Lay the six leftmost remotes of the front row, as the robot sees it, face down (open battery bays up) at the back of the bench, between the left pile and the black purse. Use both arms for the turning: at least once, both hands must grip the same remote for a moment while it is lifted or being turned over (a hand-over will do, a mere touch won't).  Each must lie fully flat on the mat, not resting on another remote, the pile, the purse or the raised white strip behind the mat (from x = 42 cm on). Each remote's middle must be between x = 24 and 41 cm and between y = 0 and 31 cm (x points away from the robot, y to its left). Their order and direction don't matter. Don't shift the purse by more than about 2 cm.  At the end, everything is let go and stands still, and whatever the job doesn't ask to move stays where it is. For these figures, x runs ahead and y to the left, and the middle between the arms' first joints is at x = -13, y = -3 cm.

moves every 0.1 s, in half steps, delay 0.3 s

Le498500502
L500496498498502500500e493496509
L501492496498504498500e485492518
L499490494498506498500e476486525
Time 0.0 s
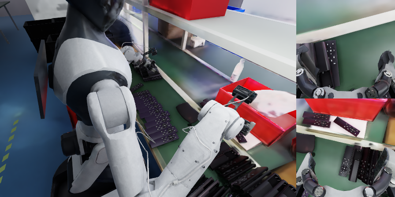C542 R591616345565557549561499421121e497618272 L520646502581557510514497401120e409638453

L498490490496508497500e469482534
L496488487494508497500e463474541
L495488483492510499500e460468549
L493486479492512499500e457460554
L491486476490512500500e456450560
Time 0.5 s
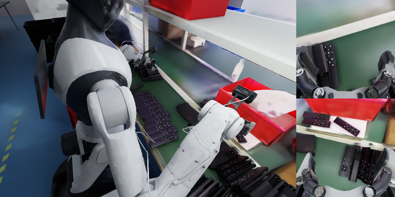C542 R591616345565557549561499421120e497618272 L521643500584555504509494401120e405635459

L488490472487512504500e456440564
L486492470487512506500e459432567
L485496465485510508500e463422567
L483500463482510511500e470414566
L481506463479508515500e478406565
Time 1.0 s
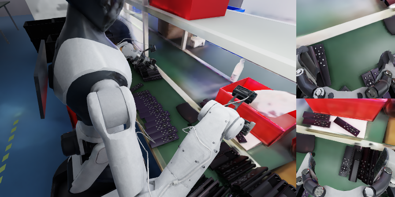C542 R591616345565557549561499421120e497618272 L519639494584553490499483401120e395623474

L479512466479504519500e488398565
L477520468480502523500e497392560
L474526470480498527500e510388556
L472530471481494531500e521386550
L469538475485492534500e534386544
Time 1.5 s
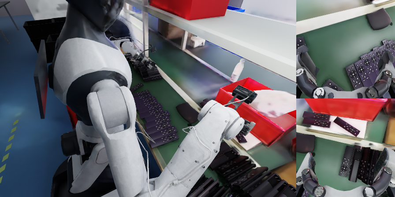C542 R591616345565557549561499421120e497618272 L516638485577558474497464407120e389600490

L467542479487490534500e545388535
L464548484488486537500e555394527
L461552488492484539500e566400520
L458552498498484540500e575402513
L453554501500484540500e580410506
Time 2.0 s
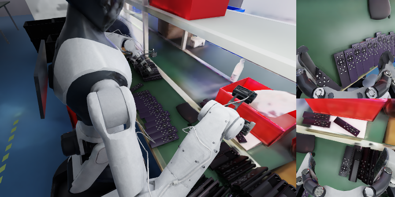C542 R591616345565557549561499421120e497618272 L509645479562572469517450415120e397572501

L449554504504482541500e583422499
L448554512508482540500e584432491
L446548512511482536500e585442487
L445544516513484534500e582450482
L445538516513486532500e578458480
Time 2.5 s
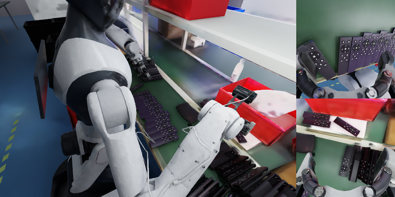C542 R591616345565557549561499421120e497618272 L499658479538589476547459422120e415550503

L447532516514486530500e574468477
L451528517514488526500e566474476
L455522515513492522500e558482479
L462518512511494520500e550486479
L468512511510494516500e539490484
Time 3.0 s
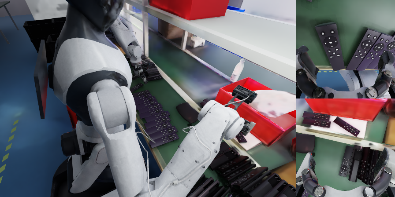C542 R591616345565557549561499421120e497618272 L486667483515598491567483428120e434538498

L478508509508496511500e528494488
L485506504505498507500e517498493
L492504499e509500497
L496502497
hold
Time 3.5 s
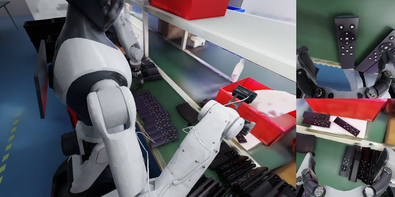C542 R591616345565557549561499421120e497618272 L479670486502600500572499431120e444535494

hold
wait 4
R490506515505500505500 L500500500500500502460
R477510529511502508500 L500502498500500502460
R449522567522502517500 L504510499500500500460
R429534594531502525500 L507518497500500500470
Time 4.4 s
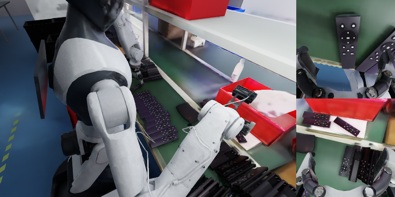C542 R591616345565557549561500420120e497619272 L478670486501600500572500431114e445535494

R416540613536500530460e481542533 L503526496500500500482
R413538616538502530460e474546540 L503528496500500500493
R409542618538502530460 L500528498
R407542619538500530460 L502526498
R407542617538502532467 L502516500
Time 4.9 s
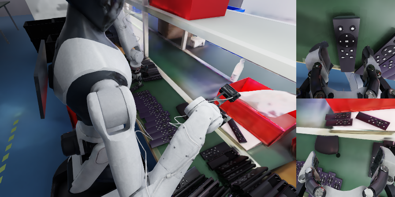C542 R577623364557556561555530422100e493627279 L479674485500600500572500431060e448538494

R409542618540502532481 L502508498
R410540614538502532494
R413542606536502532500
R438532577525502522500 L504500503500500500471
R456524552516500517500 L504500503500500500471
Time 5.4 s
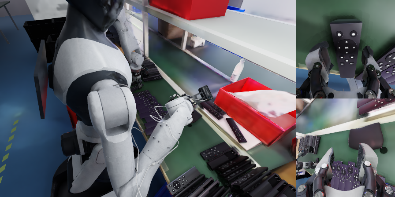C542 R556633393546545577540567437046e481640294 L479678485500600500572500431060e450542495

R480510523507500507500 L502500500500500500481
R491506509 L500500500500500500489
L500500500500500500489
L500500500500500500489
L500488500
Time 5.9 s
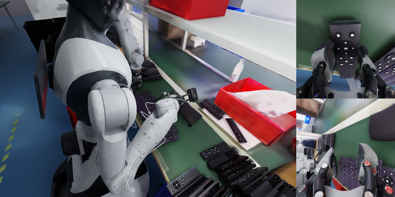C542 R545638408541538583528581449046e469644304 L479679485500600500572500431042e450542495

L500478500
R495506509504500503500 L514458498498498500490
R489512519507500505500 L525442496498494502490
R470528550516502515500 L556432492496488501490
R454540576525502522500 L577428486496482501490
R433550605532502529500 L601434485496478499490
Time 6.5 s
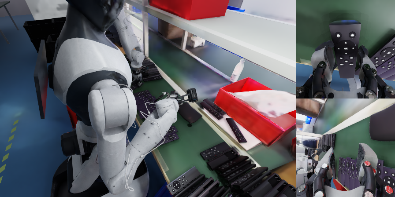C542 R544639409540537584528582450046e467644305 L480673485499600499573500432042e449538494

R430556617534504531500 L610444482494478501490
R422552626534502531500 L614466481494478501490
R422548626530502529500 L610484480493476503490
R452528576518500517500e486496538 L565496488496486501490e543518484
R480512525505498507500e512504500 L524500500e515506494
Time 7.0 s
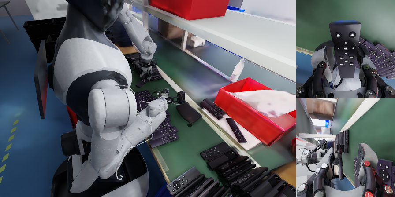C542 R532648432537522590509596473046e454644318 L500658480496600493585500447042e453533489

R480502537505502505500 L533502495498492502490
R478500539505500505500e510502514 L533502495498492502490e524514491
R484498524e521506497 L521500497e511506496
R504500501e529510482 Le500500500
Re527508482 Le500500500
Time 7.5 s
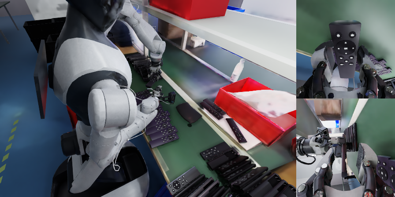C542 R522653448536515592497599485046e451643327 L514657477495599489590500457042e462537485

R478502541504500503500 L533500495498490502490
R478502539e509502518 L533500495498490502490e522510487
R474500538 L531500495498496500490
R494502515e518504501 L512500498e511502492
R495498509e526506492 L506500499e505500495
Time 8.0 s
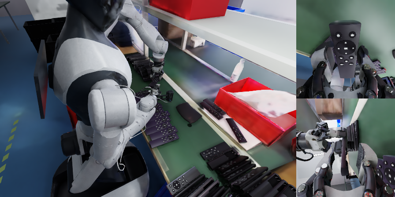C542 R519653453536514592495599487046e455645327 L518657477495599488592500461042e465538484

R494500515 L514500498500496500490
R492502515 L512500498
R495500509 L508500499
R502500500500500500461
R502500500500500500461
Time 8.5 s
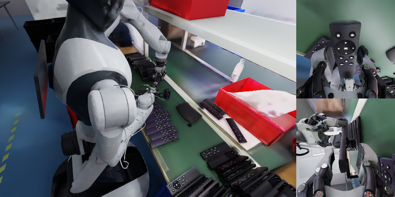C542 R516653457536514592495599488046e458645329 L522657476495599487593500463042e468540482

R502502500500500500473 Le508494489
R502502500500502500490 Le508494489
R502502500500502500490
R502502500500500500490
hold
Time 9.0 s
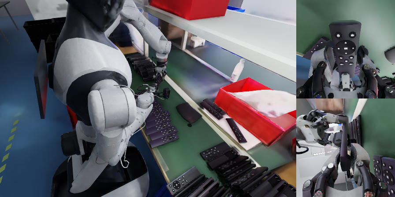C542 R516653458536513593495599488017e458645329 L523657476495599487593500464042e469540481

hold
hold
hold
hold
hold
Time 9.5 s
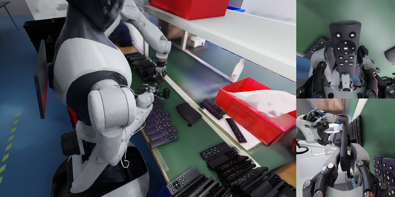C542 R516653459536513593495599488017e458645329 L523657476495599487593500464042e469539481

R500502498494498489490
R500502498489496476490
R500500500480492446490 L498500500500500502525
R500496502471488423490 L496500499500500500526
R497492504465484401490 L498502498502500498519e506490487
R493490505458480390490 L499500494e509490483
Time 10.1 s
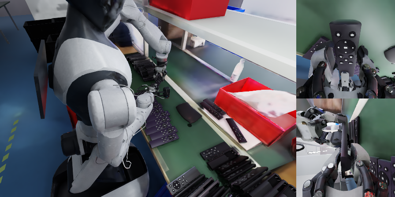C542 R516654458536514592508598482018e462646328 L523657475495599486593499464044e469539480

R493490505457480386490 L497500493
R493488505459478386490 L495500491
R491490505459478386490 L494500487
R493492503457480386490 L496500485
R491492505456480388490e586470507 L496500485
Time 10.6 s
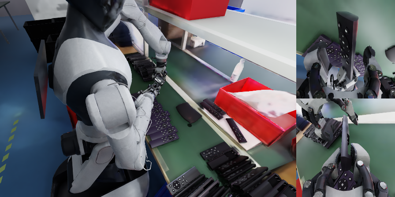C542 R517655458537515592582541461017e483646322 L522657474495599487593500464065e470537478

R491492505456480388490e579466512 L496498485e506490487
R491492505458480388490 L498498488e506490485
R493492503459480386490 L497500493
R496496501461482397490
R496498501465484410490
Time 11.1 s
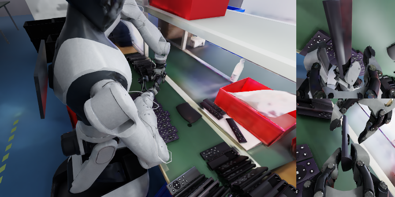C542 R517654458536515592575437480017e505639322 L520657469495599487593499464065e470536477

R496496501477490440490
R498496502485494463490
R493496503495496483490
R493494503499498494490
R493496503
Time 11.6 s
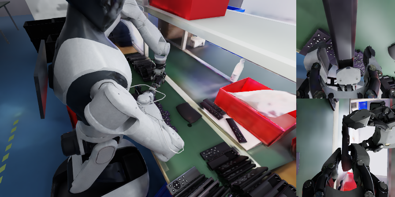C542 R517654458536515592511401512017e518630327 L520657469495599487593500464065e470535476

R494496501
R494496501
R496498501
R496498501
R496498501
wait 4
L494504501
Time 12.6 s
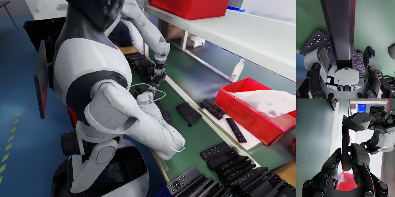C542 R516654458536515592506401514017e519630328 L520657469495599487593500464065e470535476

L488506502
L488506500498500502462
L494504501498500502462
L498502502500500500474
L500502500500500500490
R505496483502498500529 L500502512502508500490
R510494463502498500529 L500500524506518501490
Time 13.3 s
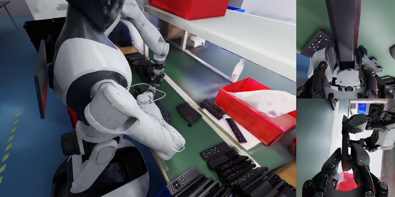C542 R517654458536515592506401514017e519629327 L519657469495599487593500464039e470535476

R523494431500502500522 L501502547512534502490
R528494409498502500505 L501506559514546502490
R534492398 L501518573516552502490
R534490398 L500528579517558505490
R526492421 L498542577517556505490
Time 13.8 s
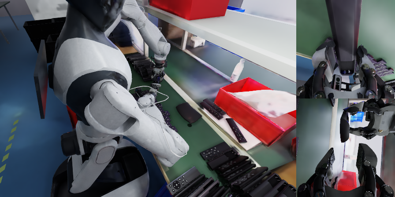C542 R518652449535514593506401513045e521627318 L519658476493600494584502446038e472536475

R519496442 L497550572516552504490
R510498471 L495554556512540504490
R506502489 L496556542510530503490
L497552520504516503490
L495548505
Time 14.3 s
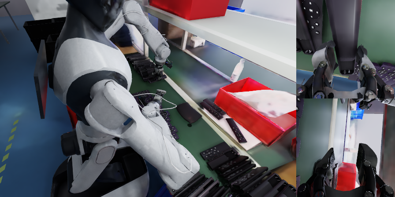C542 R524650430535514592506401513045e523620300 L520666495493599512549514414038e477542473

L496536501
L496526497
L500512498
L500504498
L502502498500500500514
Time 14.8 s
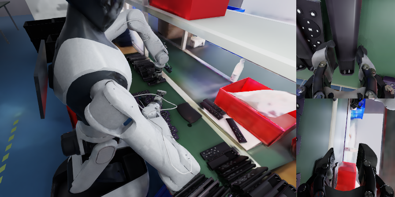C542 R524650429535515592506401513045e523620299 L519677499493599516540517410038e481550473

L500502498500500500510
L501502496500500500506
L501502496
hold
hold
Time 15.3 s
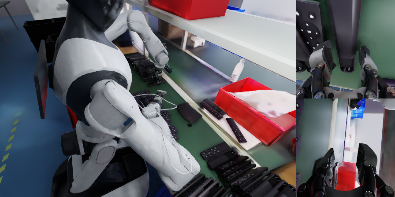C542 R524650429535515592506401513045e523620299 L520677500493599516540517410048e481551473

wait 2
L500490500
L500480500
L497464495
L493456491
L478460458504502501500
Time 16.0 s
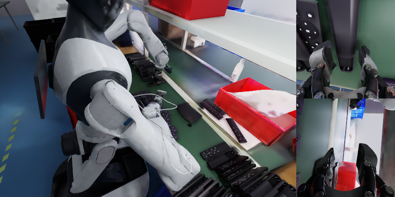C542 R524650429536515592506401513045e523619299 L520677499493599516540517410047e481550473

L463468426506504501500
L452484393506506503523
L448496389506506503523
L457502408503506505514
L468504432503504505500
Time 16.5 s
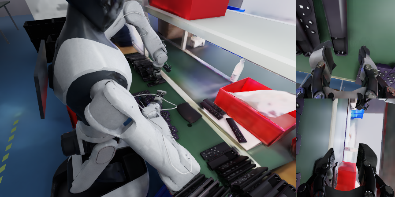C542 R524650429536515592506401513045e523619299 L515669488493598519539520410051e479540469

L487500468
L494500487
hold
hold
hold
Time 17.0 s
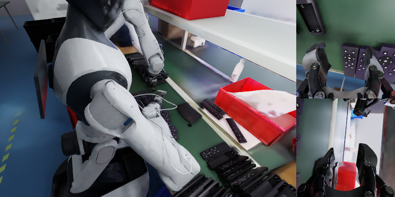C542 R524650429536515592506401513045e523619299 L507670471491597522536524410069e480536463

L500506502
L502512502500502498500
L500524502
L500532502
L492530499
L486522496
L475512492
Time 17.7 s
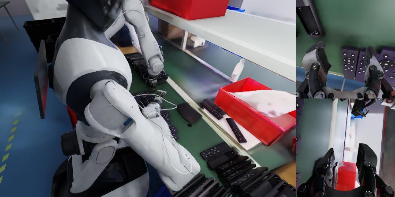C542 R524650429536515592506401513045e523619299 L507672472492597523535524410069e481538463

L465506489
L471502502
L481500517
L487498534
L484498538
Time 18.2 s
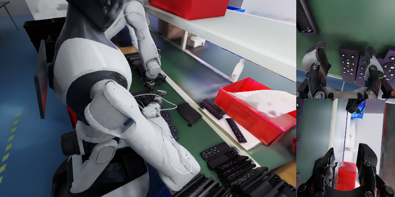C542 R524650429536515592506401513045e523619299 L502676470492597523535524409069e482540464

L480502523494494497500
L475504506487490494500
L466508495479482491500
L461510492474478488500
L463508492476480488500
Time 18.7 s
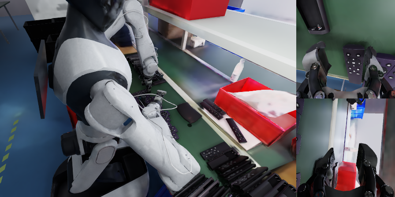C542 R524650429536515592506401513045e523619299 L498677476493598519537520410069e478539469

L468506495483484491500
L484502498490492497461
L496500501496498499461
L502500502500500500473
L501500504502500500489
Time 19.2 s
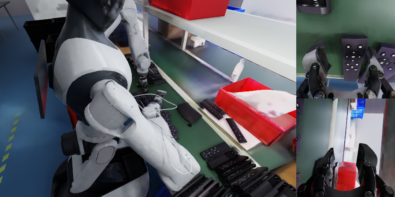C542 R524650429536515592506401513045e523619299 L491678474501600501551500414064e469539480

L501500504502500500489
L502500502500500500489
hold
hold
hold
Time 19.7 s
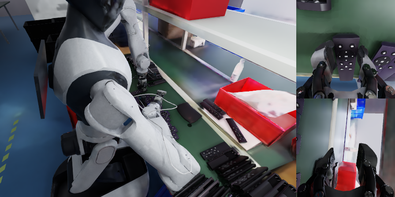C542 R524650429536515592506401513045e523619299 L491678474501600500552500414042e469539481

hold
L500490500
L500480500
L512458502500494500490
L520444503498488500490
R498502512 L543434509498478500490
R494506523 L559430511495470503490
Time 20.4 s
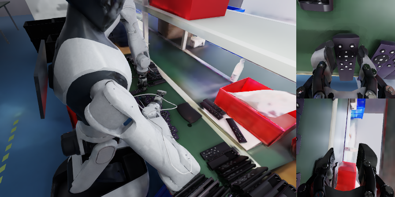C542 R524650429536515592506401513045e523620299 L491676474500600500552500415042e468537480

R486508549 L582436517494464501490
R482512564 L590444518494460501490
R476510577 L590466518495458503490
R475510583 L590484518495460503490
R475504581 L579498514493464503490
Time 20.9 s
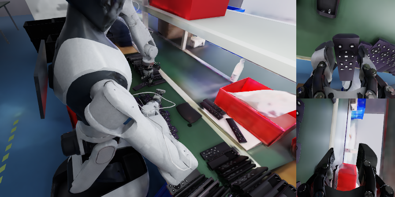C542 R523652436536515592505401514045e523622305 L502661477497600495573499431042e464531479

R478502576 L571500513493466503490
R486500554 L551502510495476503490
R490500539 L536502505498484502490
R497502520 L516502500500492500490
R499500508 L507500497
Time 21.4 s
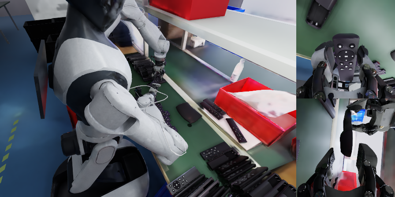C542 R517653454535514592505401513045e520629323 L521657481496599489591499459042e470537478

R502500502502500500462 L503500496
R504500503502500500462 L501500496
R502500502500500500474 L501500496
R500500502500500500490
R500500500500500500490
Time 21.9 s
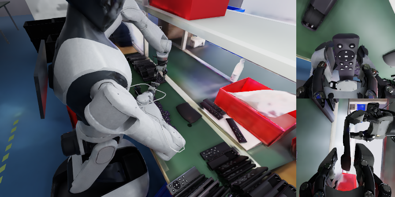C542 R516653458535514593505401513025e519630327 L525657481496599488593500464042e472539477

R500500500500500500490
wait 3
R500500500504502511490
R500500500509502524490
R500500500522508554490 L501500496498500500525
R500498500531512578490 L501500496498500500526
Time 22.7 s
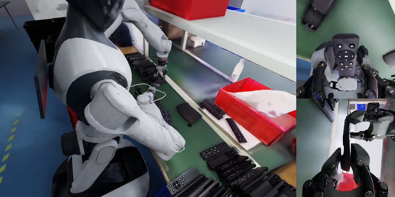C542 R516653458535514592507401512017e518630327 L525657482496599489593500464042e472539477

R500500500538516597490 L496500497500500500519
R502498498542518608490 L493500493
R502498498544518612490 L490498484
R505498497544518612490 L491498480
R505498497544520612490 L487498478
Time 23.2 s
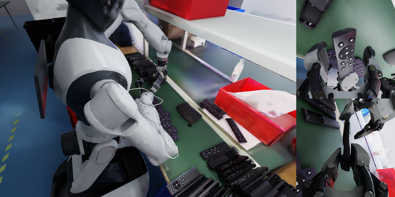C542 R516654458535514593565425487018e510636324 L524658479496599487593499464065e472539477

R505498497543520614490 L488498476
R502498498543518614490 L488496476
R505498497543520614490e385520511 L488496476
R505500497543520614490e382512518 L491498482
R505502497543520614490 L492498487
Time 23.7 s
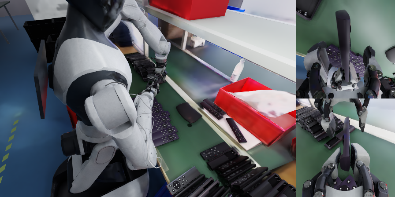C542 R516654458535514593590525463018e490644322 L522657473496599487593499464065e471537477

R507502495537518601490 L497498493e504492488
R505504495533516590490 Le503494490
R503502496523512562490 L499498506
R502502498510506526490e481496507 L497500506e500498500
R500502500507502517490 L499500506
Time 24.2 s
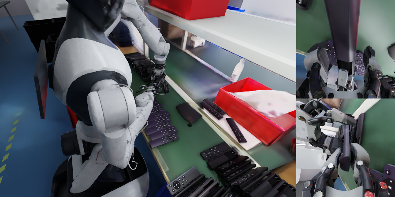C542 R516653458535514592520596478017e465646326 L520657469496599487593499464065e471535475

R500500500504500513490 L499500506
L501498504
L501498504
hold
hold
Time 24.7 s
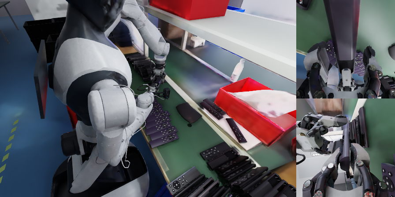C542 R516654458536514592495599487017e459645329 L519657469496599487593499464065e471534475

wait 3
L500504500
L498506500
L498506500500500500462
L498504500500500502462
L498502500500500502474
L500502500500500500489
R505498479500500498529 L501502506504510501489
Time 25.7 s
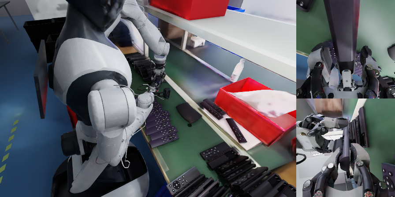C542 R516653458536514592494599487017e459645329 L520657469496599487593499464046e471534475

R513496455500500498529 L502502514506518501489
R532494412500502500522 L508502528510534502490
R540494383500502500505 L513504536512546502490
R547496366 L516516543516554502490
R545494363 L515528549518558503490
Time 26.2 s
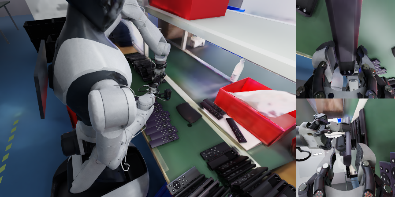C542 R518652452535513593495599488042e458645324 L520658472494599491589501454039e473535473

R538496386 L511540544517556505490
R530498411 L511548544516554504490
R515500454 L507552533512542504490
R507502481 L504554527510530503490
L502550512506516501490
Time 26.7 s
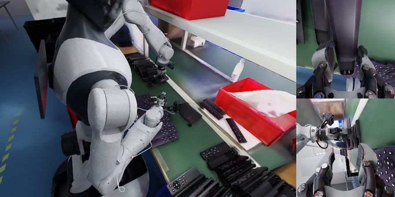C542 R527650423536513592495599488045e457642303 L524664483493599509556512418039e479540468

L499548504
L498534500
L498524500
L500510500
L500504500
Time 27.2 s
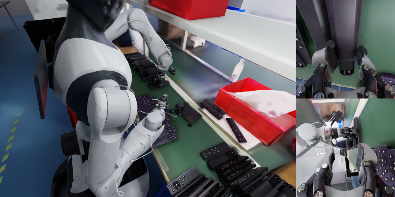C542 R529650419536513592495599488045e457641299 L525676487494599516539517410039e484548466

L502500502500500500514
L504500503500500500509
L502500502500500502506
hold
hold
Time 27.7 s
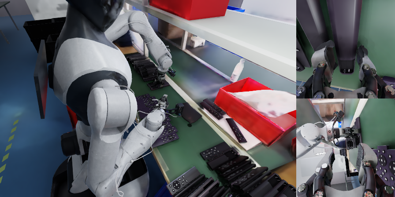C542 R529650419536514592495599487045e457641299 L525678487494599516539517410044e485551466

hold
hold
L500490500
L500480500
L498466498
L495456495
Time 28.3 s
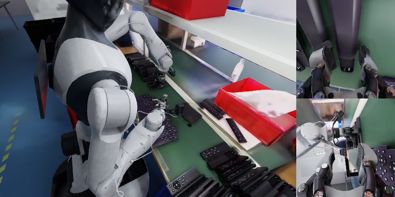C542 R529650419536514592495599487045e457641299 L525678487493599516539517410048e485550466

L475460478498500500500
L457468463494500499500
L430484441490500500522
L418492429490500498522
L402496414488500500515
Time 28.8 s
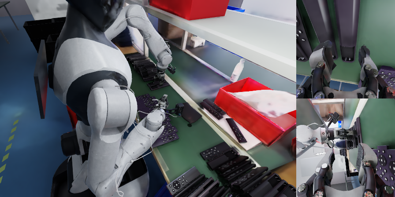C542 R529650419536514592495599487045e457641299 L522670485493599515539517409048e482543466

L397496409488502502500
L396498411488502502500
L398502412488502500500
L409504421488500500500
L418506429490502502500
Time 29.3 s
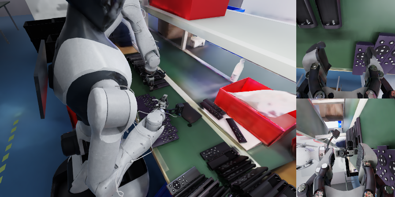C542 R529650419536514592495599487045e457641299 L500669466494600506539508408069e475533467

L443506451492502501500
L457504465494500501500e496508516
L478502483
L491500491
hold
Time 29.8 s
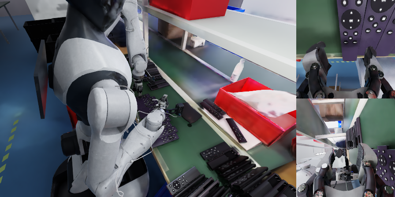C542 R529650419536514592495599487045e457641299 L482670451495600499538501407069e472531469

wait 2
L491500495
L481500491
L466502485
L454504481500502502500
L449512478
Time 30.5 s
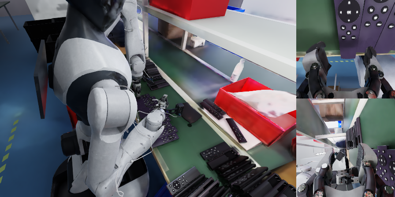C542 R529650419536514592495599487045e457641299 L479670449495600498538500408069e472531471

L449520478
L458526481
L468528487498502502500
L483526493
L490524498
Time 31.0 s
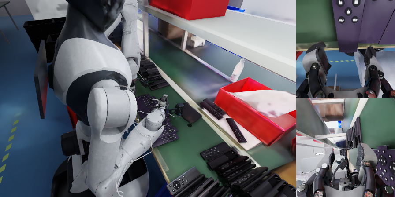C542 R529650419536514592495599487045e457641299 L469673444495600498538500407069e474535472

L494516513
L490508527
L488502537
L488500539
L501500533502502500500
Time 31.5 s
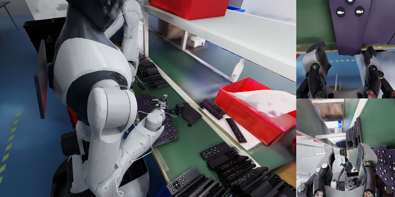C542 R529650419536514592495599487045e457641299 L466678444494600497536499407069e477540473

L514500526504506501500
L538502528505510497500
L556500529505514495500
L566500528503516492500
L572500529503518492500
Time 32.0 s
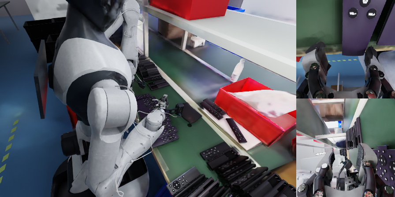C542 R529650419536514592495599487045e457641299 L466679451494600497533499406071e475539474

L568498529503516492500
L565498526501516492500
L548498519501512496500
L534500517502508498500
L519500509502504498460
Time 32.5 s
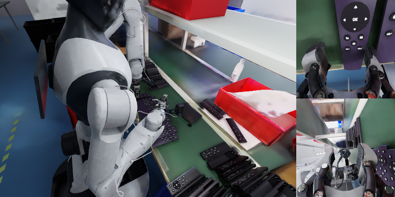C542 R529650419536514592495599487045e457641299 L481679457499600499519499402071e476537470

L510500503500500498460
L504500503500500500472
L502500502500500500489
L502500502500500500489
L502500502500500500489
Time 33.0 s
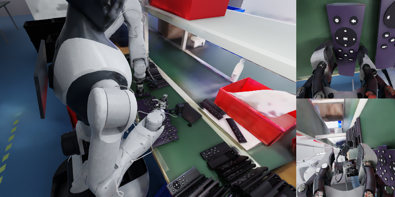C542 R529650419536514592495599487045e457641299 L487679459500600500515500401042e477537469

hold
L502488502
L502478502
L508456501500494500490
L514440502500486500490
L535430507498474500490
L549426512498464502490
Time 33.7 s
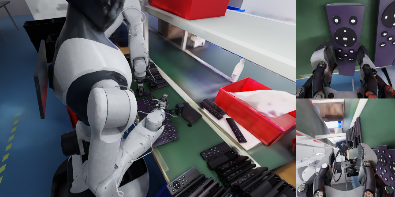C542 R529650419536514592495599487045e457641299 L487676460500600500515500401042e475534469

R496504516 L568434519498454502490
R491506533 L576442520496448501490
R478508563 L580464520495444503490
R471510587 L582482523495440503490
R464510606 L578496520495442503490
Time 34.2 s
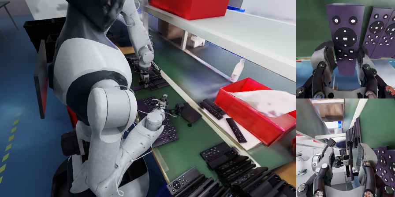C542 R528651420537514592495599487045e457641301 L496660462496600497546499411042e468525469

R461508611 L574500519495444505490
R461504607 L564500516495452505490
R464500602 L556500515495460503490
R474498575 L539500508498472502490
R482496554 L528500504500480502490
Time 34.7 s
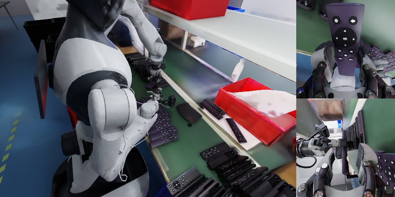C542 R521653442537514592495599487045e458645316 L514656467495599490584499446042e470530471

R492498527 L514500500500492500490
R494498511 L506500499
R497500504500498500462
R499500504500498500462
R499500504500500500474
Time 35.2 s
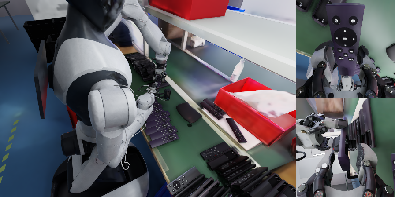C542 R517653456536513592495599488045e458645327 L522656469495599488593500464042e473534472

R500500502500500500487
R500500502500500500487
R500500500500500500488
hold
R500500500496498487490
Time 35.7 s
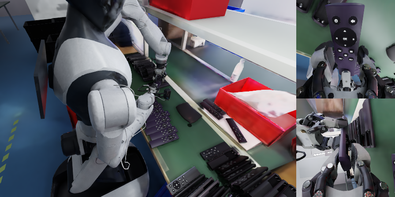C542 R517653456536513592495599488020e459646327 L522656470495599489593500464042e473534472

R500500500489496476490
R500500502480492448490 L498500498498500502525
R500500500469488422489 L499500496498500502525
R498498502463484401490 L500502502502498500518
R498494502458482390490 L499502504
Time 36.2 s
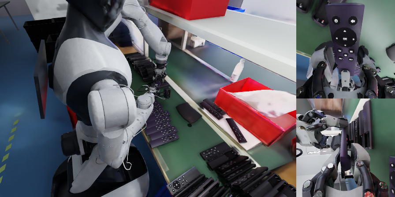C542 R517653456536514592509598482018e463646326 L522656469495599488593500463045e473534472

R495492503458480388490 L496502499
R495492503458478388490 L496502497
R495494503457480386490 L496502497
R498492502457480386490 L497502495
R496494501456480388490 L497500495
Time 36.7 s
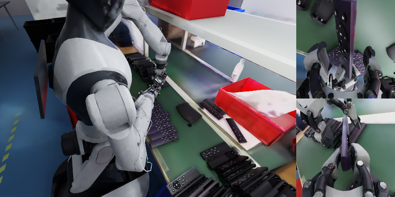C542 R517654456536514592583541461017e484646320 L521657468495599488593500464065e473534472

R498494502459480386490e577466510 L497500495
R495494503459480386490e567466514
R498498502456482388490 L500500498
R500498500461484399490
R500496500467486410490
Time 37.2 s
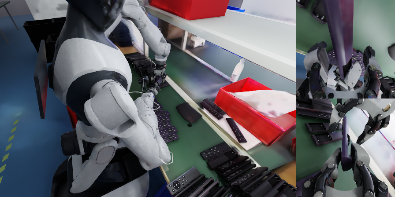C542 R517654456536514592575436481017e506638321 L520657467495599488593500464065e473534472

R500500500477490438490
R500500500485492463490
R498498500493496483490
hold
hold
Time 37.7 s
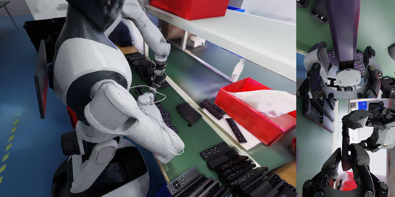C542 R517654456536514592510401511017e518631325 L520657467495599488593500464065e473534472

hold
hold
hold
hold
hold
L500500502500500500462
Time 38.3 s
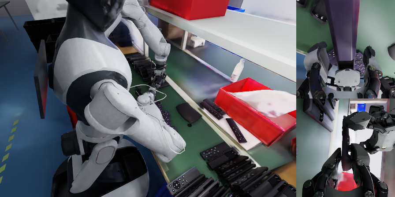C542 R517653456535514592505401513017e519630325 L520657467495599488593500464065e473534472

L500500502500500500462
L500500502500500500473
L500500502500500500489
R505498483500500500529 L503500505502510500489
R512498463500500500529 L509500507504518501489
R528498423500500500522 L516504513510534502490
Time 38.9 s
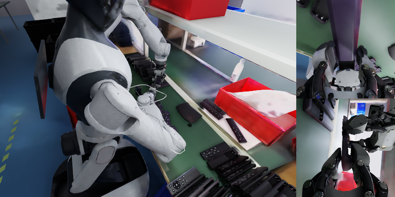C542 R517653456536514592505401513017e520629324 L520657467495599488593500464039e473534471

R538494397500500500505 L520506515512546502490
R550496372 L526518516514554502490
R549492364 L528530518518560503490
R549494366 L524544518518558503490
R545494375 L522550515516554502490
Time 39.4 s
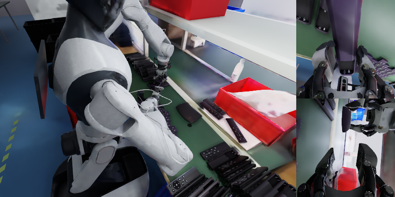C542 R523652440535514593505401513045e522624309 L524658470492600497579505439039e477536467

R535496406 L514556514512540504490
R527498431e477464440 L509558509508530503490
R513498468e484484469 L503554507504516503490
R508502487 L498548502
L498536502
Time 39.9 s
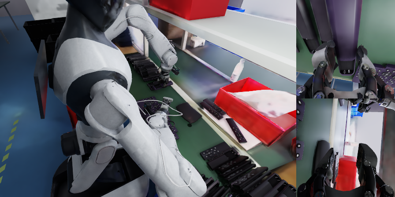C542 R532650411535514593505401513045e520610283 L530668474494599514544515411039e485544460

L498526502
L500514502
L500506502
L500502502502500500514
L502502502502500500509
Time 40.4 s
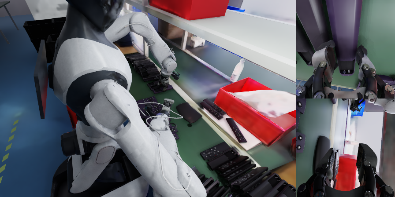C542 R533651409535515592505401514045e518608280 L530677475493599515540516410039e488551459

L500502502500500500506
hold
hold
hold
hold
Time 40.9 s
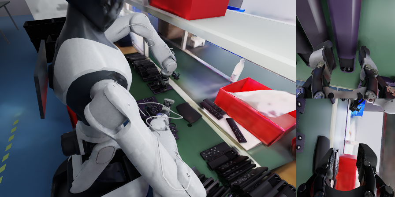C542 R534650409535514592505401513045e518608280 L530678475494599515540517410047e488551459

L498490500
L500480500
L501464496
L498456490
L482460459504502501500
L468466430506504501500
L456484406506508503523
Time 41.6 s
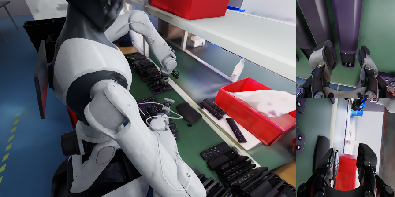C542 R534650409535514592505401513045e518608280 L529673475493599516539517410047e487548458

L452496404508508503523
L458504419506506503514
L469504437502506502500
L486500470
L498498488e499502506
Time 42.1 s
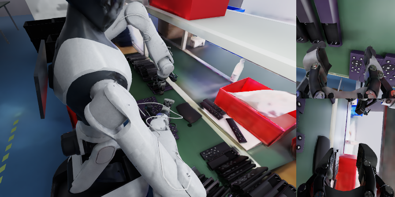C542 R534650409535514592505401513045e518608280 L520669457492597522536523410069e486539451

L502498498e498502510
L501500496
hold
hold
hold
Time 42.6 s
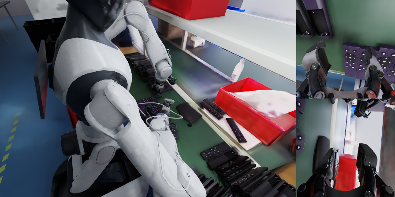C542 R534650409535514592505401513045e518608280 L517669452492597522534524409069e486539449

L502506498
L502514498
L502524498
L502532500
L496528499e508526515
L490522498e503520519
L481512491
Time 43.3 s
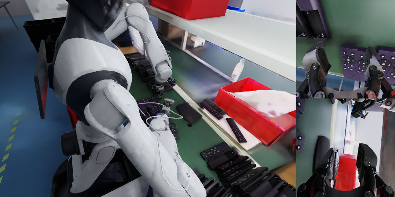C542 R534650409535514592505401513045e518608280 L518673451492597522534523409069e487541450

L471506490
L475500504
L481500519
L489498535
L486498540
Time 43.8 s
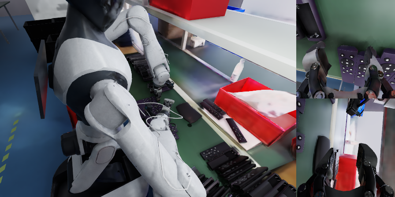C542 R534650409535514592505401513045e518608280 L514676450492597522534524409069e488544452

L482500526495494495500
L478504509489488494500
L466506497481482491500
L461508492474478488500
L461508492477480490500
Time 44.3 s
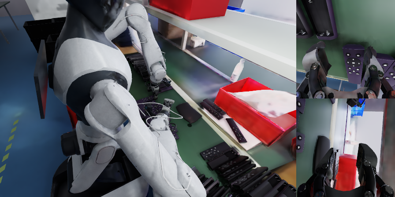C542 R534650409535514592505401513045e518608280 L510677456493598519537520409069e485542458

L470506495483484493500
L484504500490492497461
L495502505498498500461
L495502509502500500472
L495502507502500500489
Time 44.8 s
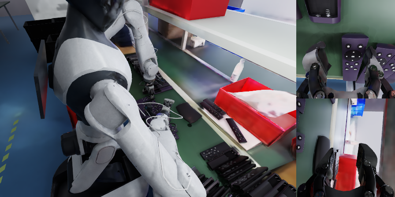C542 R534650409535514592505401513045e518608280 L503678453501600500551500414064e479541470

L497500506502500500489
L497500506502500502489
L497502506
L497502504
L497500504
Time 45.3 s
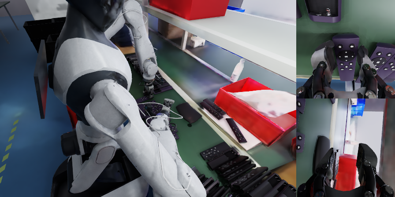C542 R534650409535514592505401513045e518608280 L503678453501600499551499414042e478541471

L497500504
L497490504
L497480504
L512458502498494500490
L524442504496488499490
R496502514 L545432511496478499490
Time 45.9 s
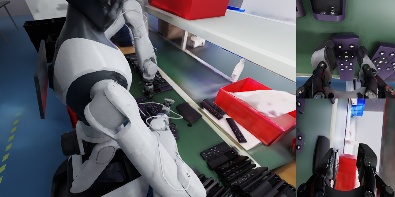C542 R534650409535514592505401513045e518608280 L502678454500600501551501414042e478540471

R492504529 L558428517494470501490
R481508558 L575434526494464499490
R474510577 L583442529494460501490
R465508596 L583464529492458501490
R466508602 L585482529492458501490
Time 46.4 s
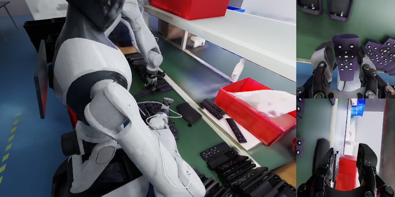C542 R533651413536514592505401514045e519611284 L508664458496600497567501425042e473533472

R467504598 L569494525493460503490
R470502590 L565496522496466501490
R478502567e487534561 L549498514496476501490
R485500548e486526540 L537500508496484499490
R493502521 L522498499496494497490
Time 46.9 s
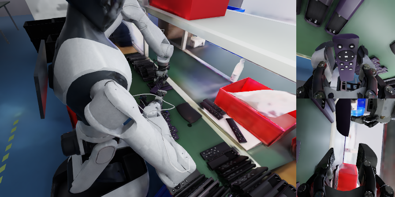C542 R525653436536514592505401513045e521624303 L525658466494599490589501455042e474537473

R497500508 L511498496e505500491
R502502500500500500462 L507496495e506496487
R502502500500500500462 L507496497
R500500500500500500474 L507496497
R500500502500500500490 L507496495
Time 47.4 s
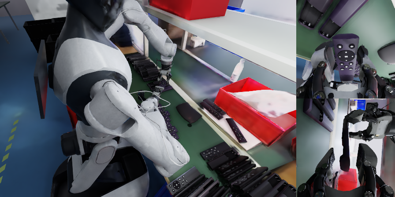C542 R522653444535514592505401513039e519628311 L530658468495599488593500464042e477540472

R500500502500500500490 L507496495
R498500502500500500490 L505496497
L505498497
L503498496
L503498496
L503498496
R496502499504500513490
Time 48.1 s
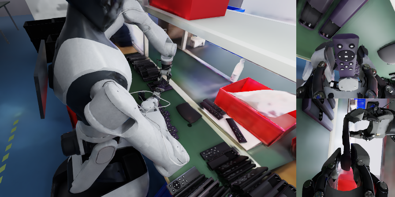C542 R523653444536514592505401513017e519628311 L531658468495599488593500464041e477540471

R496502499508502526490
R498500500520508554490 L501500496500500500526
R498498500531512578490 L501500496500500500526
R498496500538516597490 L495502493500500500519
R504500499542518608490 L489502492e505490483
R504498499544518612490 L485502481e505486479
R507500497542520612490 L482502483
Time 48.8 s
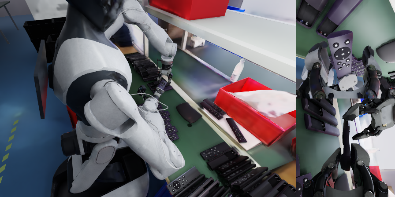C542 R522654444535515593549413495018e514632310 L531657466496599487593499464064e477539471

R507500495542520612490 L481502479
R505498497544520612490 L482502475
R507500497542520612490e402534503 L482502473
R505502497542520612490e397530511 L482502475
R507502495543520614490 L485502481
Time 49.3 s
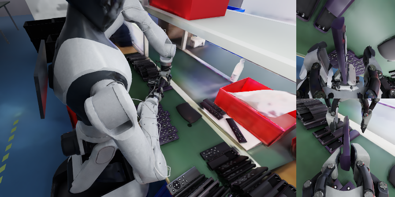C542 R522654445534514593594504465018e498640308 L529657461496599487593499464065e478537468

R507504495542520612490 L486502484
R507504495537518601490 L489502492
R503506496533516590490 L492502497e504496486
R503504496523510562490 L496502501e504496488
R503504496514506539490 L493502505
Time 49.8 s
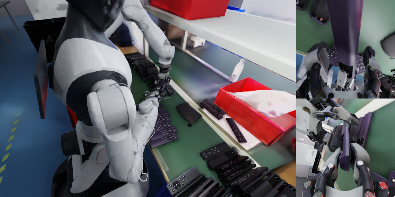C542 R522653445535513593536590474017e476646311 L526657456496599487593499464065e477535466

R503504496505504517490 L493502505
R500504498 L493502505
L495502505
L497502504
hold
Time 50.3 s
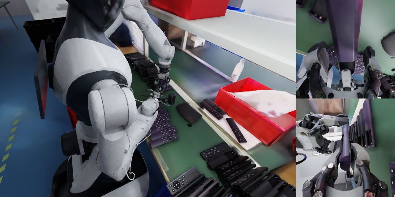C542 R522653444536513592495599488017e465646315 L526657455496599487593499464065e478534465

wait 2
L502498498
L507498497
L506498499500500500462
L506498499500500500462
L504500499500500500474
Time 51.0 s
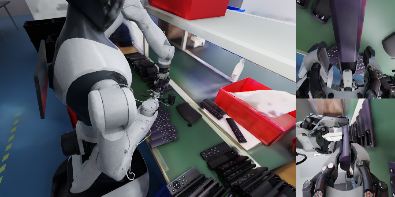C542 R522653444536514592495599487017e465646315 L526657455496599487593500464065e478534465

L502500498500500500489
R509498479500500500529 L506500501502510500489
R516498460500500500529 L507500505506518501489
R529496419500500500522 L515502510510532502490
R535492392500500500505 L520504513512546502490
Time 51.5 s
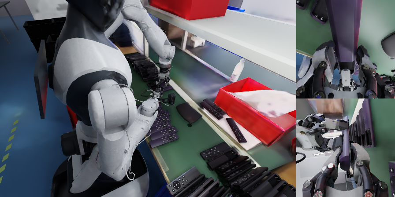C542 R522653444536514592495599487020e465646313 L526657456495599488593500463039e478534464

R544494369 L528518514516556502490
R545492365 L528528518518560503490
R542494373 L526542516516558502490
R538494386 L524550518516552502490
R524498423e486472457 L516556513512542502490
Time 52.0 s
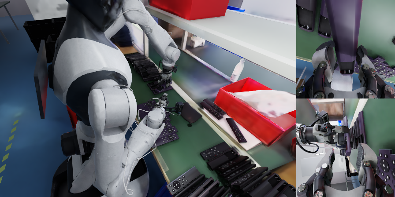C542 R531651420536513592495599488045e464641297 L531659460491600502572508431039e483538458

R513500453e487484480 L511558508508532501490
R503498482 L505552505504516501490
R499500496 L502548500
R496498501 L502536500
L502526498
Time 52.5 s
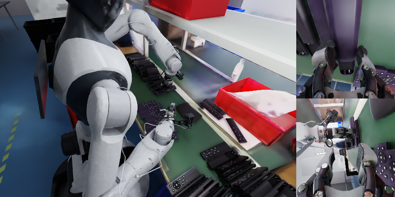C542 R538651400536514592495599487045e463634283 L535671463494599516541517410039e489547452

L502512498e500514512
Le498506512
L503500496498500500514
L504500499500500500509
L504500499500500500506
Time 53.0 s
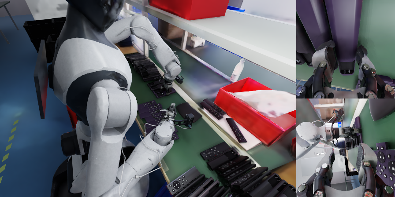C542 R538650399536514592495599487045e463633283 L535678464493598517540518410039e491553452

hold
hold
hold
L500490500
L500480500
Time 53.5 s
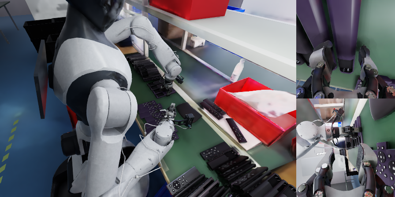C542 R538650399536514592495599487045e463633283 L536678463494598516540518410048e491553453

L499464496
L495456491
L483460467502502500500
L468468443506502503500
L457486423506506503523
L454496418506506503523e496484485
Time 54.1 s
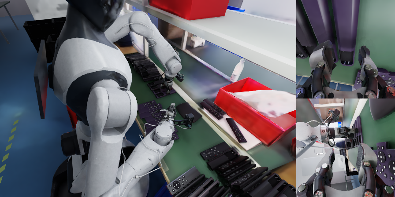C542 R537650399536514592495599487045e463633283 L535671462493598517540518410048e490548452

L460502433505504505514e498496498
L472504445
L486504474
L491502491
hold
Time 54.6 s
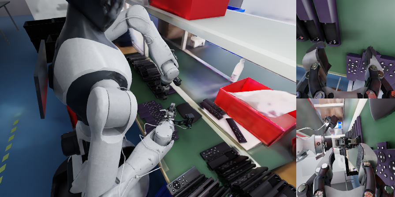C542 R537650399536514592495599487045e463633283 L525669446492597522537524410069e488543447

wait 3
L500506498500502500500
L503514496
L503526496500502500500
L502532498
L492530497e506526515
L485524494e504520517
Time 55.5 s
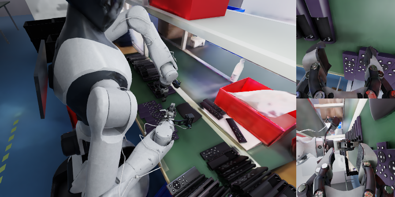C542 R537650399536514592495599487045e463633283 L524671443491597522536524410069e489544447

L464512482
L447504478
L446500480
L458500485
L473500506
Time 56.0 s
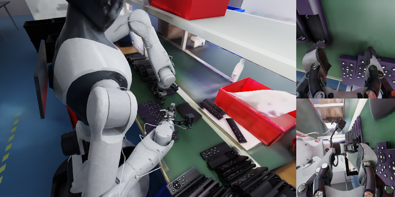C542 R537650399536514592495599487045e463633283 L520676441492597523536524410069e490548449

L480498523
L484498536
L486500536
L481504519493494495500
L475506502485488492500
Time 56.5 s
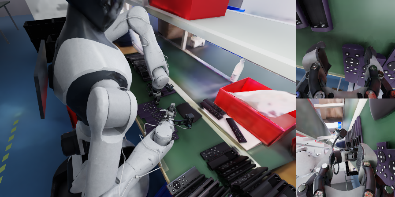C542 R537650399536514592495599487045e463633283 L512676442491597522535524410069e488545452

L465506493479482491500
L461508490476480488500
L465508491479482491500
L471506493483486493500
L484504496490494497460
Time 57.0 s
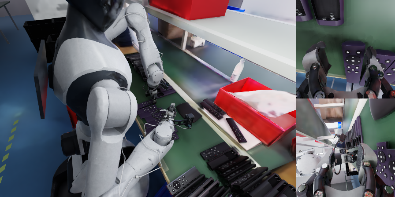C542 R537650399536514592495599487045e463633283 L506678444497599510545510411069e484544462

L491502503498498502460
L497502504500500502473
L500502502500500500490
L500502500500500500490
L500502500500500500490
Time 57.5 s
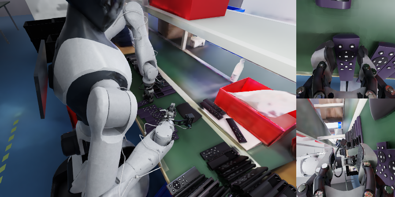C542 R537650399536514592495599487045e463633283 L502678443501600500552500414042e480544470

L500490500
L500480500
L511458506500494500490
L521444507498488502490
R496504514 L546432515496478501490
R492506529 L563430524496470501490
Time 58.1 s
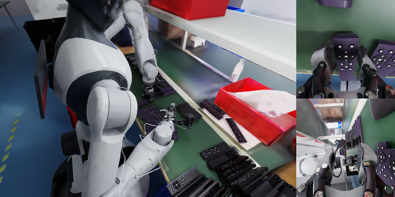C542 R537650399536514592495599487045e463634283 L502676443500600500553500415041e479542470

R485510556 L582436533496464501490
R478512576 L586444533493460503490
R472510593 L592464534494456501490
R471508599 L592480534494456501490
R471504597 L576496530493462505490
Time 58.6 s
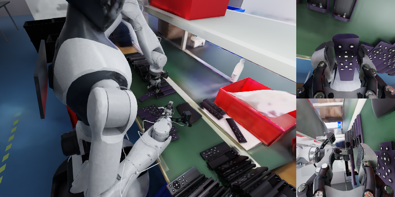C542 R535652407536514592495599487045e463636288 L513661448496600496572500430041e474535472

R472500591 L569500527493466503490
R480498568 L552500520496474501490e526518476
R487498547 L534500513498484502490e523508469
R497502522 L517500511502494502490
R501502508 L507500507
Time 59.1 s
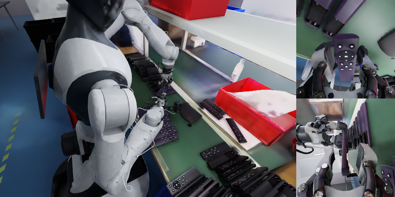C542 R528653429536514592495599487045e464643303 L532657455495599488591499459041e478541471

R504502503500500500462
R504502503500500500462
R504500503500500500474
R502500500500500500490 Le503494490
R502500500500500500490 Le503494490
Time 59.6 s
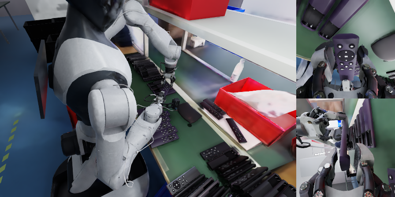C542 R526653434536514592495599487025e464644307 L536658457495599488593500464041e480542468

R502500500500500500490
hold
hold
R502500500496498487490
R500500500491496476490
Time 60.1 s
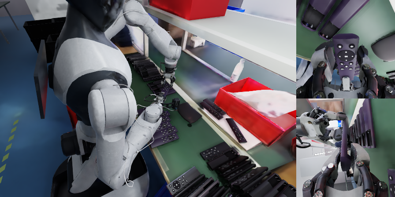C542 R527653434535514593495599487017e465644307 L536658457495599488593500464041e481541467

R500500500480492446490 L499500496500500500526
R498498500469488422490 L497500495500500500526e505492481
R496498501462484403490 L495500493500500500519e506488477
R495496503460482391490 L495500493
R495496503458480388490 L492500485
R494498501456480388490 L491498478
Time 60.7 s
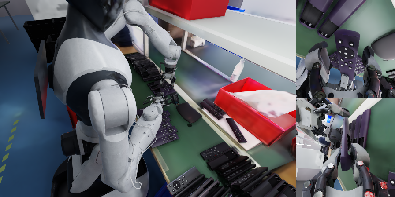C542 R527654433536514592539587471017e473644303 L535658456495599487593500464064e481540465

R496498501456482388490 L490498472
R494496501456482388490 L488498470
R494496501456480388490 L488498472e502482474
R496496501456480388490 L490498474e502482472
R498496502456482388490e550478502 L491498482
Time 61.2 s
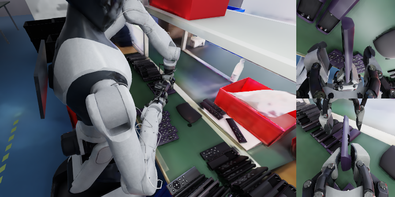C542 R528654433536514592593497464017e492639298 L533658451495599488593500464065e481538462

R496498501458482390490e544478505 L492498487
R496500501463484401490 L497498491
R498502500465486412490 L501500494
R498502500475490439490
R498500500485494463490
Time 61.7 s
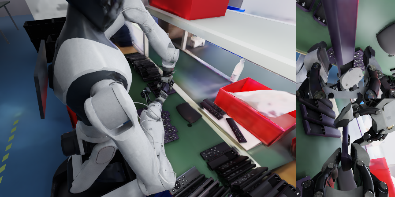C542 R527653434536514592544410496017e506633298 L530657445495599488593501464065e482535458

R498500500495496483490
hold
hold
hold
hold
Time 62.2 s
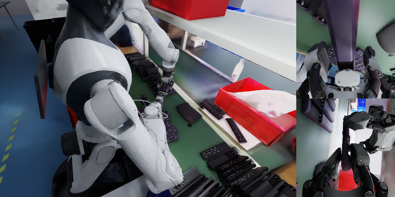C542 R527653434535514592505401513017e511630299 L530657445495599488593500464065e482535458

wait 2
L500500502500500500462
L500500502500500500462
L500500502500500500474
L502498502500500498489
R505498481500500502529 L506498503502508498489
R512496459500500502529 L509500505504518501489
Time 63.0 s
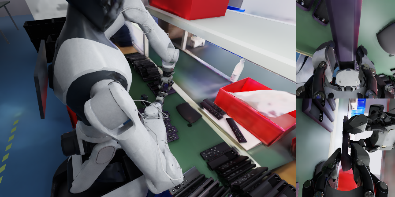C542 R527654433536514592505401513017e511629298 L530657445495599488593500464039e482535458

R531496418500502500522 L519502511510534502490
R541494389500502500505 L522506514514546502490
R549496368 L528516512516554502490
R549492362 L530528515516558502490
R548494372 L526542516516556502490
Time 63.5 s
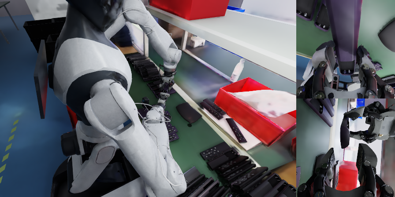C542 R530652423535513593505401512045e511623289 L532657447493600494585503447039e483537455

R544496385 L524550518516554502490
R528498425 L516556513514542502490
R517500456 L513558510510530502490
R507498483 L505554507506516501490e512548514
R505500495 L501548504e508544526
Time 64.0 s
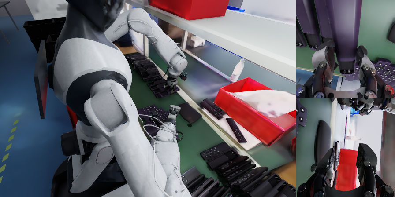C542 R541651393535514593506401513045e509602268 L540666450493599512549514414039e490546447

L499536496
L498526498
L500512502
L500504502
L501500504500500500514
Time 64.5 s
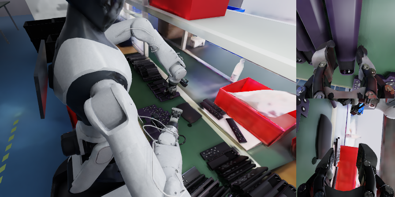C542 R542650389535514593505401513045e508598266 L541677451494599516539517410039e492555448

L503500505500500500509
L502502502500500500506
Le498504512
Le498504512
hold
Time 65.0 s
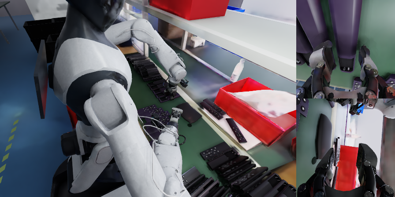C542 R542650389535514592506401513045e508599266 L541678451494599516540517410048e493556448

hold
hold
hold
hold
hold
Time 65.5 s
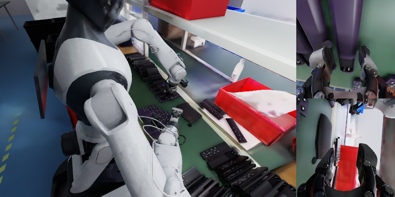C542 R542650389536514592506401513045e508599266 L541678451494599515540517410047e492557449

hold
L500490502
L500480502
L498464500
L495456495
L473460480498500500500
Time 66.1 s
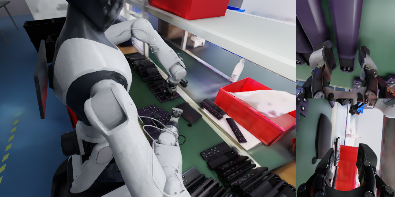C542 R542650389536514592506401513045e508599266 L541677451494599515539517410047e492556449

L453468466494500499500e478450525
L423482450492500501523e475452533
L408492439490500500523
L392498427488502502514
L386498426488502502500
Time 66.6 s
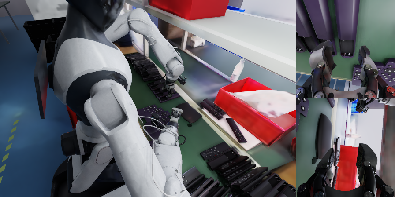C542 R542650389536514592506401513045e508599266 L534669447494599513540514410051e489546452

L384498426488504502500
L386500428490504500500
L399504436490502500500
L408508441490502502500
L435508460494502501500
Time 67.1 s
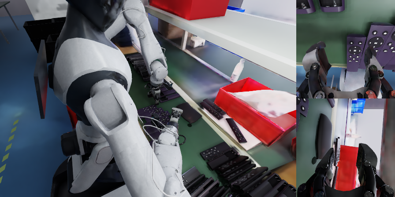C542 R542650389536514592506401513045e508599266 L508669430495600504540505408069e484539458

L452506470496502501500
L476502486
L489500494
hold
hold
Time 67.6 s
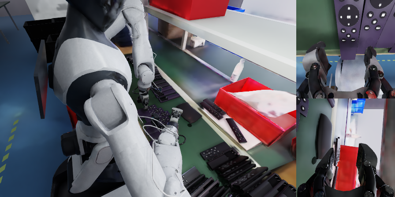C542 R542650389536514592506401513045e508599266 L492670419495600498539500408069e483539459

hold
L491500495
L481500491
L466502487
L454504481
L449514478
L449520478498504502500
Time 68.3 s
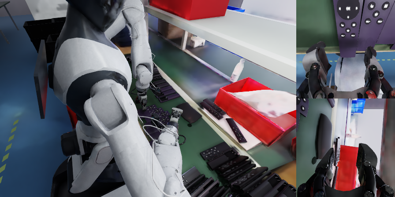C542 R542650389536514592506401513045e508599266 L489670418495600498539500408069e484539459

L458526483
L467530491
L482530497
L492526501
L496516516
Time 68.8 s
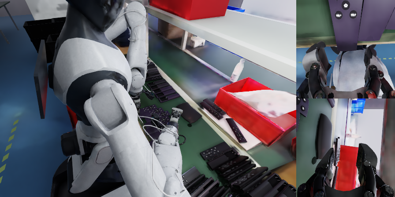C542 R542650389536514592506401513045e508599266 L479674413495600497538499407069e486543457

L490508527
L484502536
L482500538
L497500534504502501500
L512500526504504501500
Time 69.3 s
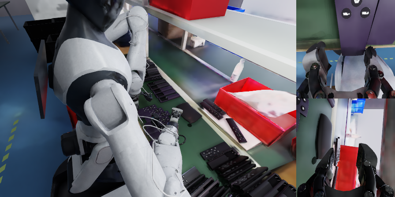C542 R542650389536514592506401513045e508599266 L477679415495600496537498407069e487547457

L539500524503510496500
L555502527503514494500
L566500530503516494500
L570500533503516494500
L568500531503514492500
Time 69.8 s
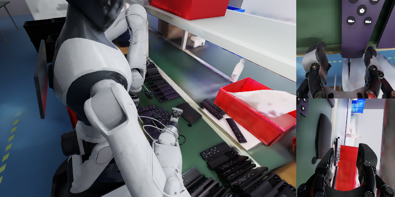C542 R542650389536514592506401513045e508599266 L479679421495600497532499405070e486545459

L563500528503514492500
L545500521503512496500
L534500517503506496500
L519500511500502498460
L509500505500500498460
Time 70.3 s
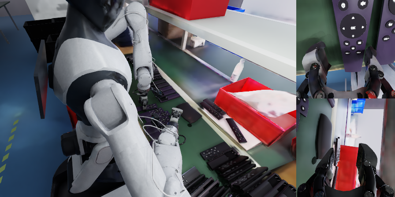C542 R542650389536514592506401513045e508599266 L494679427499600499518499402070e486542457

L505500507502500498473
L503500505502500500488
L501500504502500500489
L502500502500500500489
hold
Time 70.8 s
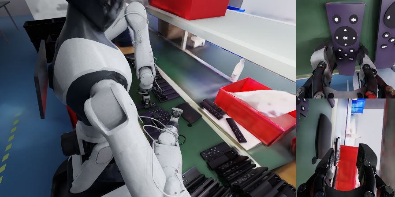C542 R542650389536514592506401513045e508599266 L497679429500600499516499401043e486542457

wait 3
L502488500
L502476500
L508456501500494500490
L514442502500488502490
L538432504498474502490
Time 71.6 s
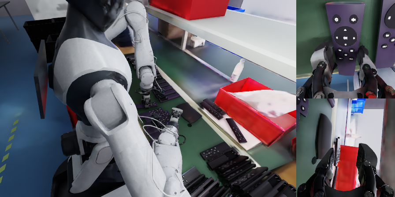C542 R542650389536514592506401513045e508599266 L498677429500600500516500401042e485540457

L552428506496464501490
R496502514 L571434511496454501490
R492504527 L579444512495448503490
R481506556 L585466513495444503490
R476510575 L587482513495440503490
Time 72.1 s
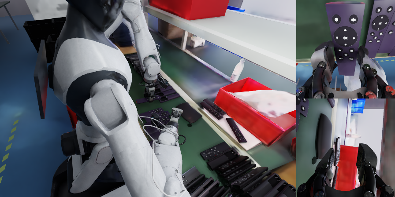C542 R542651390536514592506401513045e508600267 L504663431497600498538499407042e479532460

R470508592 L581496512495442505490
R467508598 L579500512495446503490
R467504596 L569504511495452503490
R470500590 L559504511495458503490
R480498566 L541504510497470504490e518514474
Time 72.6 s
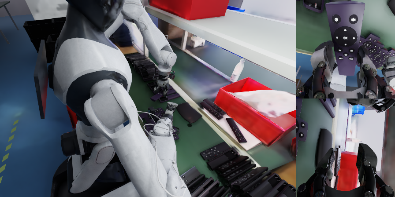C542 R537653406536515592506401514045e510612275 L525656434495600491579499439042e479534462

R485498546 L527504508500482502490e515504470
R493502521 L513502506502492500490
R497500508 L506500503
R500502500498498498462
R502502502498498498462
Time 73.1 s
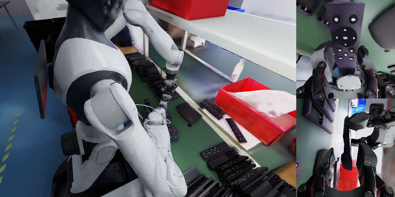C542 R532653423536514592506401513045e511624288 L535656436495599487593500463042e483539458

R502502500498500500474
R500504500500500500489e492504499 Le502496488
R500502498500500500490 Le502496488
R500502498500500500490
hold
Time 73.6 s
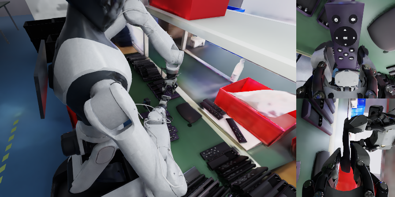C542 R531653424535514593505401513018e512625289 L536656436495599488593500464042e484539458

hold
R500502500504502513490
R500502500509504524490
R500500500520508552490 L500500498500500500525
R500498500531512578490 L498500498500500500525
R500496500538516595490 L498500500500500500519e503492478
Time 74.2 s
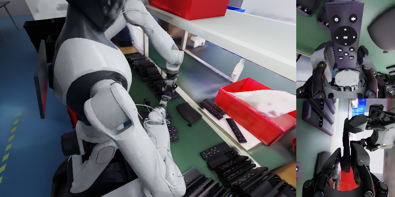C542 R531653424535514593511401511018e510625289 L536656436496599488593500464042e484538456

R500494502542516606490 L496502499e504492474
R500492502544518608490 L494504501
R504490501544518608490 L494502497
R502492500546518610490 L495502493
R502494500544520610490 L497502493
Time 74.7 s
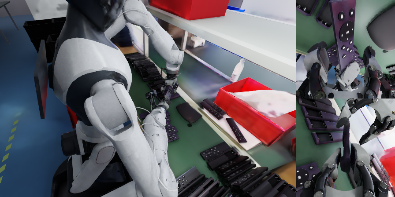C542 R531655423534515593579442480017e504629288 L536656436496599488593499464065e484537454

R502496500544520610490 L497502493e503494478
R504494499544520610490e425532513 L497502493e503494478
R507496497544520610490e420530518 L496502497
R505498497544520610490
R505500497537518599490
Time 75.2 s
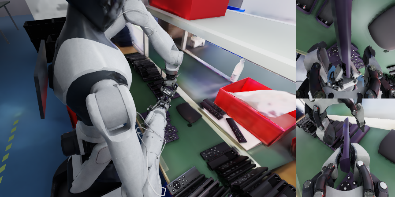C542 R530654424534514593581546463018e491635289 L535657435496599487593499464066e484537453

R507500497533516588490
R507500497523512560490
R507500497515508535490
R505502497506504515490
R505502497
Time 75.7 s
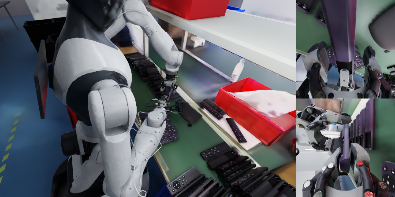C542 R530653424535514593507598483018e476640294 L535657435496599488593499464066e484536451

hold
hold
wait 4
L500500500500500500461
L500500502500500500461
L500500502500500500473
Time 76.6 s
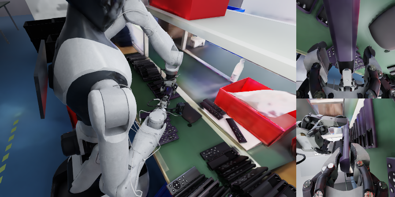C542 R531654424536514592495599487018e473641295 L535657435496599487593499464066e484536451

L500500500500500500490
R502498486500500500529 L504500503502510500490
R506496473500500500529 L510500503506518501490
R514494448500502500522 L519502505510532502490
R517492430500502500505 L525504506512546502490
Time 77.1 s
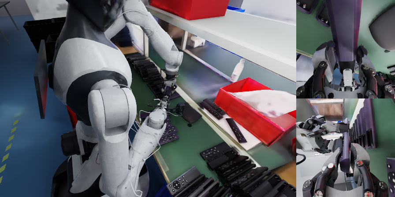C542 R531653423536514592495599487020e472640294 L535657435495599488593500463039e485537450

R520492420 L531516507514554502490
R520492420 L533528507516560502490
R516496438 L531544507518558503490
R511498455 L531550507516554502490
R505498479 L523556506512542502490e519562495
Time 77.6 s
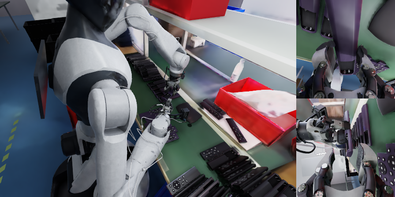C542 R535651409536513592495599488045e472635284 L540659438492600501572507431039e488542445

R503500492 L517556507510530502490e515560510
L505554495502512502490
L501550492
L500536498
L500526502e501524518
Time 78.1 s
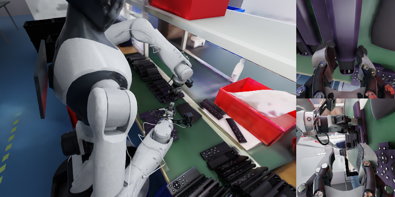C542 R537650401537513592495599487045e471630278 L546671440493598516540518410039e493555441

L502512500e499514518
L501506494
L502500498498500498514
L502500500500500498509
L502500500500500500506
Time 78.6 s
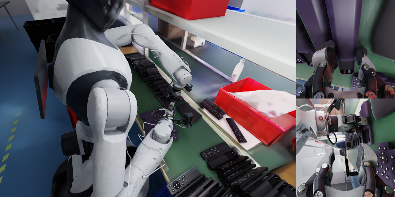C542 R537650401537513592495599487045e471630278 L546678439493598516540518410038e494562442

hold
hold
hold
hold
L500492500
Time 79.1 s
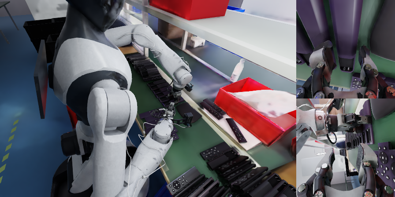C542 R537650401537513592495599487045e471630278 L546677439493598516540517410047e494561443

L500482500
L500460500
L500442502
L496428514499500492500e480432539
L490420525500500486500e467416556
L476416537497500479540
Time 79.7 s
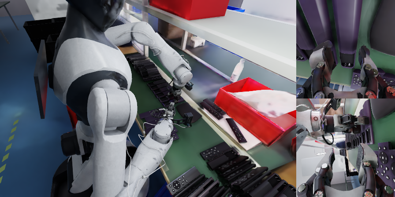C542 R537650401537513592495599487045e471630278 L546673439493598516539518410047e493557444

L471416546498502473540
L463424557498502471540
L463432557499504469521
L462450553500502472509
L464466551500502474500
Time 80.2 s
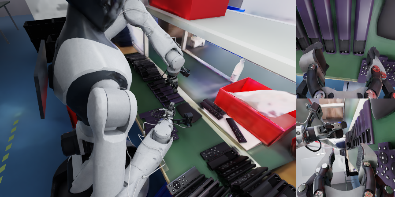C542 R537650401537513592495599487045e471630278 L542654449511598516541510409085e483537457

L472484536499502482500
L480494527500500488500
L490500513499500494500
L493500505
hold
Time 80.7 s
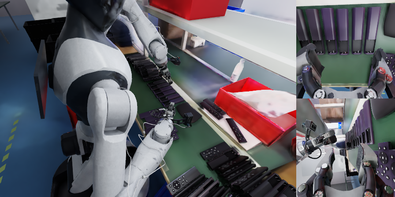C542 R537650401537513592495599487045e471630278 L535645460533593515540501408099e467526471

hold
hold
hold
hold
hold
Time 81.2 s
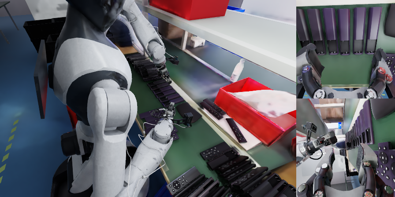C542 R537650401537513592495599487045e471630278 L534645461535593515540500408099e465526472

hold
hold
hold
hold
hold
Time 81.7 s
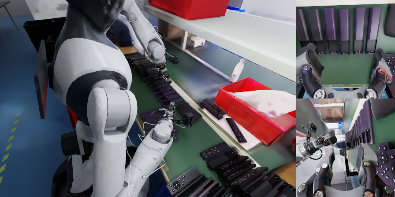C542 R537650401537513592495599487045e471630278 L534645461535593515540500408099e465526473

hold
hold
hold
hold
hold
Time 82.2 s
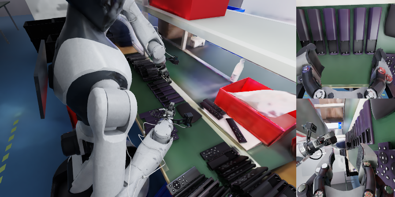C542 R537650401537513592495599487045e471630278 L534645461535593515540500408099e465526473

done
